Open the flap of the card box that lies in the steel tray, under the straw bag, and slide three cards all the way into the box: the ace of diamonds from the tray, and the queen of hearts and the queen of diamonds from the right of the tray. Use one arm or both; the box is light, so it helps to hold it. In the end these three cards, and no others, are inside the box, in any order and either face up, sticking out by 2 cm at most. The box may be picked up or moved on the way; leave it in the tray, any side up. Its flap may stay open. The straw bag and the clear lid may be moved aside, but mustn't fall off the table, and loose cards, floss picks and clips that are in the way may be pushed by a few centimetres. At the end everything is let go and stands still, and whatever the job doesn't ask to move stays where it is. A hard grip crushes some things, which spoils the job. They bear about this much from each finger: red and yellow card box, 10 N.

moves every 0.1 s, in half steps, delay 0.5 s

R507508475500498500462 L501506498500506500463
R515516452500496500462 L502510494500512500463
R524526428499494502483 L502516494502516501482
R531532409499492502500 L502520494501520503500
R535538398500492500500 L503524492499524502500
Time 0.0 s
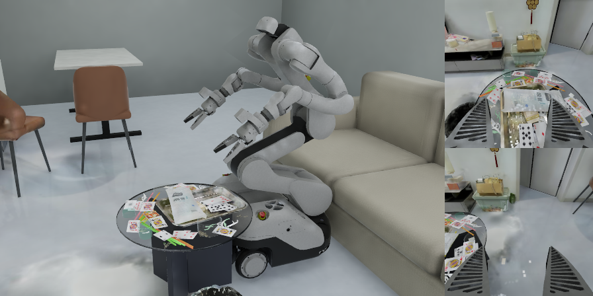C520 R454657773423561480469492595119e596609803 L493654646424559472467503595118e638607690

R535538393501492503500 L505528491500526500500
R531534392501492504500 L503528491502528501500
R531534392499492502500 L502526490501528503500
R529534391499492502500 L502524488499528502500
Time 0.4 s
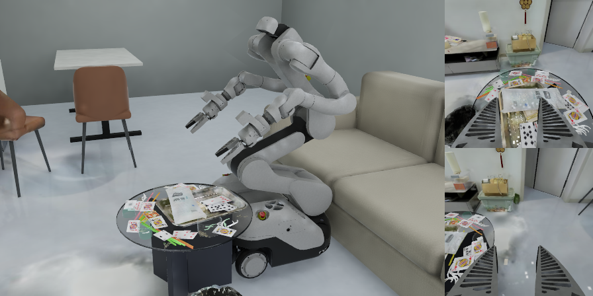C520 R458660761423560477466493594080e598607803 L494656645421558479476503597079e640605686

R527532391499492504500 L502526488499528502500
R528532389499492504500 L500524487499528502500
R528532389499492504500 L501524485501528503500
R526532388499492504500 L502524484501528503500
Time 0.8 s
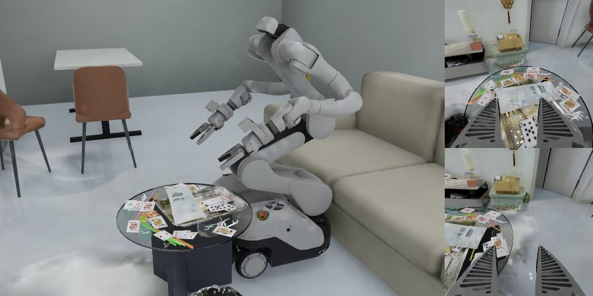C520 R466668738425560472461493592080e599607803 L495662643418557494494502600080e643601677

R526532388499492504500 L502524482499528502500
R512516432e478518477 L500512489499516502500e484496462
R512516432499496502500 L498510489499516502500
R510512450e480518486 L500508494500512500500e486500476
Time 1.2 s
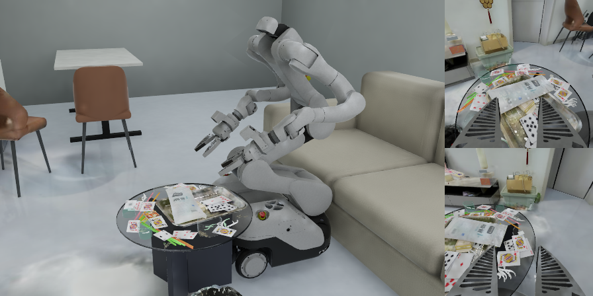C520 R473676715426559467455493589080e596610797 L497667642418556511514501599080e642599666

R516518431497494501500 L500512489499516502500
R510510450e478516485 L500510494499512502500e484500475
R517518430497496501500 L500514489499516502500
R510512450e477516481 L499508496500512500500e481498472
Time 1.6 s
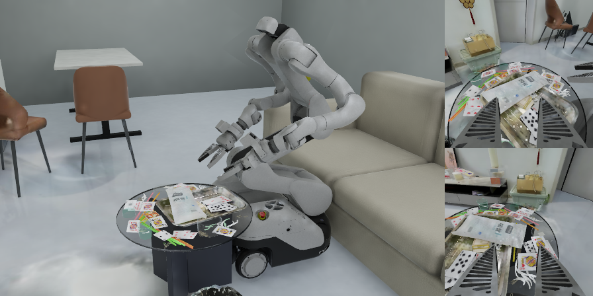C520 R479682697427558463451493587080e593614791 L498672640420555524530501595080e638599657

R517516430499494502500 L498510487499516502500
R514532414499494502500 L502516490501520503500
R513544405497494501500 L499516485499520502500
R496552428 L498512489499518502500e461476443
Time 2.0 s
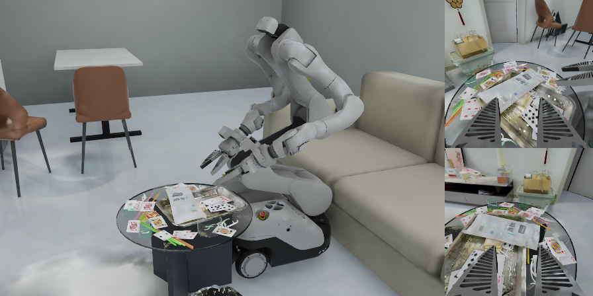C520 R482686685428557461448493585080e588617787 L499674638423555532539501592080e634599651

R485562448 L498508489499516502500e465470445
R477556470e447522476 L501506485497508501500
R475542480e450522486 L498498493
R479518492 Le497482486
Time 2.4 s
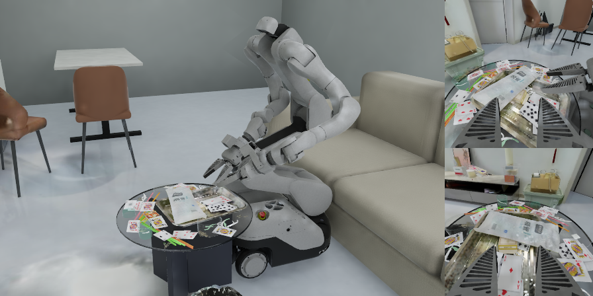C520 R486693671429557458445493583080e583619779 L500678637427554542550501586080e628599644

R491502497 Le497482486
L503504497
hold
hold
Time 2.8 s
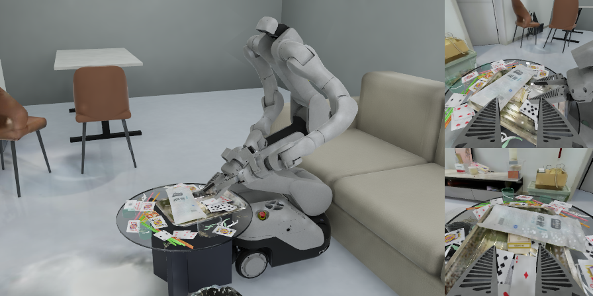C520 R485705662430557457444494583080e575622772 L500680635430554547557502582080e622595636

hold
hold
hold
hold
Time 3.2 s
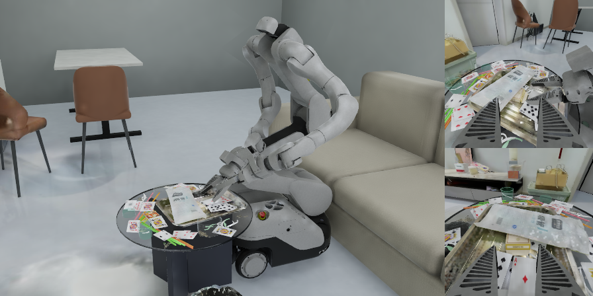C520 R483707661429556457444493583080e572623771 L500679635430553548557502582080e622594635

hold
hold
R493512495
R486524491
R476530485502500501500
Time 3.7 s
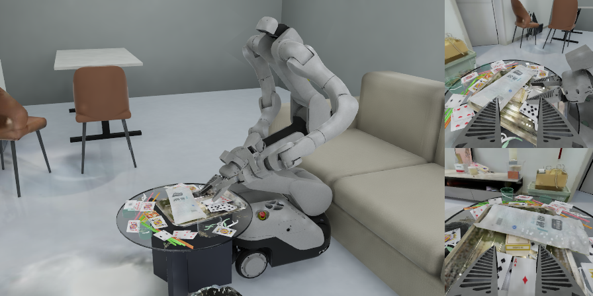C520 R483706661429556457444494583080e571623771 L500679635430553548557502582080e622594634

R468534482
R465522479e451508478
R466510477e453508483
R463500480
R469498480
R482498485
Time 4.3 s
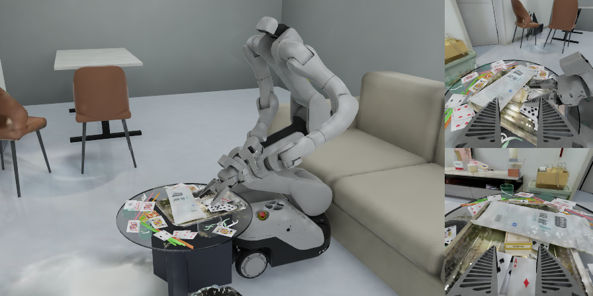C520 R481712659429556457444493583080e567624767 L500679635430553548557502582080e622593634

R491498495
hold
hold
hold
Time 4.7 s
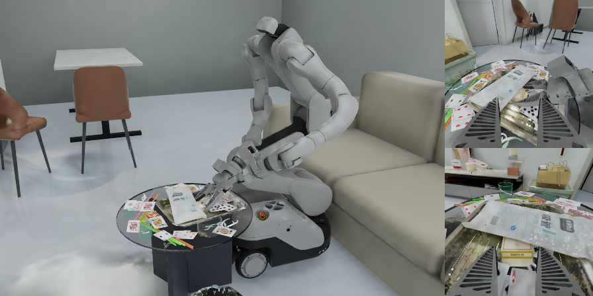C520 R475715655429556457444492583080e560624763 L500679635430553548557502582080e622593634

R498500499500500500486
R498500499500500500486
R500500500500500500493
hold
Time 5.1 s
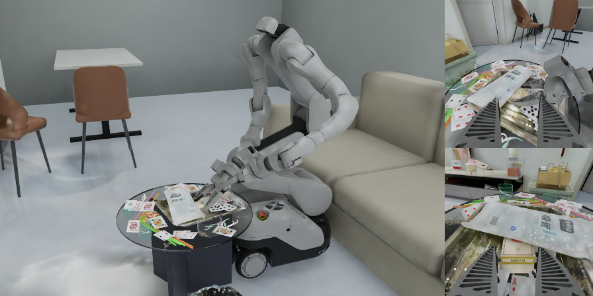C520 R473714654429556457444492583080e558624762 L500679635430553548557502582080e622593634

hold
hold
hold
hold
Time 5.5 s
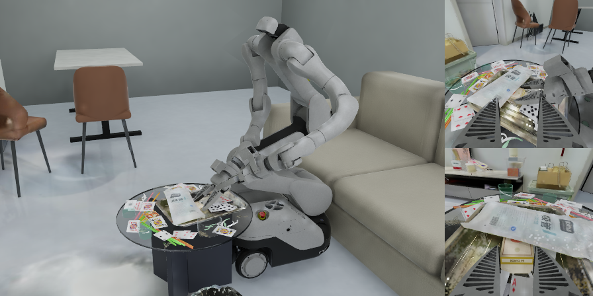C520 R473714654429556457444493583068e558624762 L500679635430553548557502582080e622593634

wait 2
R495500496
R492500493
R491494495504500495500
R494488498508500490500 Le497476484
R499482497509500486500e482506502 Le496472482
R501484498509500486500e475506499 L504502499
R511486506506492494500
R532492512503486499500
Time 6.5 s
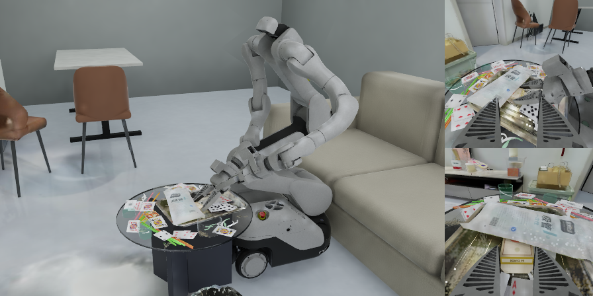C520 R473714653429557458444492583068e557624761 L500679635430553548557502582080e622593634

R560502522500480500500
R573506527500476500500 Le495478485
R576502532501472503500 Le495478485
R574498531501470503500 L504502499
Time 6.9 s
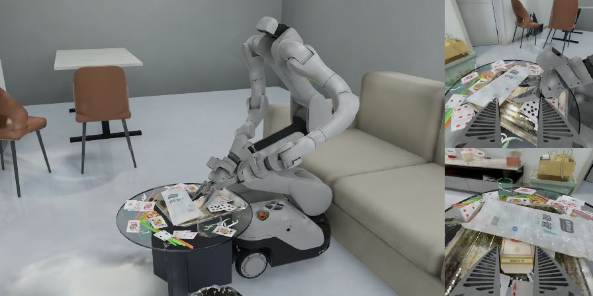C520 R472711653435565461443493582068e556625762 L500679635430553548557502582080e622591632

R553474524502462501500
R531448515502452501500
R508442520504448501500 L495504513502504501500
R493452531508448503500 L492508527503508503500
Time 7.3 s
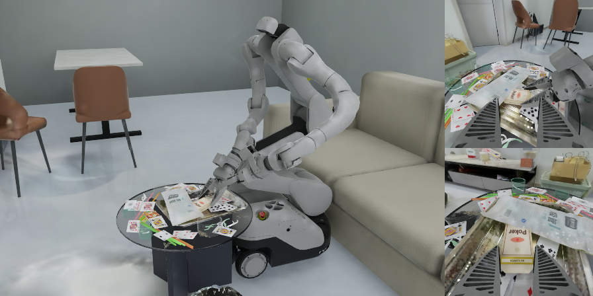C520 R483709656441564451432493573068e557629773 L500679636430553548557502582080e621589631

R481466546514450503500 L485508546506514506500
R473478556516450504500 L482512561507520509500e457518484
R468482563516450504500 L477516570509524512500e444526484
R463484567517452506500 L473514573509526512500
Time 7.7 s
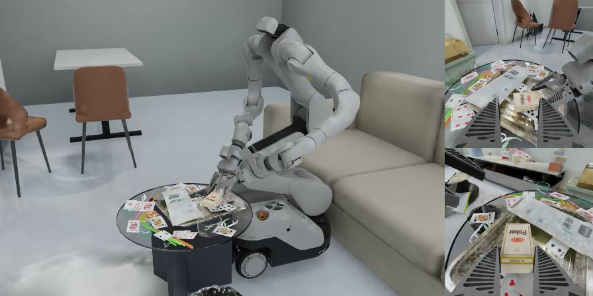C520 R492702659459564436413493549068e550632789 L500680636431553548558501582080e620589630

R459484566517452506500 L466510575508526514500
R459484566516452504500 L465512579510524514500
R451482563515452505500 L468512571510522514500
R450480561514454507500 L470510564509520512500e420528497
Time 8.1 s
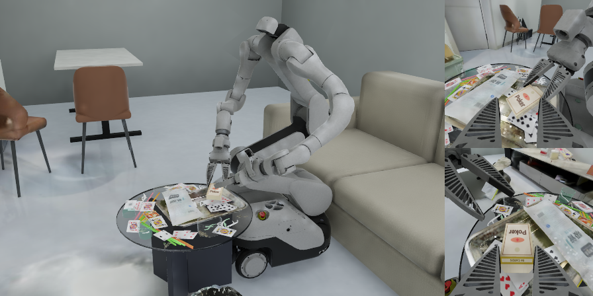C520 R490695666485570430401492513068e524630800 L499684649435548559567499574080e614593629

R455480547511462506500 L475506546505514508500e431512490
R463482538509468503500 L477500517502510507500
R478490520506484502500 L485498505502504505500
R484494503 L491496501
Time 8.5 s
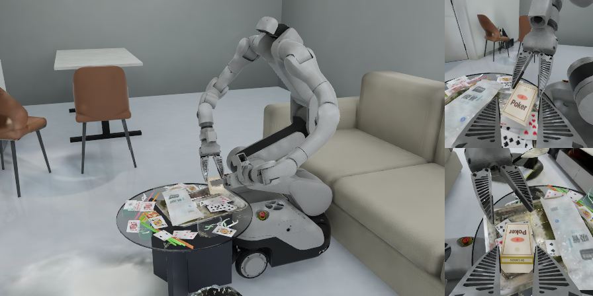C520 R487693679509578437403492476068e499619806 L496688666445538574580499560080e601602629

hold
hold
hold
hold
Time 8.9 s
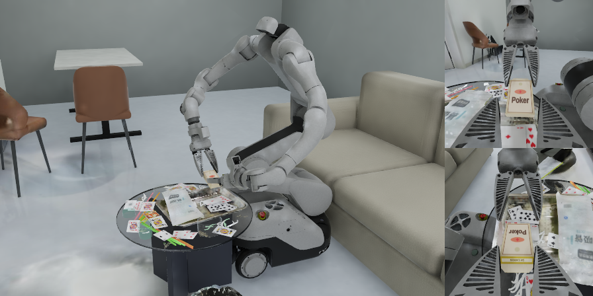C520 R481690687523582448413493451068e486609805 L493690675451533581586501552080e590607629

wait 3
L497506509
L491510518
L482514525501502503500
L479514529e465504498
L480510527503500503500e466498494
L478506509
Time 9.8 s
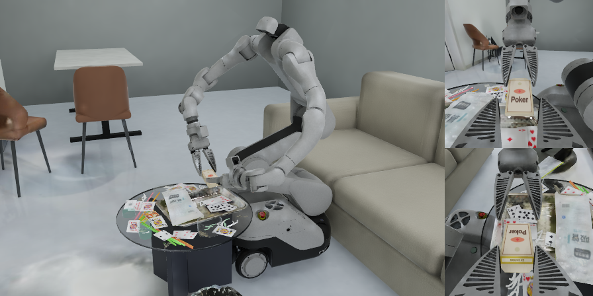C520 R479690688523583448413493451068e485609805 L493690676451532581586501552080e588608630

L483504505
L492502504
hold
hold
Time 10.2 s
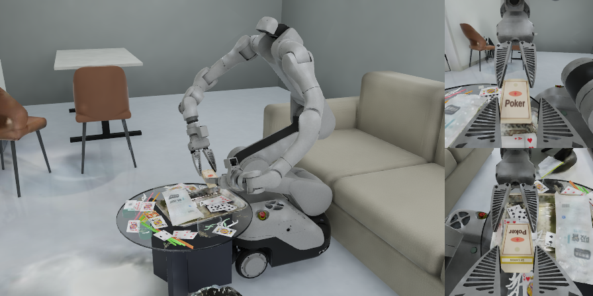C520 R480690688523583448413493451068e485609805 L491693683452530582586501550080e585609631

L496500499
L496500499
L498500499500500500483
L498500499500500500483e491494495
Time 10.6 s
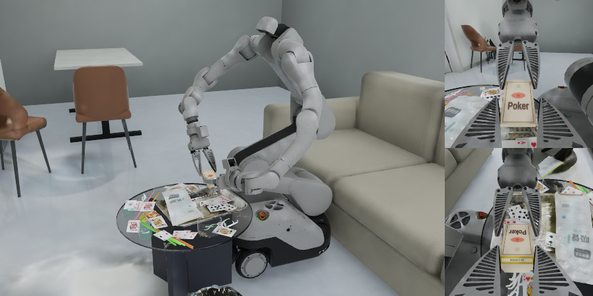C520 R480690688523583448413493451068e485609805 L489694683451529582586502551080e582609630

L500500500500500500492e491494495
L499496496
hold
hold
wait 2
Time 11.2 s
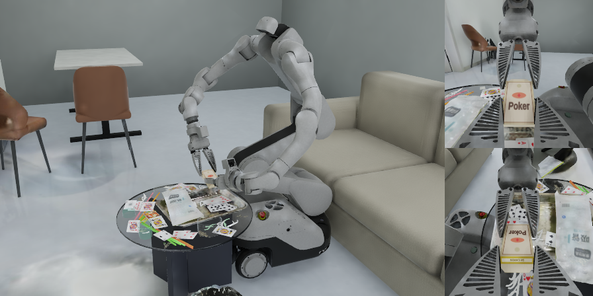C520 R479690688522583448413493451068e485608805 L488694683451529582586502551065e582609630

hold
hold
R500500500500500500512
R500500500500500500512
R500500500500500500507
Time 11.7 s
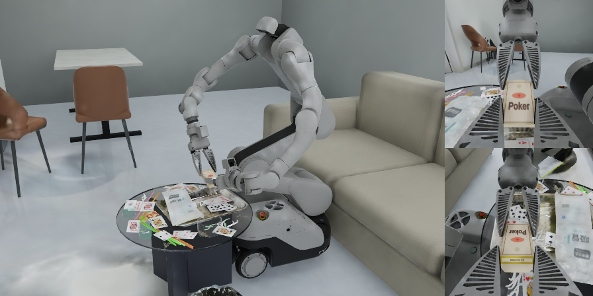C520 R479690688522583448413493451068e485608805 L488694683451529582586502551065e581609630

hold
hold
hold
R493500512491500497500
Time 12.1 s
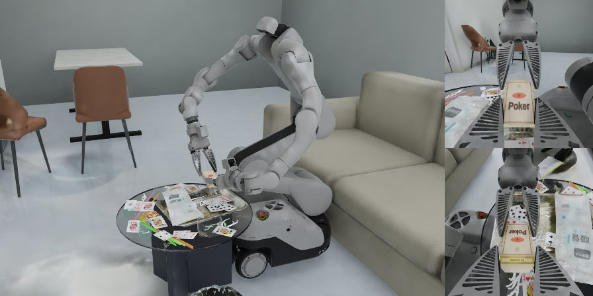C520 R479690688522583448413493451075e485608805 L488694683451529582586502551065e581609630

R485500524480500491500
R478506543474502484500
R478506549471502481500
R482508549473502482500
R484508543476502485500
R487508536480502486494
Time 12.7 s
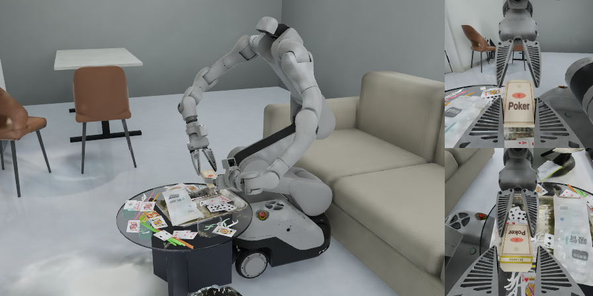C520 R478689688524579444413491451078e486608808 L488694683451529582586502551065e581609630

R488508527483502488494
R495506513489500494488
R499502502496500499488
R503498499498500499488
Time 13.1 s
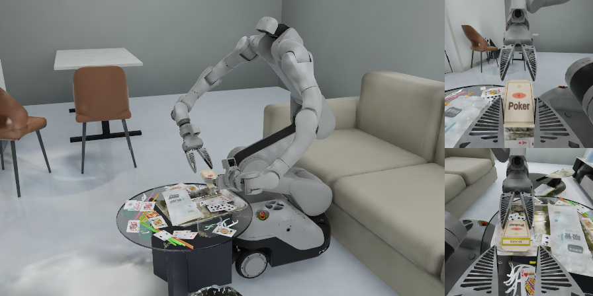C520 R474689696532563430412492453078e492609817 L488694683451529582586502551065e581609630

R500500500498502499488
R500500500500502500488
R500500500501502498488
R500500500501500498490
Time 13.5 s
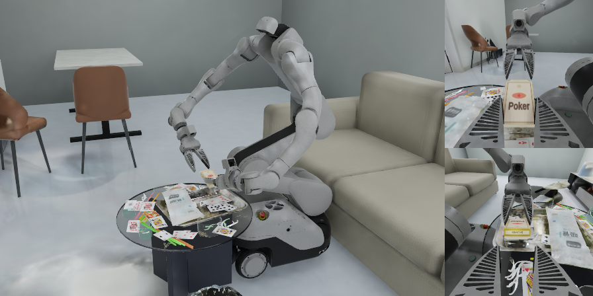C520 R471691701535555424412493454064e494611818 L488694683451529582586502551065e581609630

R500500500500500500495
hold
hold
hold
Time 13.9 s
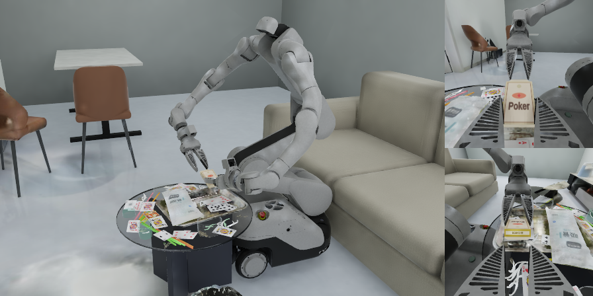C520 R472691701535554424411493454044e495611818 L488694683451529582586502551065e581609630

hold
R501510496
R503520492
R509522486
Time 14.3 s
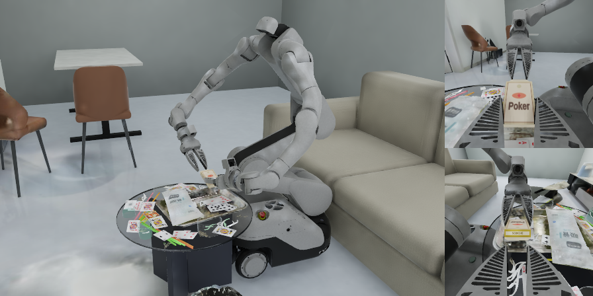C520 R472691701535554424411493454037e495612818 L488694683451529582586502551065e581609630

R517522483499498497500
R518516481
R520512480
R516502487
R513496494
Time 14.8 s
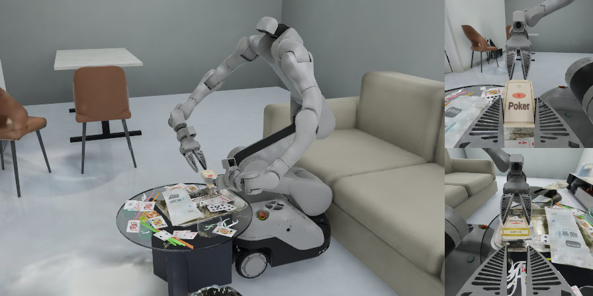C520 R471692700535554423411493455037e495612816 L488694683451529582586502551065e581609630

R510492497
R505492498
R502490501
R499486502
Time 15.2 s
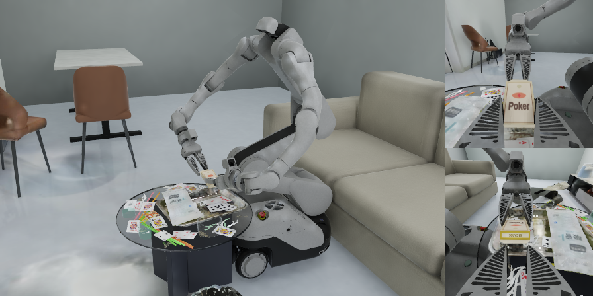C520 R473694696536553423411493454037e495614813 L488694683451529582586502551065e581609630

R497482501
R497482501
R496482499
R498484495
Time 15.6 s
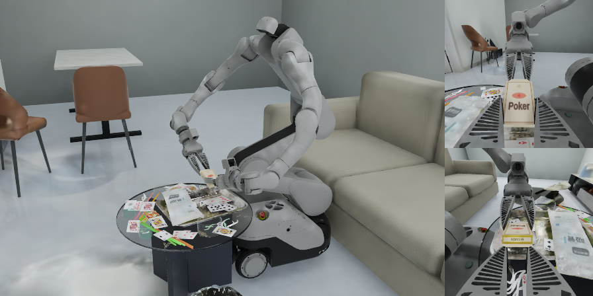C520 R475693695536553424412493454037e495614814 L488694683451529582586502551065e581609630

R500482494501502503500
R501482492505502504500
R503484492511500506500
R502486490514500509500
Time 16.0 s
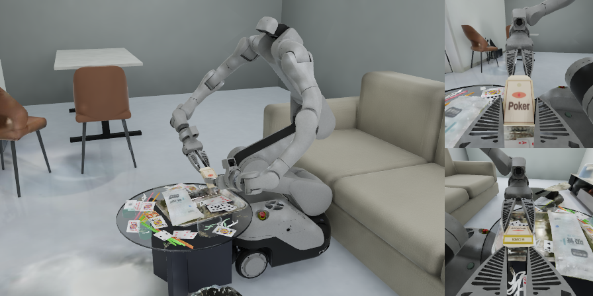C520 R475690696536553424412494454037e495613816 L488694683451529582586502551064e581609630

R503492491514500509500
R505498493511498506500
R504500495509498505500
R505498493509500505500
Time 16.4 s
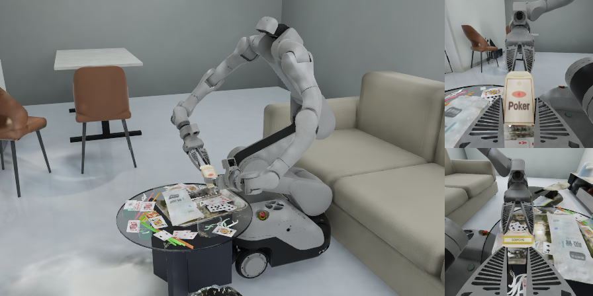C520 R476687694535556425411493454037e494611818 L488694683451529582586502551064e581609630

R504498495507500505500
R504502495507500505500
R505504493509500505500
R507502492509498505500
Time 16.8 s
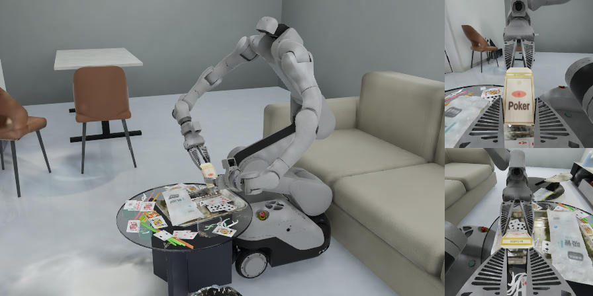C520 R476685692532564430412493454037e492609818 L488694683451529582586502551064e581609630

R505502491509498505500
R504500495505500504500
R503500497
hold
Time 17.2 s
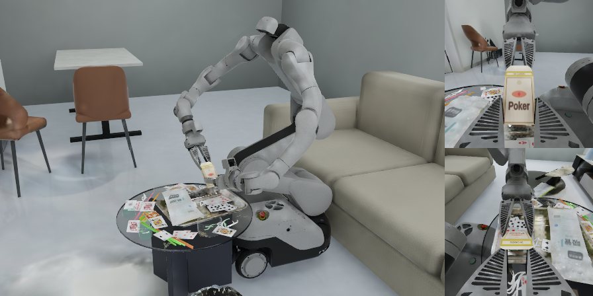C520 R477685691529568433412492454037e490608817 L488694683451529582586502551064e581609630

hold
hold
R502500501511498506500
R500500500519498511500
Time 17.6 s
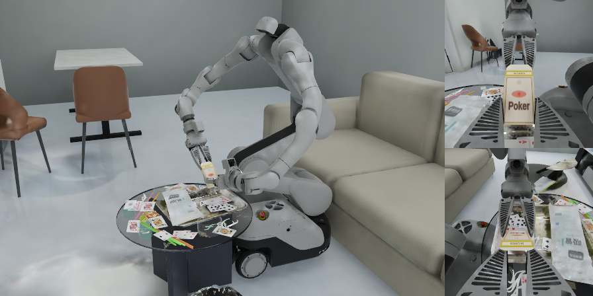C520 R477685690527572436412492453037e489608815 L488694683451530582586502551064e581609630

R501494496522498515500
R501494496524500515500
R502492494524500515500
R502492494524498515500
R502492494524498515500
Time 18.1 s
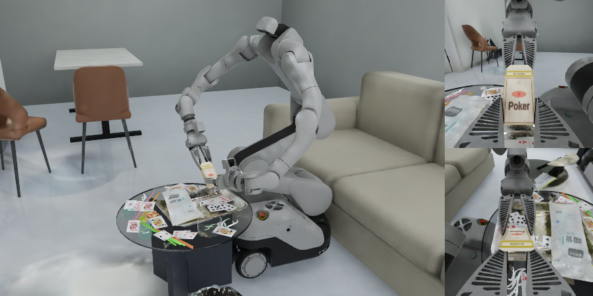C520 R477685691525576440412492453037e487608813 L488694683451530582586502551064e581609630

R500492494524500515500
R500492494524500515500
R496492492524500515500
R496490492524500515500
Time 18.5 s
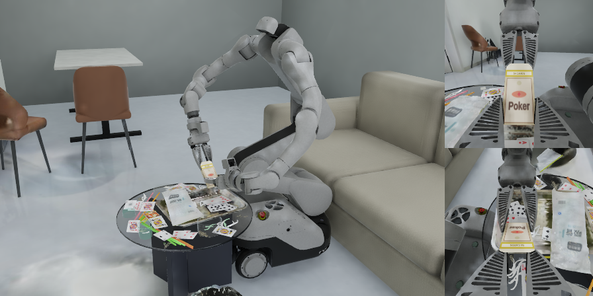C520 R478685691517587454413491451037e482606803 L488694683451529582586502551064e581609630

R495490492524500515500
R495492492524498515500
R496492492524498517500
R490484488523500519500e483372377
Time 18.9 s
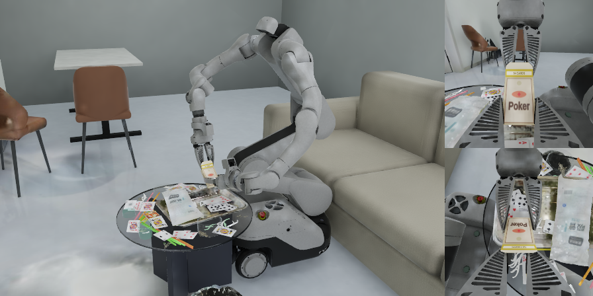C520 R479685690507595471414491449037e477602788 L488694683451529582586502551064e581609630

R488484487526500522500e511390370
R487484484517500517500e517428406
R489480477503498510500
R494494494
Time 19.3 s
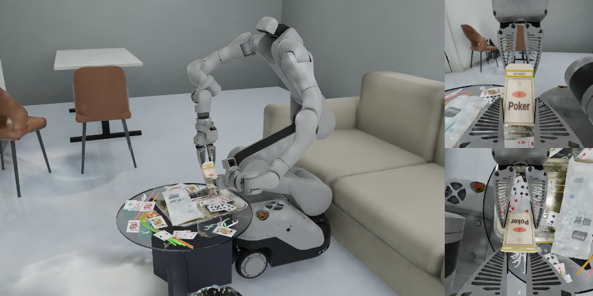C520 R480685691499599489415493448037e474592770 L489694683451530582586502551064e581609630

hold
hold
hold
hold
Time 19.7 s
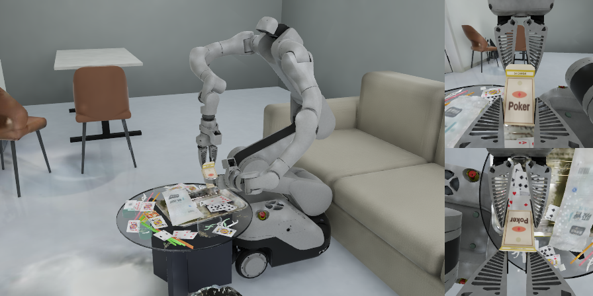C520 R479683689489599502416492447037e474577752 L488694683451529582586502551064e581609630

R497494509491502497500
R495488515481504493500
R496494518477504487500
R502500513474502484500e458484604
R502498505472500483540e463474606
R491490497469500485540
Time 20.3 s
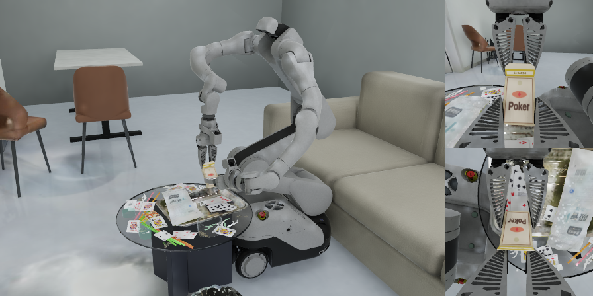C520 R479682688489599500416491447037e473576754 L488694683451529582586502551064e581609630

R492494499469500485523
R497496503472502483506
R501496503472502483500
R503500503472500483500
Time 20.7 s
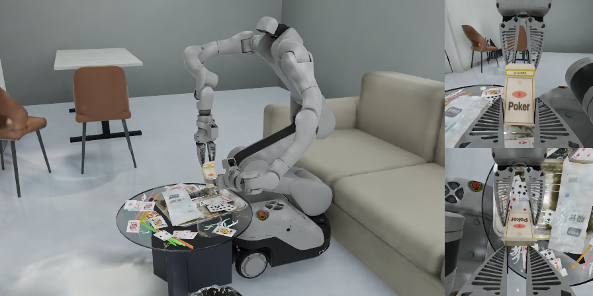C520 R479682691498599484414490449046e466577772 L488694683451529582586502551064e581609630

R505502504473500482500
R506500502473500482500
R504504499474500484500
R505508498474500484500
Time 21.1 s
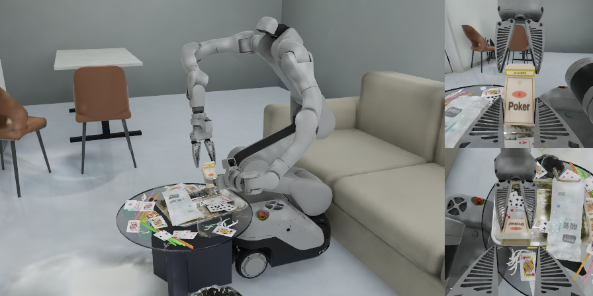C520 R477681691508593464413488452077e463575793 L488694683451529582586502551064e581609630

R507512498484500490500
R508514501495500496500
R510510497
R508508495
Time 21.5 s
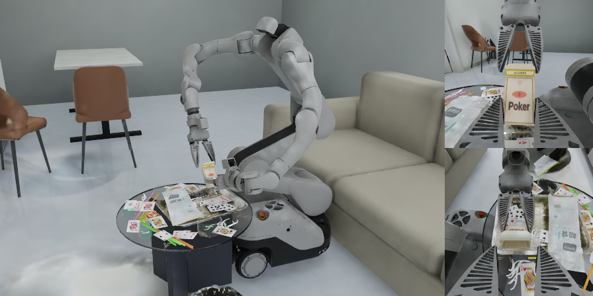C520 R477681691518582446412489453077e467579809 L488694683451529582586502551064e581609630

R506508494
R506508494e507518498
R506506496e508516501
R508510501499500497500
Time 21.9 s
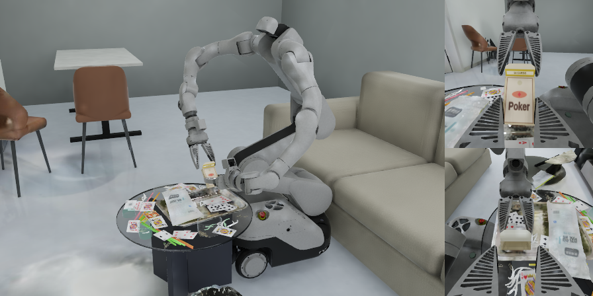C520 R477683691522576439411490455077e471582814 L488694683451529582586502551064e581609630

R505508498
R505506493
R505504491
R505504491496498499500
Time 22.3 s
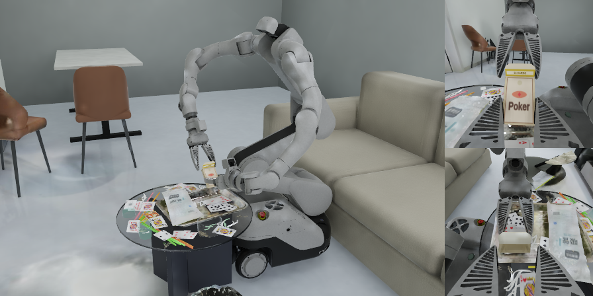C520 R478684689522576439412489454077e471584813 L488694683451529582586502551064e581609630

R503504491
R505504493
R504500495
R503498497
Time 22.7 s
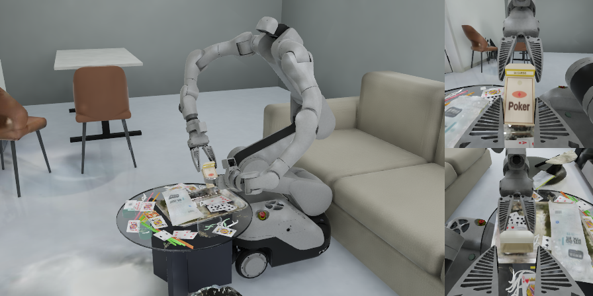C520 R479686689523576439411490455077e472586813 L488694683451529582586502551064e581609630

R503498497
R503498497
hold
hold
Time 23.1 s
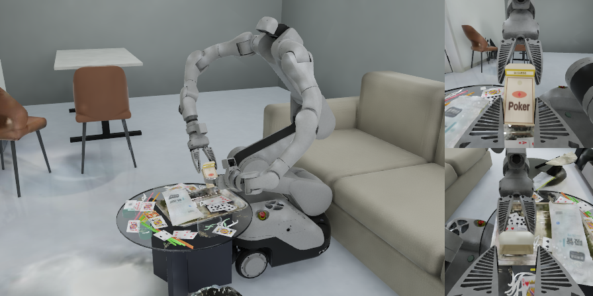C520 R479687688524575438411490455077e472587812 L488694683451529582586502551064e581609630

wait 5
R501500503
R501500503500500500486
R499500502500500500486
R500500500500500500493
hold
hold
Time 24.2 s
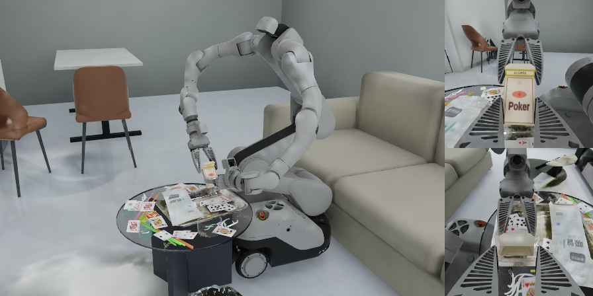C520 R480686688524574438412490454077e472587812 L488694683451529582586502551064e581609630

hold
hold
hold
hold
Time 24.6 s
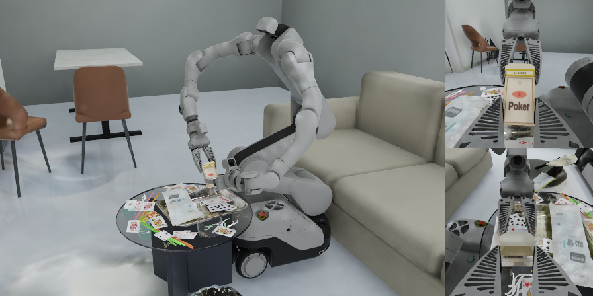C520 R480686688524574438412490454065e472587812 L488694683451529582586502551064e581609630

hold
L500500500500500500518
L500500500500500500518
L500500500500500500510
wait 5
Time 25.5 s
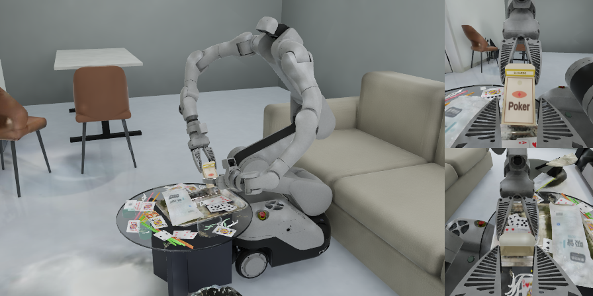C520 R480686688524574438412490454065e472587812 L488694683451529582586502551079e581609630

R499504502491500495500
R497508503483500489500 L500498500
R495516509476500485500 L500498500498500499500
R495516507471498481500 L500498500e499482485
R497518509471498479500 L501500498497500497500e495480483
R497518508471498479500 L496494492
R501516504473498482500 L497494497
R505516504478498485500
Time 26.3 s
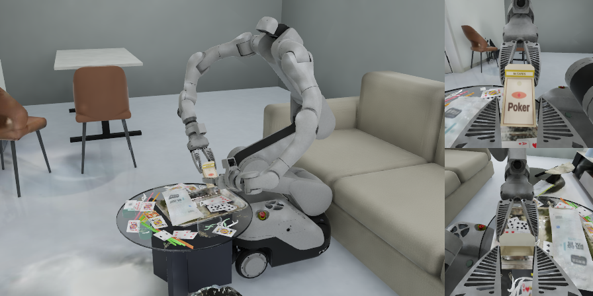C520 R479687688528567431411490455065e475590814 L488693683451529582586502551080e581608629

R508512501488500491500
R507506498 Le499488491
Le499488491
R497498497 L495494496
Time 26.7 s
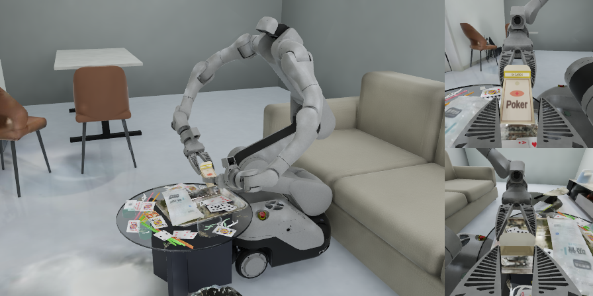C520 R477690689537547420411493455065e481601812 L488693683451531582586502551080e581606627

L497496501
hold
hold
hold
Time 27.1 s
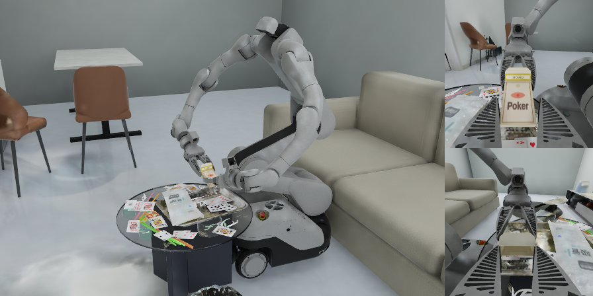C520 R478692690540539417411494454065e486608808 L489693684452532582586501551080e581605627

hold
hold
L500500500498500499482
L500500500498500499482
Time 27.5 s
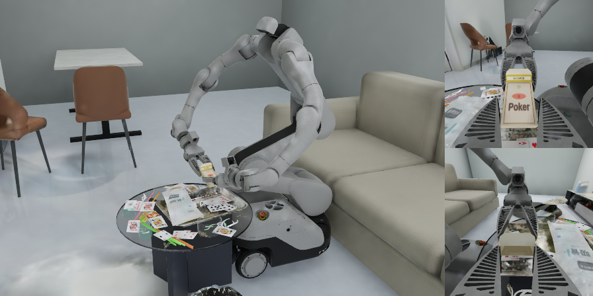C520 R478692689540539417411494455065e486608807 L488693683451531581586502551080e581605626

L504504499499500497493
L503504499
hold
hold
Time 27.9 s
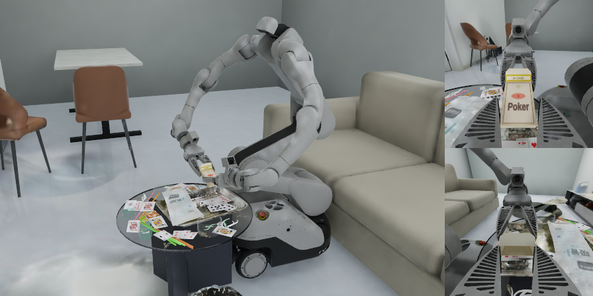C520 R478692689540539417411494455065e486608807 L488692683451531581586502551075e581605626

hold
hold
hold
hold
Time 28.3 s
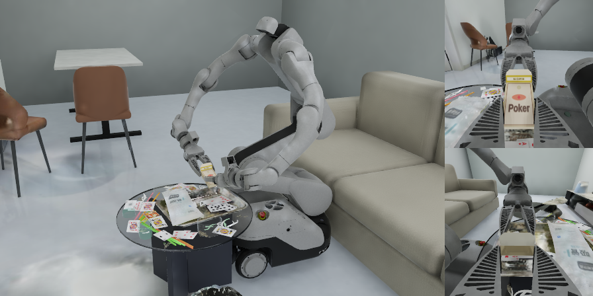C520 R478692689540539417411494455065e486608807 L488692683451532581586502551063e581604626

L500500500500500500507
L500500500500500500507
L500500500501500503505
hold
L499496504
L499496504
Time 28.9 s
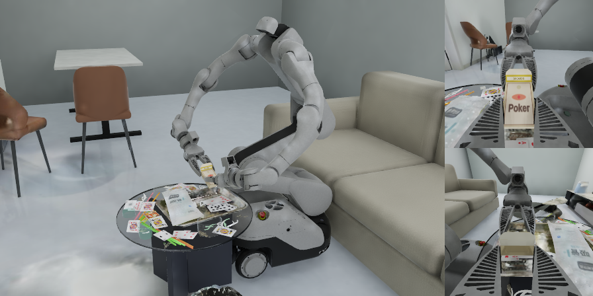C520 R478692689540539417411494455065e486608807 L488693683451532581586501551064e581604626

L499498502500500500492
L500498500500500500492
L501500498500500500495
hold
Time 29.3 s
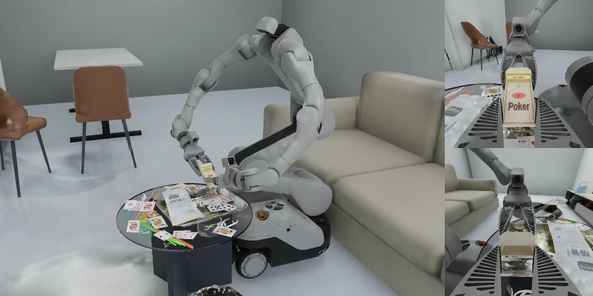C520 R478692689540539417411494455064e486608807 L488693683451532581586502551069e581604626

hold
hold
hold
hold
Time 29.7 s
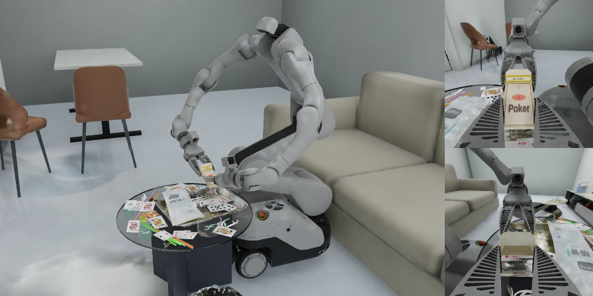C520 R478692689540539417411494455064e486608807 L488693683451532581586502551063e581604626

hold
hold
R500500500500500500515
R500500500500500500515
R500500500500500500509
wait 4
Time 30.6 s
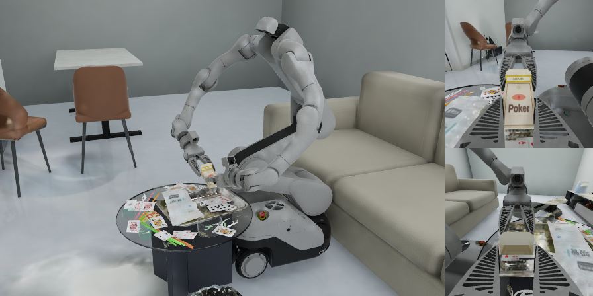C520 R478692689540539417411494455074e486608807 L488693683451532581586502551063e581604626

R492492516
R483484530
R474486537507498505500
R467490537516498510500
R465510532529500519484
R462522522540500525484
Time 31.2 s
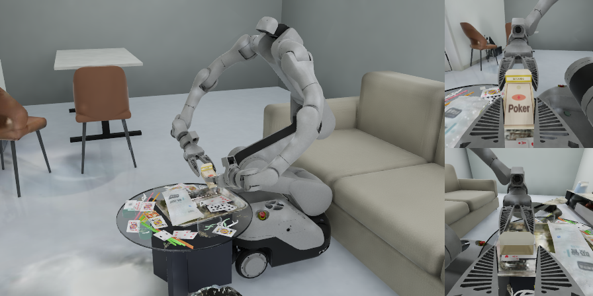C520 R478692690540539417411494455078e485607808 L488693683451532581586502551063e581604626

R460524517543498528493 L489504494489498494500e502470477
R458524515545498529500e466456488 L481508489481496487500e510448465
R461526513545498529500e467468469 L472508477470494483500
R467528514545498529500 L468514476463494478500
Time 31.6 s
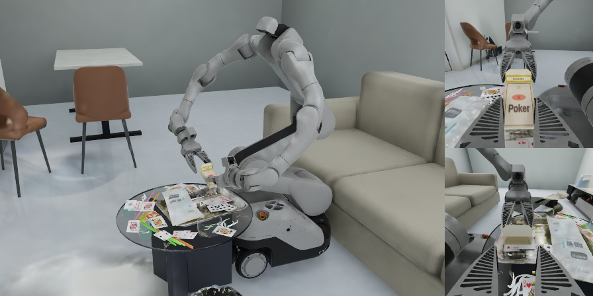C520 R474691697538548421412494454074e482602813 L488693683451532581586502551063e581604626

R467528514545498529500 L479514482467496479500
R466526511545496529500 L479508482472496483500
R468526512545496529500 L487502489484498492500
R468526512545496529500 L491498495
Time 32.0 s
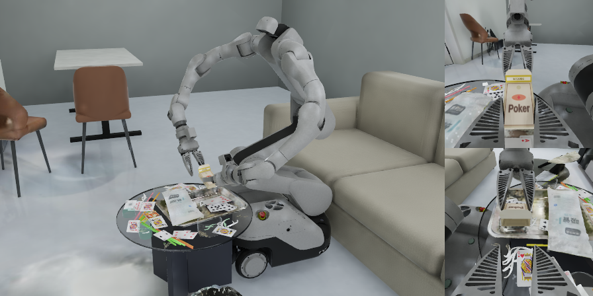C520 R466697701527576441413492451061e475591813 L485694682452542577585501553063e582598622

R473522509538496524500e503510393 L497500497
R480516503529498519500e512514409
R497512501516500510500
R504506499506498502500
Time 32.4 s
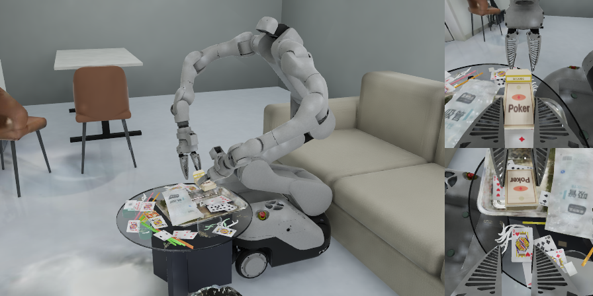C520 R460703705510595469415492448061e469587799 L481697679456562565583501555063e583588617

R503502503
hold
hold
hold
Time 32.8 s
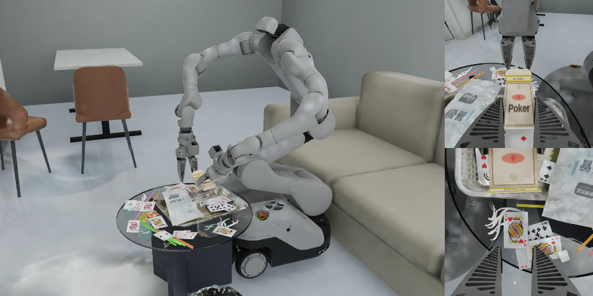C520 R455706706495600493417491445061e468587780 L480697679456563564583502555063e583587616

R501512503498500506500
R501524503496500511500
R504530508497500514500
R504530506497500514500
R505526504497502508500
R503522503
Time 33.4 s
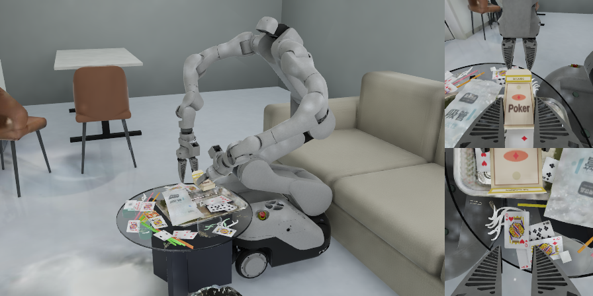C520 R455707706493600494417491444061e469588778 L480697679456563564583502555063e583587616

R497510501
R499504497
R499500496500500500495
R499500496500500500495
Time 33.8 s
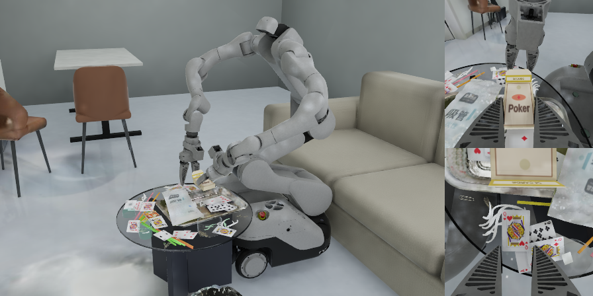C520 R455712707484598491419482444061e471592780 L480697679456564564583502555063e583587616

R501500498500500500495
R500500500500500500495
R500500500500500500495
R500500500500500500495
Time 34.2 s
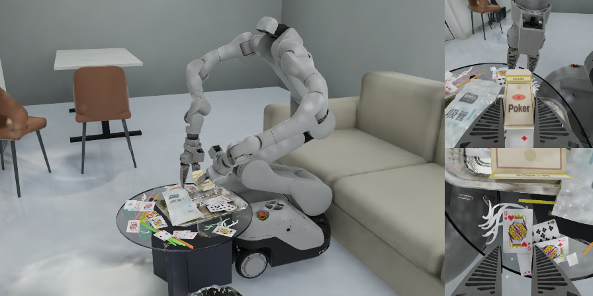C520 R455714708484598491419482445060e472594780 L480697679456564564583502555063e583587616

R500500500500500500495
R500500500500500500495
R500500500500500500509
hold
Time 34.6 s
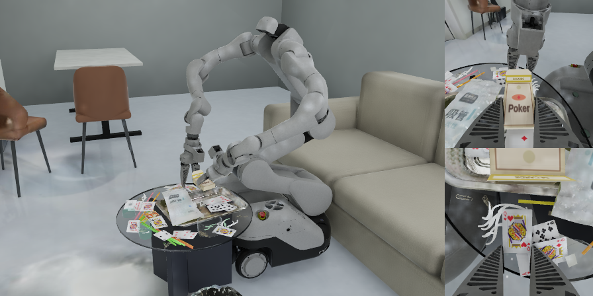C520 R455714707484598491419482445053e472594780 L480697679456564564583502555063e583587616

hold
hold
hold
hold
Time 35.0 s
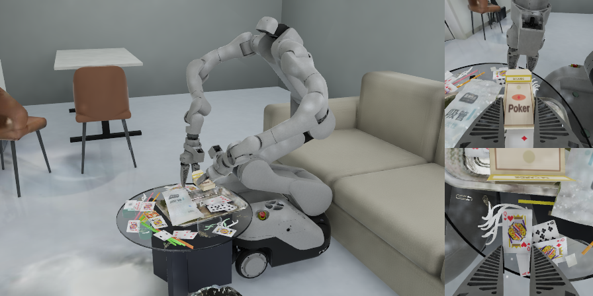C520 R455714707484598491419482445053e472594780 L480697679456564564583502555063e583587616

R500484500
R500468500
R494438500503500499500
R493418502507500498500
R484406496515498499500
R483404494520494499500
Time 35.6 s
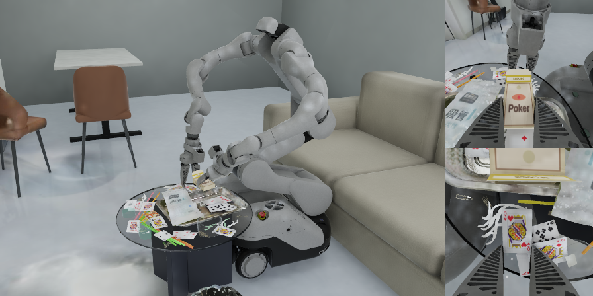C520 R455714707484598491419482445053e472593780 L480697679456564564583502555063e583587616

R490440481513496500500
R502474471506498502500
R510494484
R503498497
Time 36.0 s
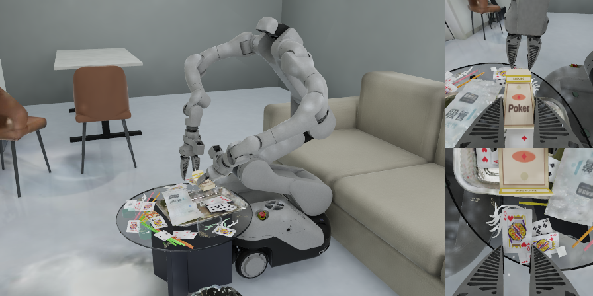C520 R456702708486599495419486443053e468587778 L480697679456564564583502555063e583587616

R499498504
R499498504
R499500504
R499500504
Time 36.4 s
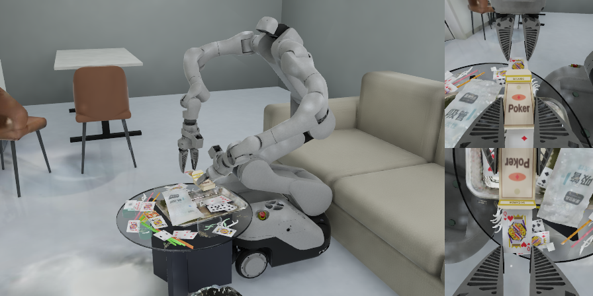C520 R455692704486599502421491440053e467579769 L480697679456564564583502555063e583587616

R499500504
hold
hold
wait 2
R503500497501502498500
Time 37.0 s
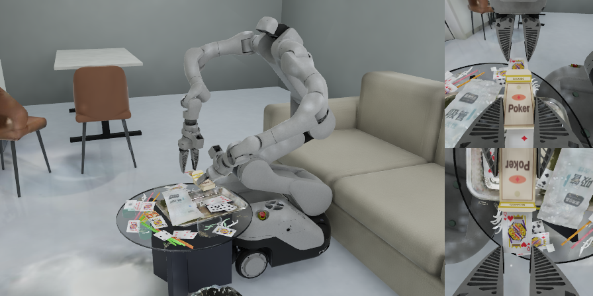C520 R456692703486599503420491440053e467579768 L480697679456564564583502555063e583587616

R506500494499502497500
R509500488
R512502483
R516504478
R517504476
R527506461e514500462
R537506450e522502451
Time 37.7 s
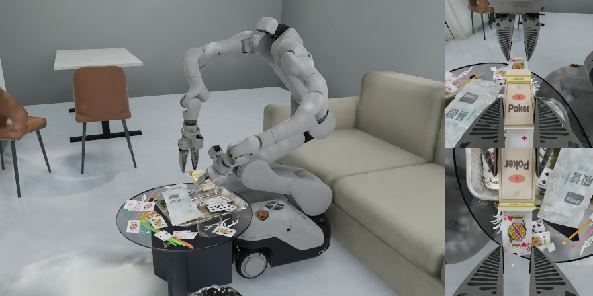C520 R456692703487599503420492441053e467579767 L480697679456564564583502555063e583587616

R535504440
R538506443
R532506459
R523504472
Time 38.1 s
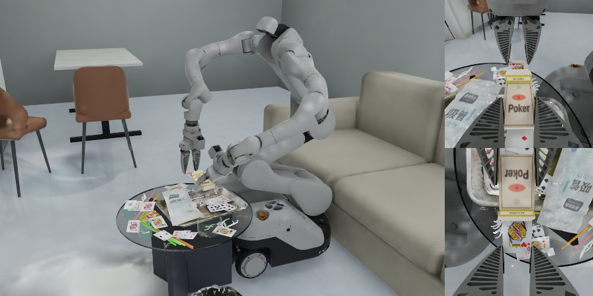C520 R459693700487599503419492441053e469580764 L480697679456564564583502555063e583587616

R512502485499498497514
R507500492498498499509
R502500494
R499500496
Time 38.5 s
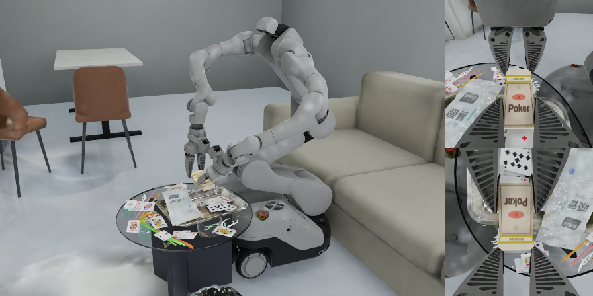C520 R465694690487599503420491441053e474581755 L480697678456564563583502556063e583587616

R499500496
R500500494
R501500496
hold
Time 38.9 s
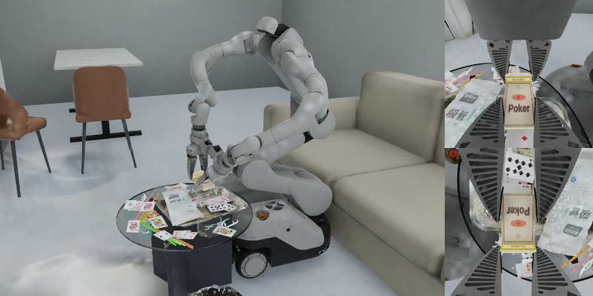C520 R467694688488599503420492441063e475582753 L480697678456564563583502556063e583587616

hold
hold
hold
R488498515
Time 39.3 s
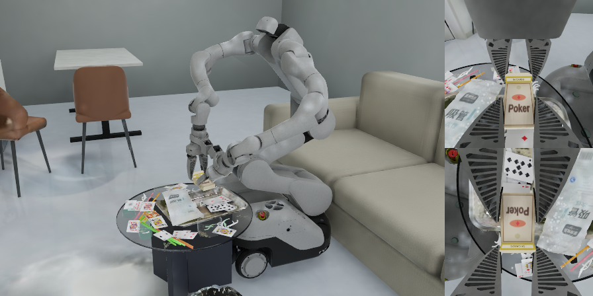C520 R467694688488599503420491441063e475582753 L480697678456564563583502556063e583587616

R478494532
R466496541500512500500
R462500541500522500500
R471510534498540499500
R480518527496552499500
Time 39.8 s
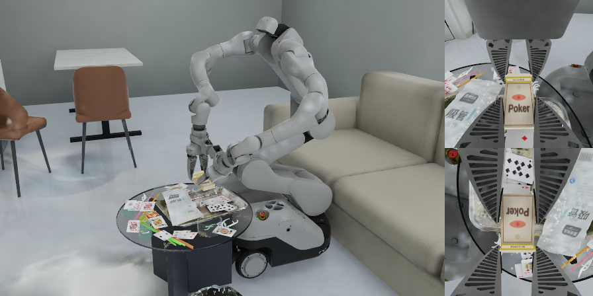C520 R467694688488599502420491440063e475582754 L480697678456564563583502556063e583587616

R484528532499556497500e514538509
R487530536499556497500e504510501
R475522523497554501500
R470518519497558501500
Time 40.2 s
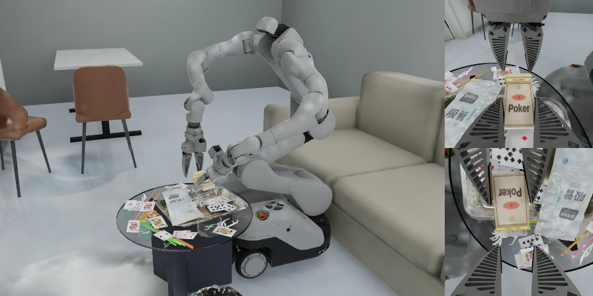C520 R460693694487599502414490450063e472582759 L480697678456564563583502556063e583587616

R476522525498558499500
R476524525497556501500
R479528529498554499500
R486532531499554497500e506530530
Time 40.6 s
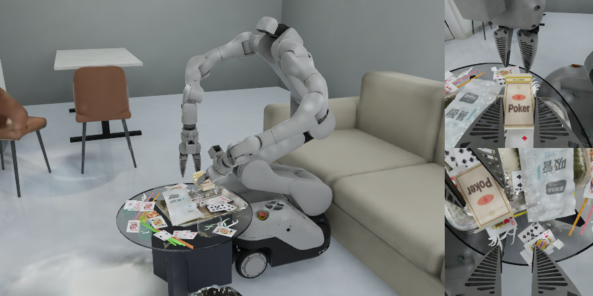C520 R457697699490599504401490486063e474589761 L480697678456564563583502556063e583587616

R485530524496556499500e499520538
R472524519496558501500
R477520517497550501500
R485520518498540499500
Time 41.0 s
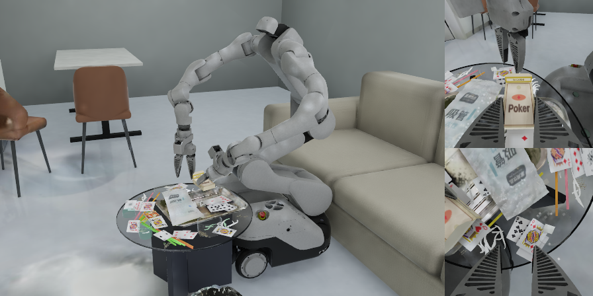C520 R452700703490599504404489527063e476594763 L480697678456564563583502556063e583587616

R495512509498522499500e494500523
R501506504500506500500e491492512
R494494494
R498496495
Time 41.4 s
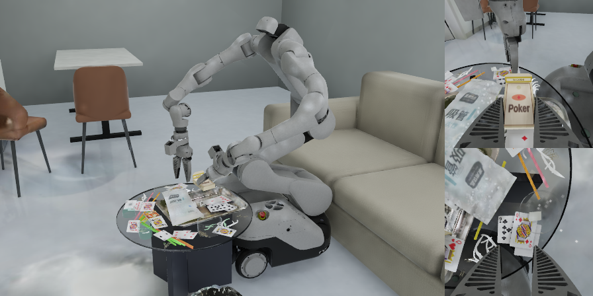C520 R449705708492600505422491562063e477598770 L480697678456564563583502556063e583587616

R499498496
hold
hold
hold
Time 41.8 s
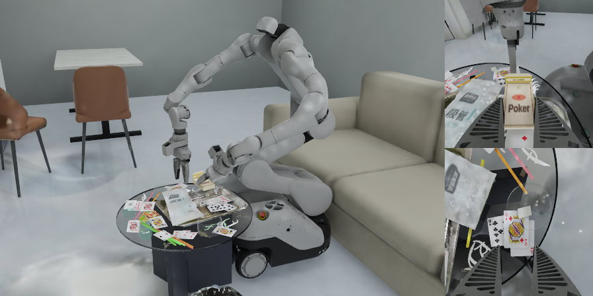C520 R448707710493600506431491572063e477600773 L480697678456564563583502556063e583587616

hold
hold
R502512501497500497500
R504524501496500494500
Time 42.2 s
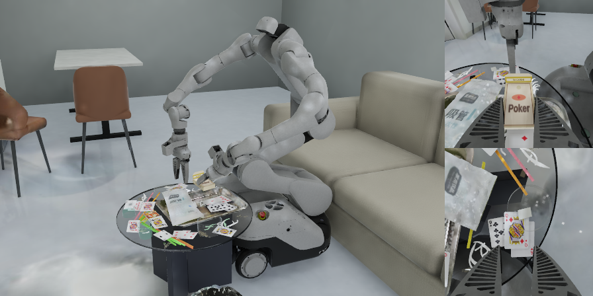C520 R448707709493600505431491572063e477600773 L480697678456564563583502556062e583587616

R503532510498500495500
R508534507498500495500
R508530507e501498492
R506524506e499496491
R495506496
R496500499
R497500501502500501495
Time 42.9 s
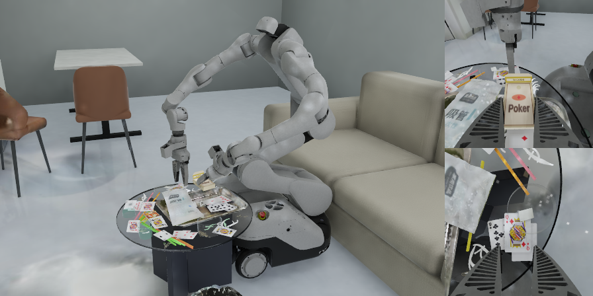C520 R448711709496600502431496572063e477600772 L480697678456564563583502556062e583587616

R497502501502500501495
R499500502500498500495
R501500504500498500495
R499502504502498501495
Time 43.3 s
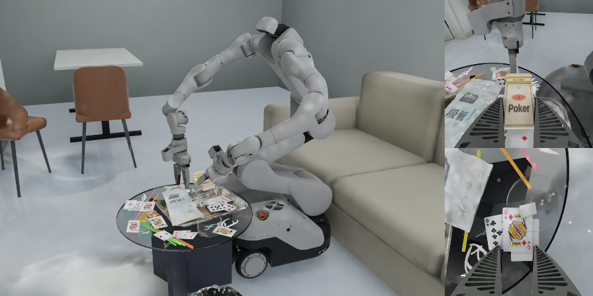C520 R449715710498600502431497572063e478600772 L480697678456564563583502556062e583587616

R499502502502500501495
R499500502500500500495
R499500502500500500495
R500500500500500500509
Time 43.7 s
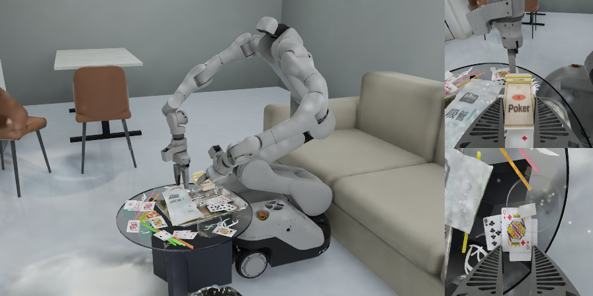C520 R449715709498600502431497572055e478600771 L480697678456564563583502556062e583587616

hold
hold
hold
hold
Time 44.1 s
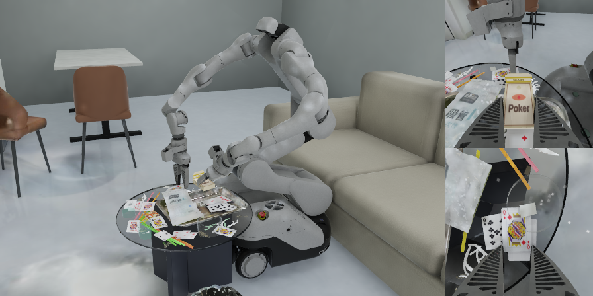C520 R449715710497600502431496572053e478600771 L480697678456564563583502556062e583587616

hold
hold
R504496501
R508490503
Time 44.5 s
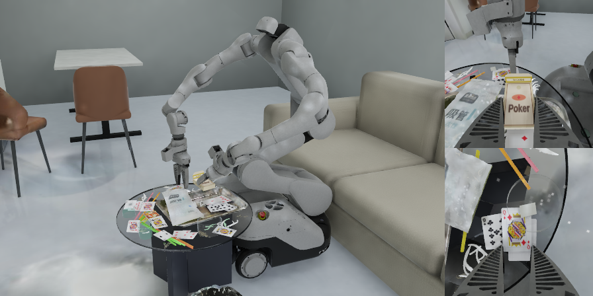C520 R449715710497600502431496572053e478600771 L480697678456564563583502556062e583587616

R523490508
R534496517
R546496525
R552490527
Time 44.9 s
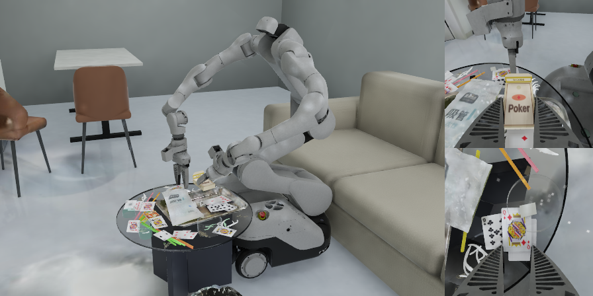C520 R449715710497600503430496572053e478600772 L480697678456564563583502556062e583587616

R534464519498498499500e480478550
R516440510500494500500e466456534
R485436501501480503500
R482452498501464503500
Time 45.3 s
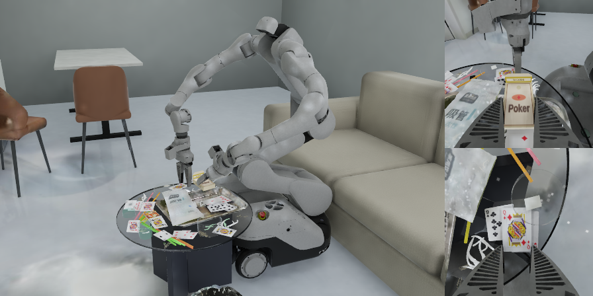C520 R453713712497600503430496571053e477600778 L480697678456564563583502556062e583587616

R487466500503452503500
R490472498504448501500e477452464
R492476499504448501500e477448464
R481468493503448503500
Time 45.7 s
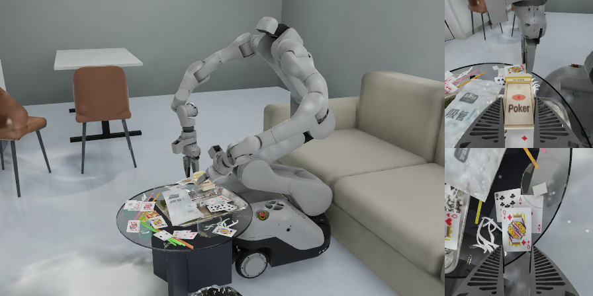C520 R460705716498600503427496568053e473597786 L480697678456564563583502556062e583587616

R489474494504448501500
R494480498504448501500
R496480499504448501500e478436484
R493478495502448501500e476422483
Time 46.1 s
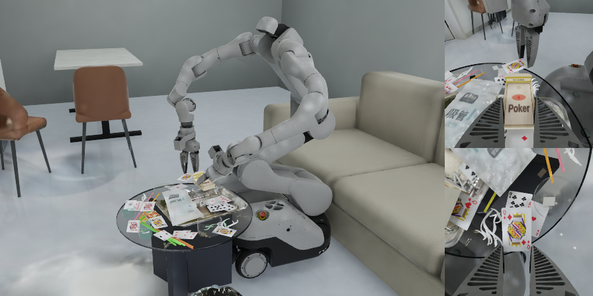C520 R457700716495600504409494540053e469590781 L480697678456564564583502555062e583587616

R482470479499446504500
R487474483501446503500
R493478485502448501500
R494478481501450503500
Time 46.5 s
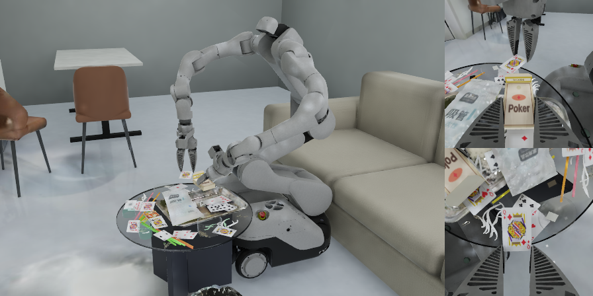C520 R454697716493600505400492504053e467582775 L480697678456564564583502555062e583587616

R504484472499462502500
R514492467500472500500
R521500465500484500500
R524504462
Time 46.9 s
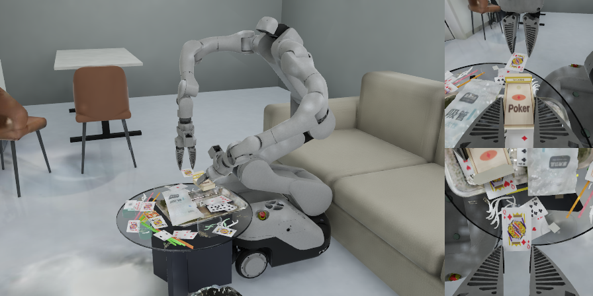C520 R452693714490599504406492466053e463569772 L480697678456564564583502555062e583587616

R518504475
R511504493
R504502499
R504500499
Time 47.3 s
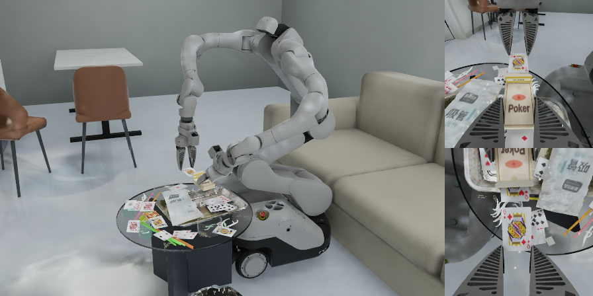C520 R453691708488599502418491444053e463563768 L480697678456564564583502555062e583587616

R504500499
R504500499
R504500499
hold
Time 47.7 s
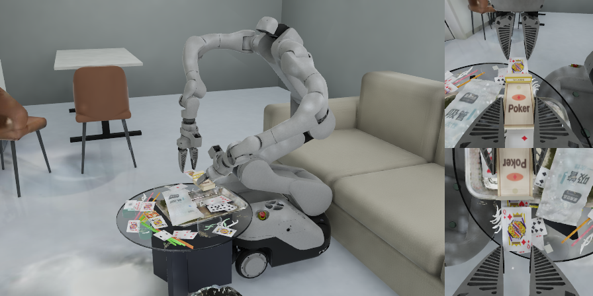C520 R455692704488599501419491443053e464564764 L480697678456564564583502555062e583587616

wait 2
R503502497
R506502496501500498500
R507502492
R509502486
R513502481
R513502481
R520504475
R524504470
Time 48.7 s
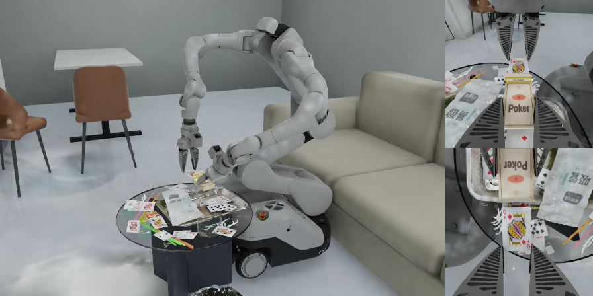C520 R456692704489599501418491443053e465564764 L480697678456564564583502555062e583587616

R528504463
R530504460
R529506462
R527506467
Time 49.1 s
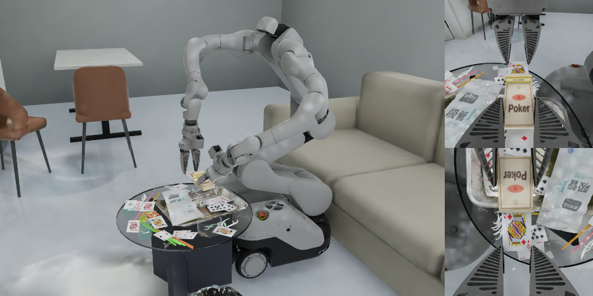C520 R458692700489599501418491443053e466566760 L480697678456564564583502555062e583587616

R522504476
R515502482
R507500492501500498514
R503500497500500500509
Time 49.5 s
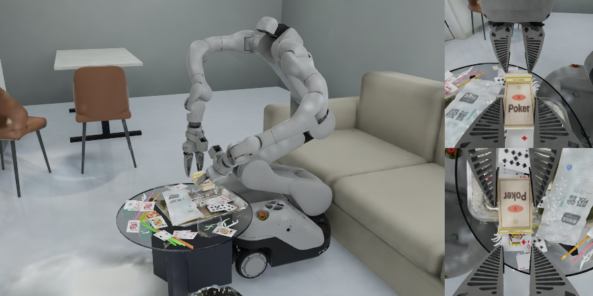C520 R463693692489599501418491443053e470569754 L480697678456564564583502555062e583587616

hold
hold
hold
hold
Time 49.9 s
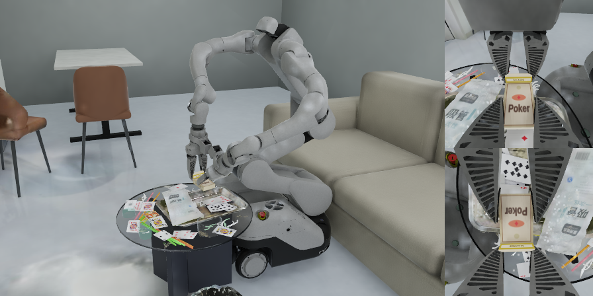C520 R467694688489599501418492443056e473571750 L480697678456564564583502555062e583587616

hold
hold
hold
hold
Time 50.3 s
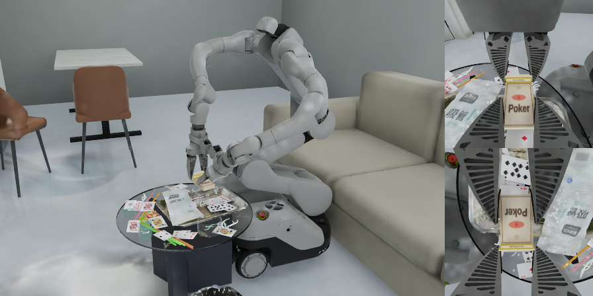C520 R467694687489599501418492443062e473571750 L480697678456564564583502555062e583587616

R488498517
R477494534
R475492540500510500500 L499498480
R483492541497522501500 L498494463502498501500
R509492529497538503500 L494486434503496503500
R532500524497550501500 L495482413503494503500
R542508524498554499500 L493480395501494503500
R545512529500554500500e516572527 L493480391502494501500
R548516526500556500500e508544524 L490478394501494503500e490510503
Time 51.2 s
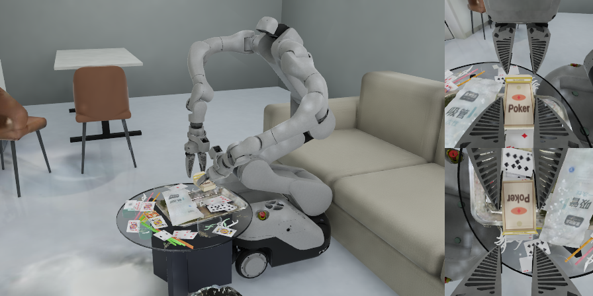C520 R465693693489599501416492447062e471571754 L480697676456563564583502556062e583587616

R543508505495562502500 L487478402503494503500e486516503
R538508484494570504500 L498492431
R534512476495574502500 L491490448501496503500
R526522463497570503500e503502497 L492490476
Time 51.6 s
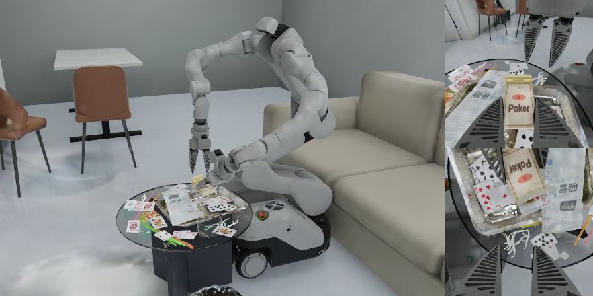C520 R471691696489599501403489477062e471581759 L480694659454562564581501558062e582585616

R523526449497560503500e509498480 L496494494
R515518431494556506500 L496496501
R518520434494556504500 L496496501
R519522437494556504500 L497496501
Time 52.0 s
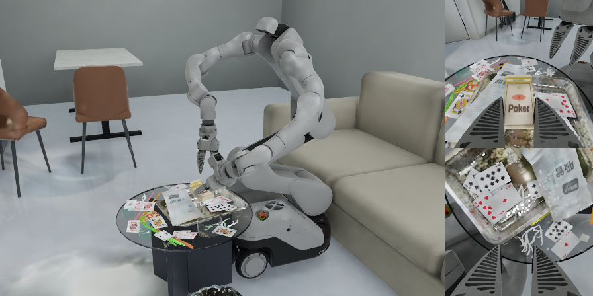C520 R481692696490599502402490515062e473587763 L479691641451561563579501561062e579587616

R514520433494556504500 Le491490497
R510516442494546504500 Le489490496
R512514455495538502500 L493494491
R506510479497520501500
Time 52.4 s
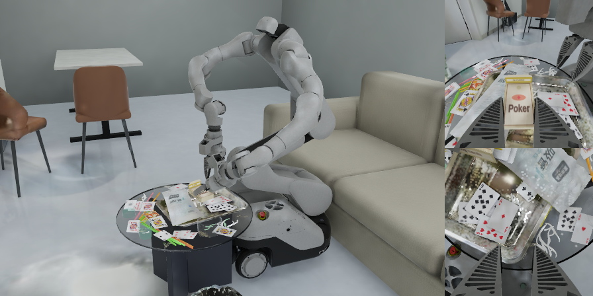C520 R489697687491599504418490556062e475588759 L478690639450560562579501562062e579587616

R497506497501506503500 L502504501
R495504502 L502504501
R493502502
R489502502
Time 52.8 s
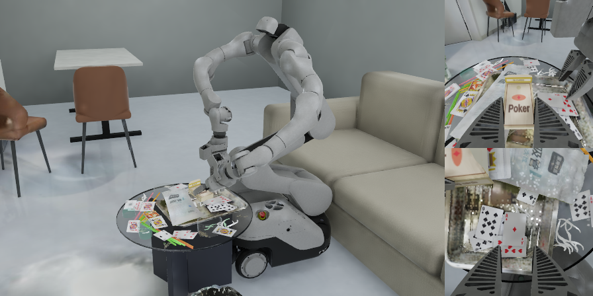C520 R494701675491600503443492582062e479588752 L478689639450560563579502562062e578586615

R489502502
R491500501
R496500501
hold
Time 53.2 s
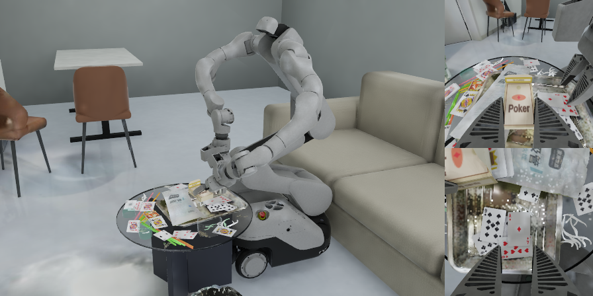C520 R496702673491600503448492585062e481589750 L478690639450560563579501561062e578586615

hold
hold
R500520500495500496500
R500540500492498493500
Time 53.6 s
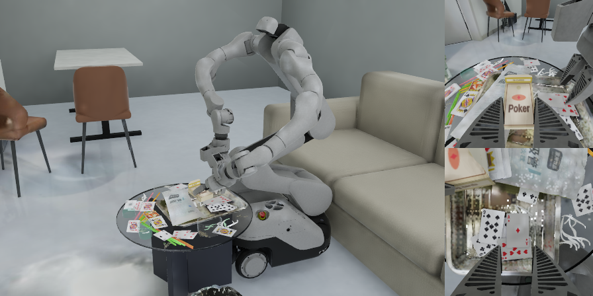C520 R495702673490599504448492585062e481589750 L478690639450560563579502562062e578586615

R502552505491498490500
R505554504491498488500
R505542504495498492500
R505528504
R508514503
R508506501
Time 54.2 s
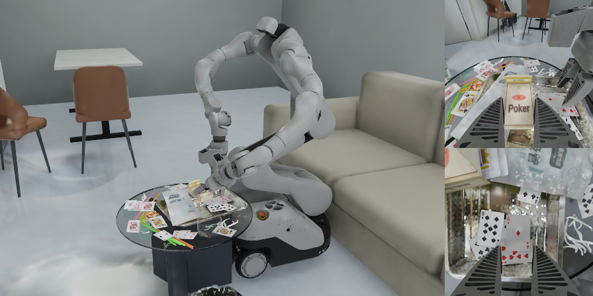C520 R494707673493600500448497585062e481591752 L478690639450560563579502562062e578586615

R507502498500500500495
R506502500500500500495
R506502500500500500495
R506502500501498498495
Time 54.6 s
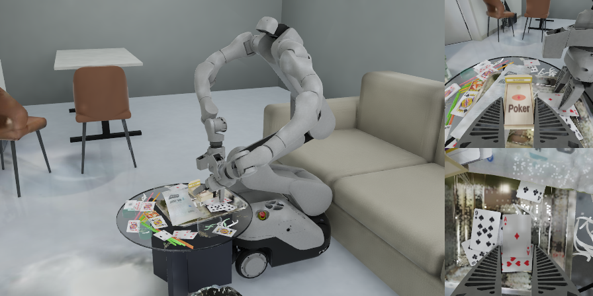C520 R494714674497600496447502585062e482594755 L478690639450560563579502562062e578586615

R504502501500500500495
R503500499500500500495
R503500499500500500495
R502502501500500500495
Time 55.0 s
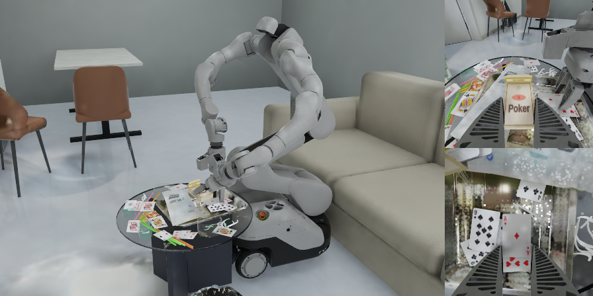C520 R494714673497600496447502585057e482594755 L478690639450560563579502562062e578586615

R502500501500500500495
R502500501500500500509
hold
hold
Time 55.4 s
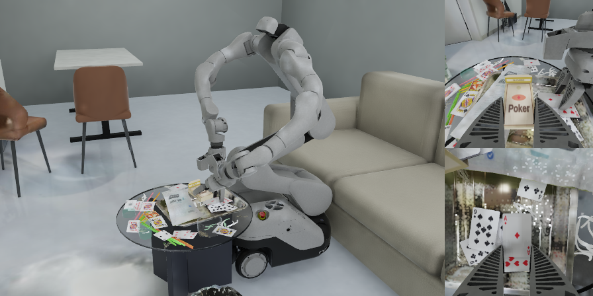C520 R494714673497600496447501585053e482595755 L478690639450560563579502562062e578586615

hold
hold
R502482501
R502462501
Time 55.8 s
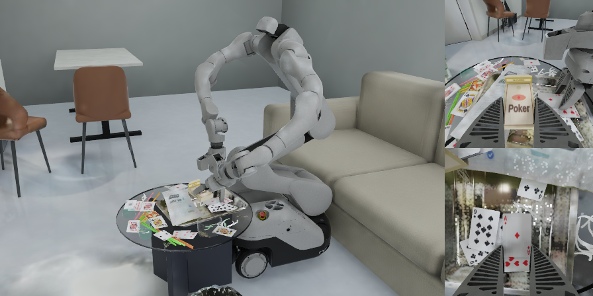C520 R494714673497600496447501585053e482594755 L478690639450560563579502562062e578586615

R489436500500494500500
R480422503500490500500
R466438517501474503500
R454460532501458503500
R447476540503450503500e470440502
R443482545503448503500e475442497
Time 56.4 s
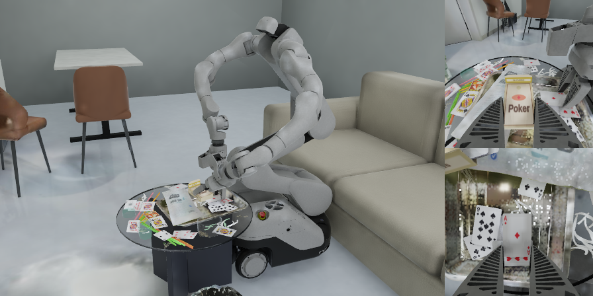C520 R496710674497600497446501584053e480592756 L478690639450560563579502562062e578586615

R441478540502448505500
R444480543503448503500 Le491492497
R445482546503448503500 L502504518e497490497
R446482548505448504500 L495500530497502501500
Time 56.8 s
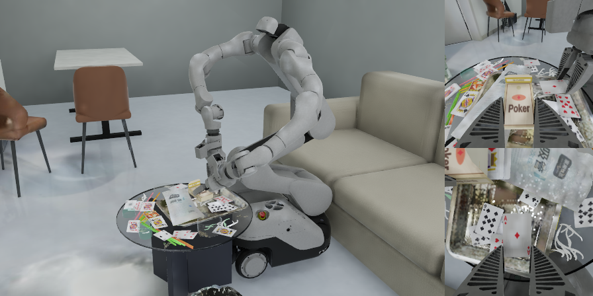C520 R490700679498600497429500570053e474583758 L478690639450560563579502562062e577586615

R449482547505448504500 L508514567501504498500
R451482548506448502500e486478514 L513522588499506497500
R451482548504450501500e484474520 L517528604499506496500
R455482547504452501500 L518528613499506496500
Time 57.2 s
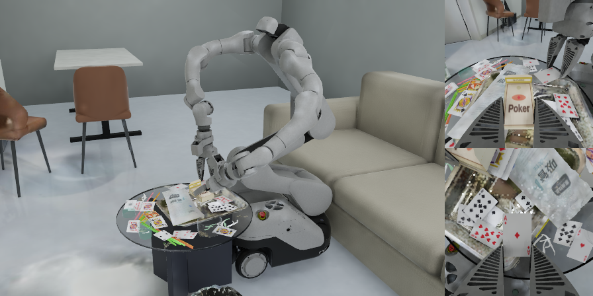C520 R479698687496600497408498538053e470575757 L478690640450560563579501562062e577585615

R451482546504450501500 L519528611499506496500
R450480539501448503500 L517524604499506497500e517524511
R452480538501450503500 L514520579e515526512
R455480535501452503500 L518520566501504496500
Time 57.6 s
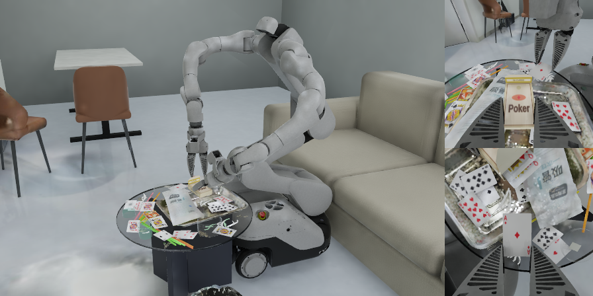C520 R467695696495600498400495499053e468569759 L477691653451560563580503560062e580584615

R473484509501464503500e494476511 L512514536
R495490485500474500500e502496494 L507508515
R515500469500488500500 L506506506
R526508465 L506506506
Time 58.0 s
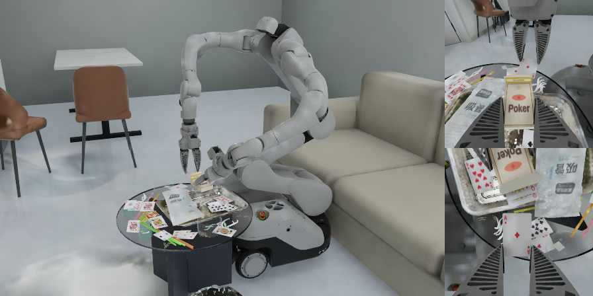C520 R458693705494600499407494463053e464561763 L478695672453561563582504557062e582586616

R517504476 L506506506
R505502493 L506506506
R499498497 L503502503
hold
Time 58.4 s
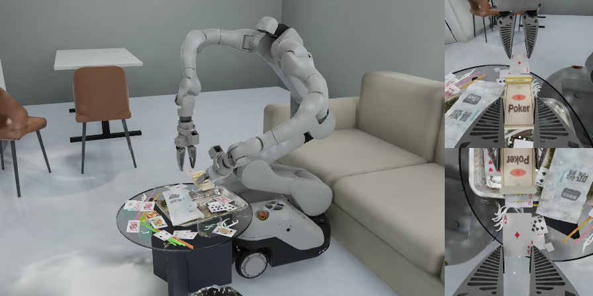C520 R454691706493600498419493442053e463556765 L479696678454562564583503556062e583588617

hold
hold
hold
hold
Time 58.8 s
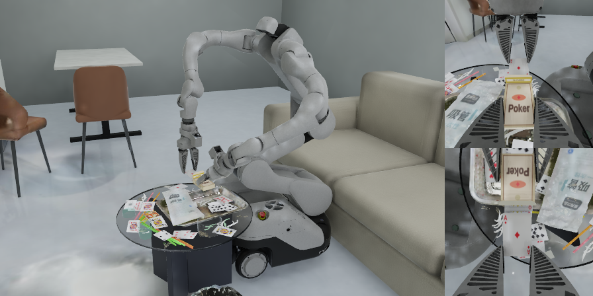C520 R456692702492600498420493441053e465558762 L480697678455562564583503556062e583588617

hold
R503500497
R506502496
R510502491
R511504487
R511504483
R513504481
R524506470
R532508459
R535508455
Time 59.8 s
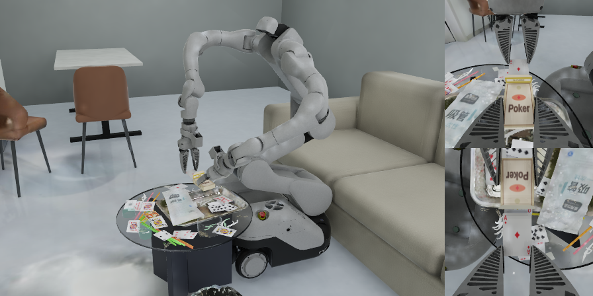C520 R458692701493600499419493441053e465558760 L480697678455562564583503556062e583588617

R535508457
R526506469e515530482
R518506479e509528493
R507508498501500498514
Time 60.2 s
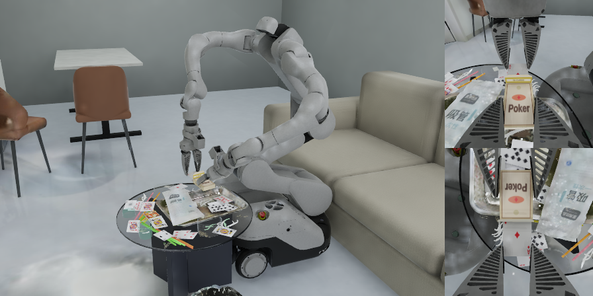C520 R461693695492600498419493442053e467560756 L480697678455562564583503556062e583588617

R502504501501500498509
hold
hold
hold
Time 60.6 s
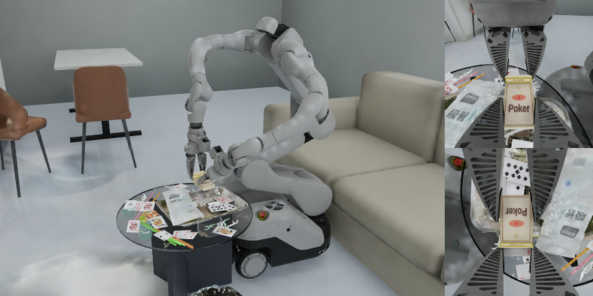C520 R467693687492600498419493441053e471565750 L480697678455562564583503556062e583588617

hold
hold
hold
hold
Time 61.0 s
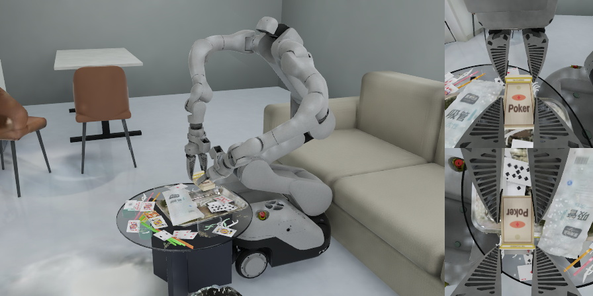C520 R467694687493600499419494442062e472566750 L480697678455562564583503556062e583588617

hold
R487498519
R476496536
R459488547491502497500
R454482549483504494500
R456476546471510485500 L507502488510494508500
R462472533460512477500 L512502473520488516500
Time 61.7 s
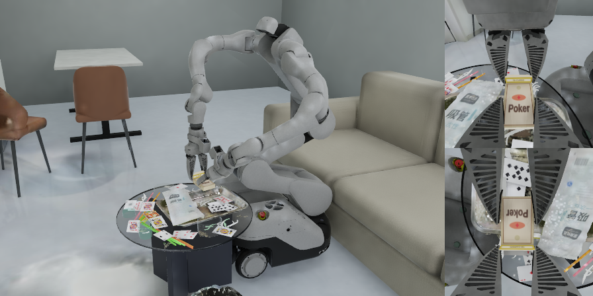C520 R467694688494600499419494441062e471566752 L480697678455562564583503556062e583588617

R466472528461512479500e483506664 L524510458528480523500
R475476523466510481500e501518637 L530510452535478528500
R493488514481508487500 L531512460532480524500
R497498508495504496500 L520510469524484522500
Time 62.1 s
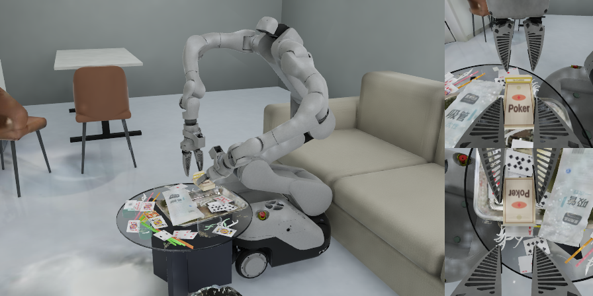C520 R462692697498600490418493443062e464562766 L480696678454560565583503556062e583589617

L509506486513492511500
L496500499502496505500
L492504482491506495500
L493516466481516487500
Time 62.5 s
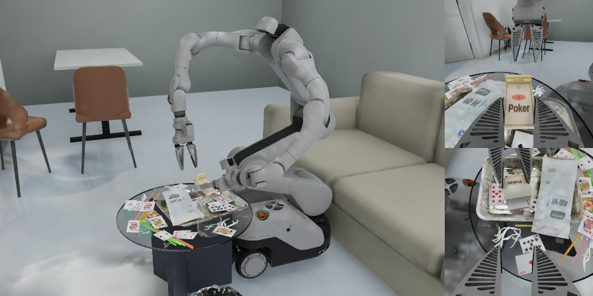C520 R456688702510594466414491450062e460562793 L483696669437538568574503567062e586598623

L487522442471524479500
L482528427465528474500
L474524418464528476500
L473520422466526477500
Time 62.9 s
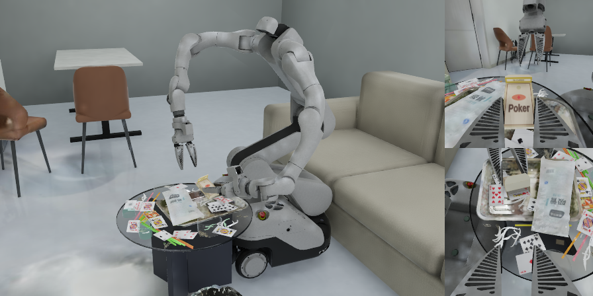C520 R456688702511593465413492451062e461563795 L485698666432529567571502571062e582606628

L474514448476516485500
L476510472483508494500
L493522491489504494500
L495522496492500497500
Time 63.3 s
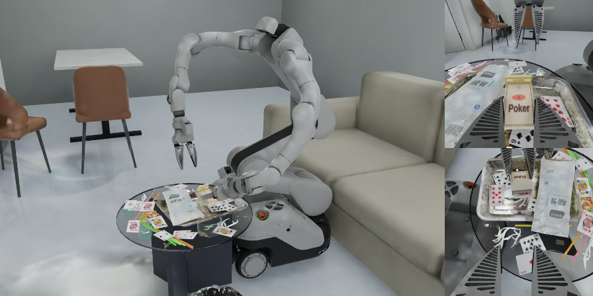C520 R456688702511593465413491451062e461563795 L485705655451553569583502556062e575599622

L498514499
L502506501
L503504499
L503504499
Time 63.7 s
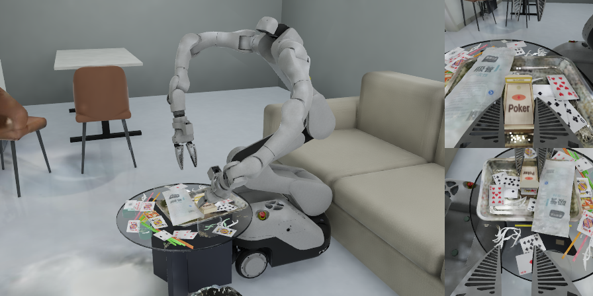C520 R456688702511593465413491451062e461563795 L483710646465568564588502547062e565595620

L503504499
L503504499
L503504499
hold
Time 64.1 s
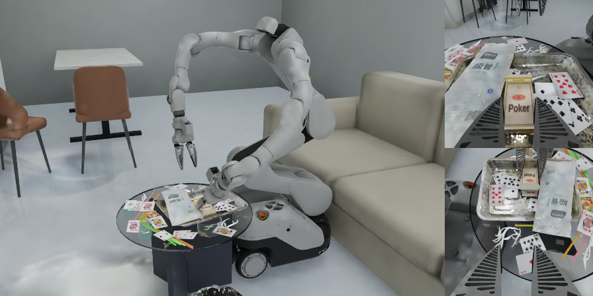C520 R456688702511593465413491451062e461563795 L482712646465570563588502547062e565595620

hold
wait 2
R504508482495500496495
R508518467489500494495
R516532438482500491495
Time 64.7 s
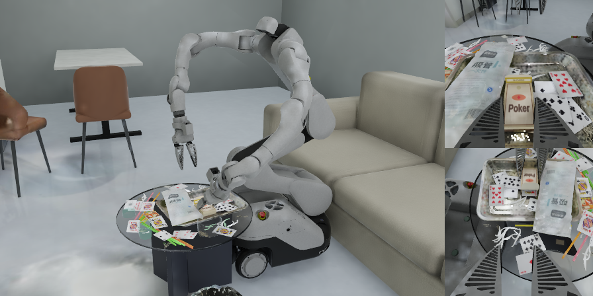C520 R456688702511593465413491451062e461563795 L483712646465570562588502547062e565595620

R523544419479500488495
R529554408476500485495
R535558404474500484495e540612468
R537560405472500483495e553620460
R540568413475500482495
R536556424480500486495
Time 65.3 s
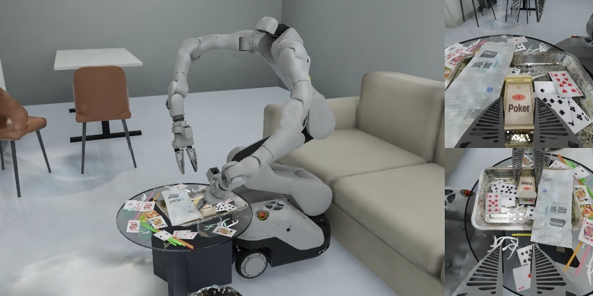C520 R458693694515589457413491452055e462571793 L483712646465570562588502547062e565595620

R535546432483500489495
R532546459493498495495
R534556478503498499495
R528556487504498499495
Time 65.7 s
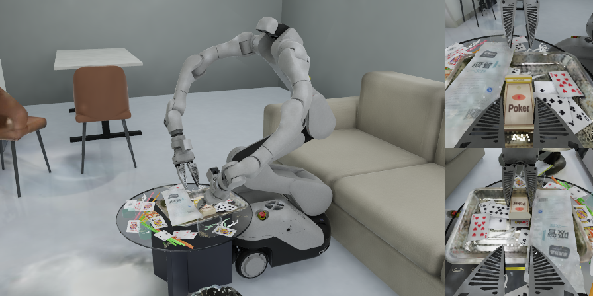C520 R462703674523577441411492455047e470590785 L483712646465570562588502547062e565595620

R500500500500500500500
R500500500
R475494506
R489500500
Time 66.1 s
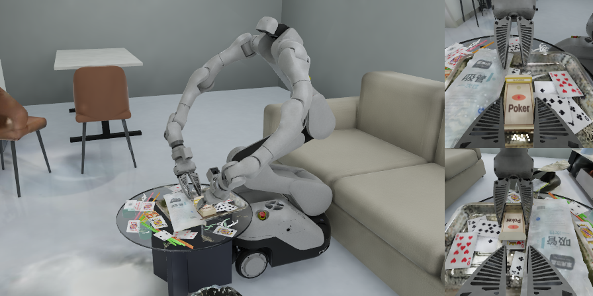C520 R466706660527568431411491456040e480603774 L483712646465570562588502547062e565595620

hold
hold
hold
hold
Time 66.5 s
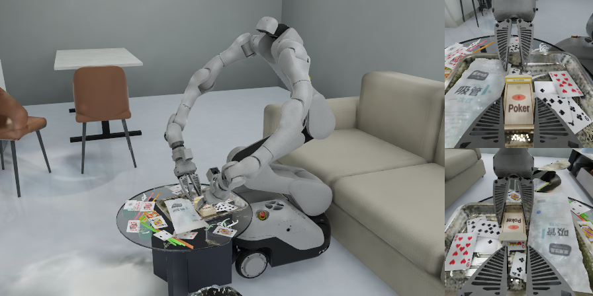C520 R466708659527568432410492456037e481604773 L483712646465570562588502547062e565595620

hold
hold
hold
R509500510502500501495
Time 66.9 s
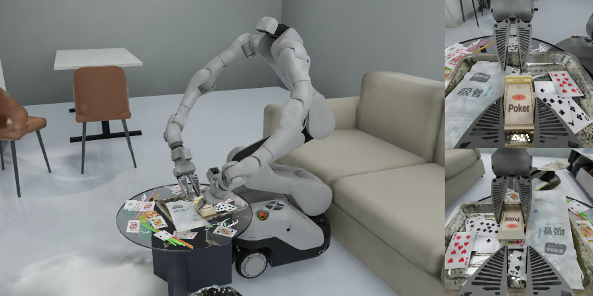C520 R465708659527568432410491456037e481604772 L483712646465570562588502547062e565595620

R517502519504498501495
R507502522504498501495
R500512513502500501495
R499526508502500501495
R507530505502498501495
R512526496502500501495
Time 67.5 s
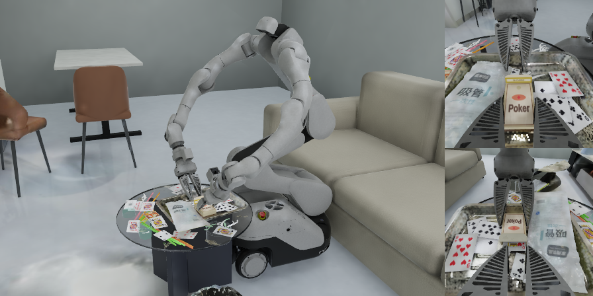C520 R467707660528568432411492456033e481604774 L483712646465570562588502547062e565595620

R513522488500500500495
R511514481
R515506478
R517502476
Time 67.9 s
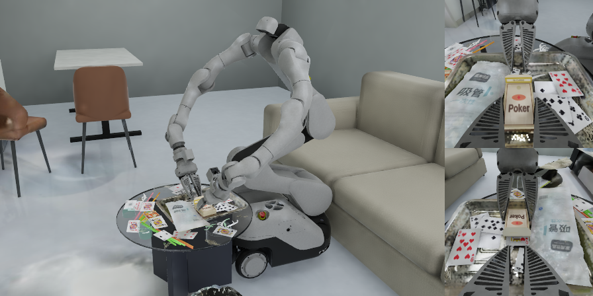C520 R467710662528569433411492455026e481604774 L483712646465570562588502547062e565595620

R514502480
R503496499
R492492516
R484492520
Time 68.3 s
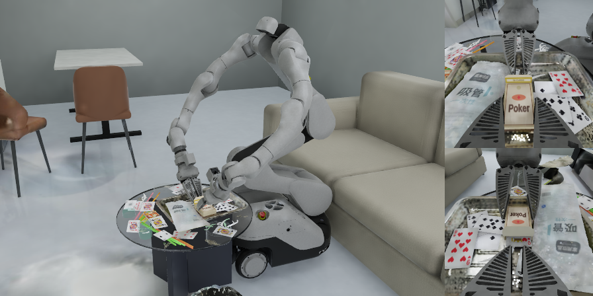C520 R469714659528569433411492455020e485608770 L483712646465570562588502547062e565595620

R484490520503502503500
R485484522
R483480524505500504500
R483480524
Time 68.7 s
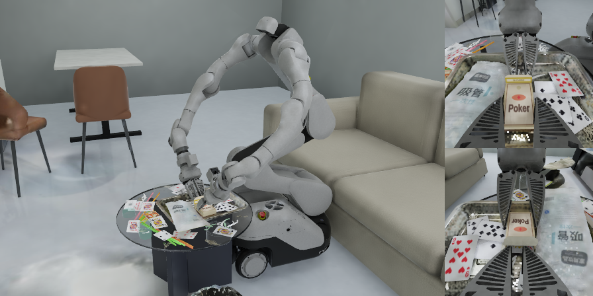C520 R472713657528568433411492455020e486608769 L483712646465570562588502547062e565595620

R486486516e486488520
R487486519504502501500e487490523
R494486521
R489482524506500502500
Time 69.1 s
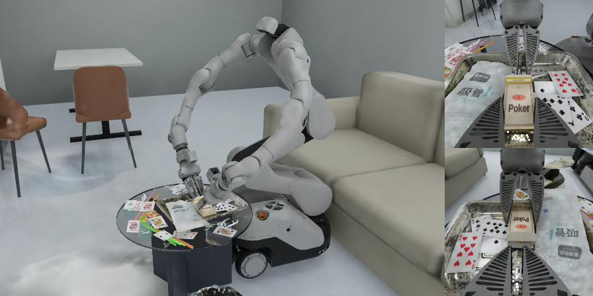C520 R471710660528569433411492455020e480604775 L483712646465570562588502547062e565595620

R484478522505500504500
R485478522
R486480520503502503500
R488480521505502504500
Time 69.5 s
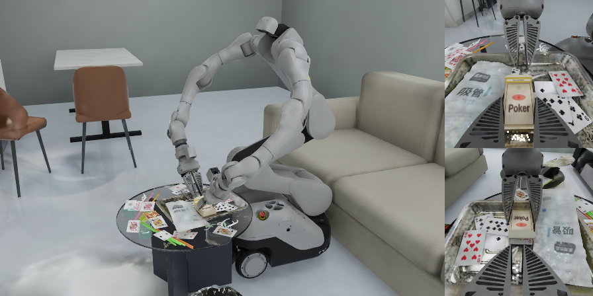C520 R470707664527571435411492455020e476600780 L483712646465570562588502547062e565595620

R487480523
R487478523504502501500
R487480523506502502500
R487480523505500504500
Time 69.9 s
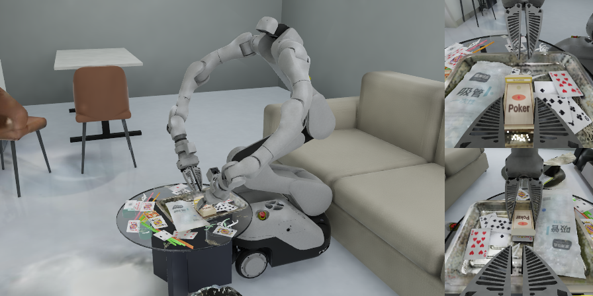C520 R468702667526572436412492454020e473596784 L483712646465570562588502547062e565595620

R489482519
R489482519503502503500
R489482524506502502500
R489482524
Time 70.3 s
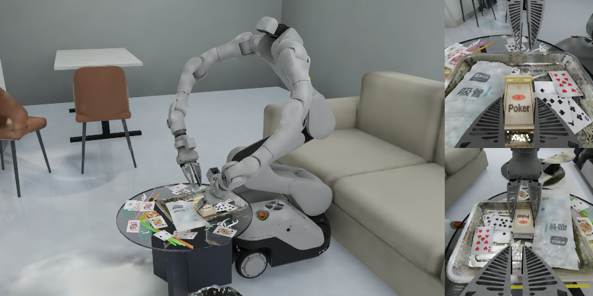C520 R467698671525574438411492454020e470591788 L483712646465570562588502547062e565595620

R491490514
R495498507
R498500506
R498500506
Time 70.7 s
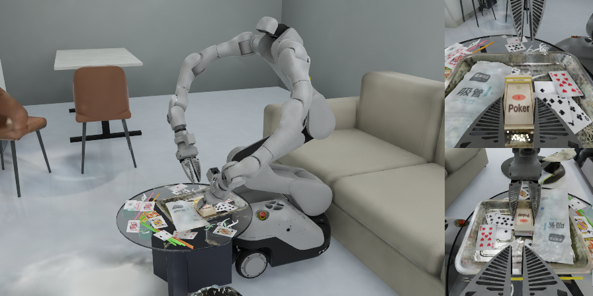C520 R466694674524576440412491454020e468587792 L483712646465570562588502547062e565595620

R498502506
hold
hold
hold
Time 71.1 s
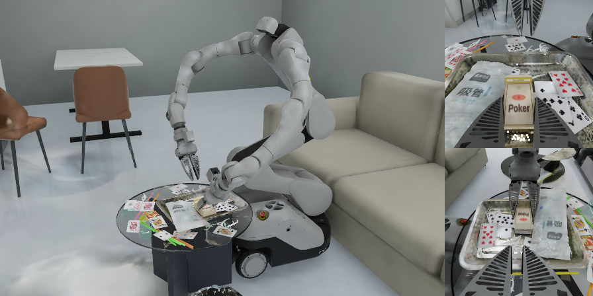C520 R465692676524577440412491454020e467585793 L483712646465570562588502547062e565595620

hold
L500500500500500500514
L500500500500500500514
L500500500500500500508
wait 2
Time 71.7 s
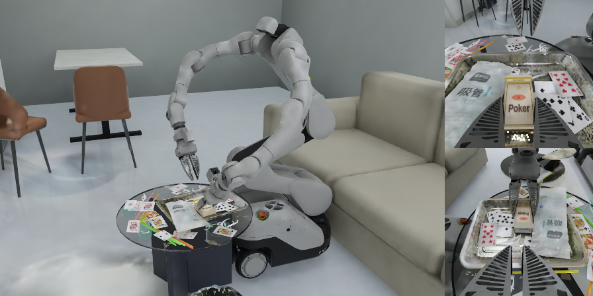C520 R465692677524577441411492454020e467585793 L483712646465570562588502547062e565595620

hold
L503482492
L507464488
L512446479
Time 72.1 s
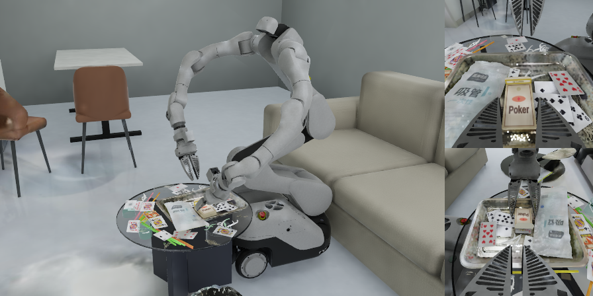C520 R465692677524577441411492454020e467585793 L483712646465570562588502547074e565595620

L516436478
L518420475
L520408475
L518424479
L519446483
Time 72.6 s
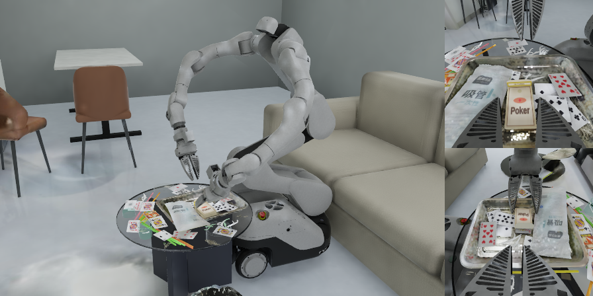C520 R465692677524577441411492454020e467585793 L483707645465570562588503547074e568591618

L512474490
L506492496
hold
hold
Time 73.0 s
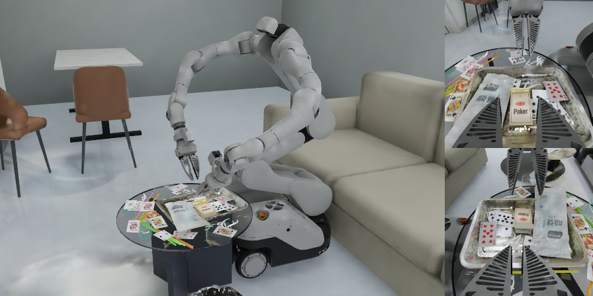C520 R465692677524577441411492454020e467585793 L484690641464570562588503547074e575581614

hold
hold
hold
hold
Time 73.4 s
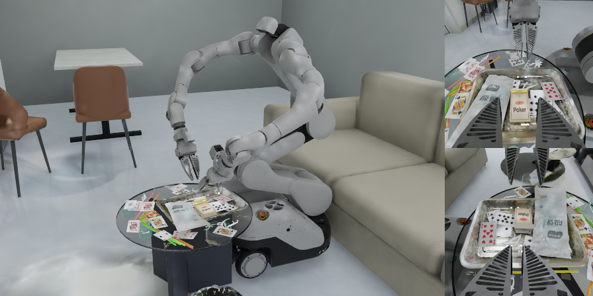C520 R465692677524577441411492454020e467585793 L486686639465570562588503547074e578577612

hold
hold
hold
hold
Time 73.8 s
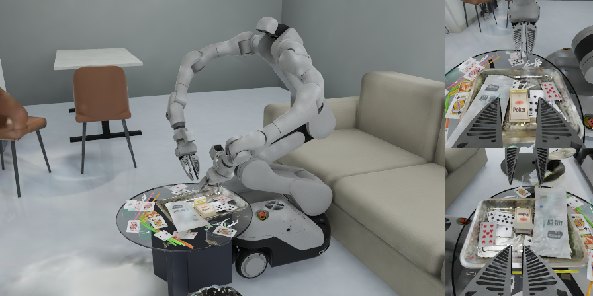C520 R465692677524577441411492454020e467585793 L486686639465570562588502547074e578577612

hold
hold
hold
hold
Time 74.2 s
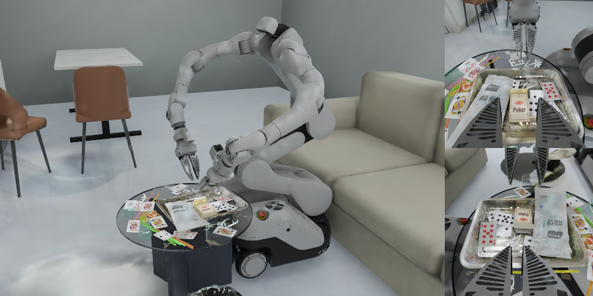C520 R465692677524577441411492454020e467585793 L486685639465570562588502547074e578577612

hold
hold
hold
hold
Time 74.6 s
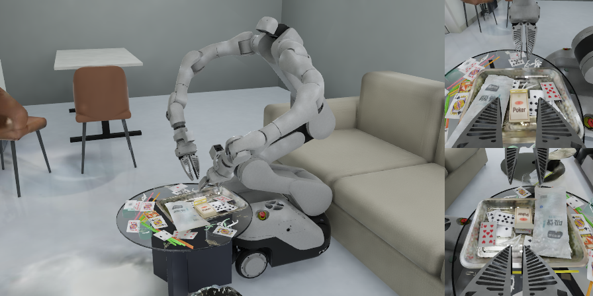C520 R465692677524577441411492454020e467585793 L486685639465570562588502547074e578577612

done
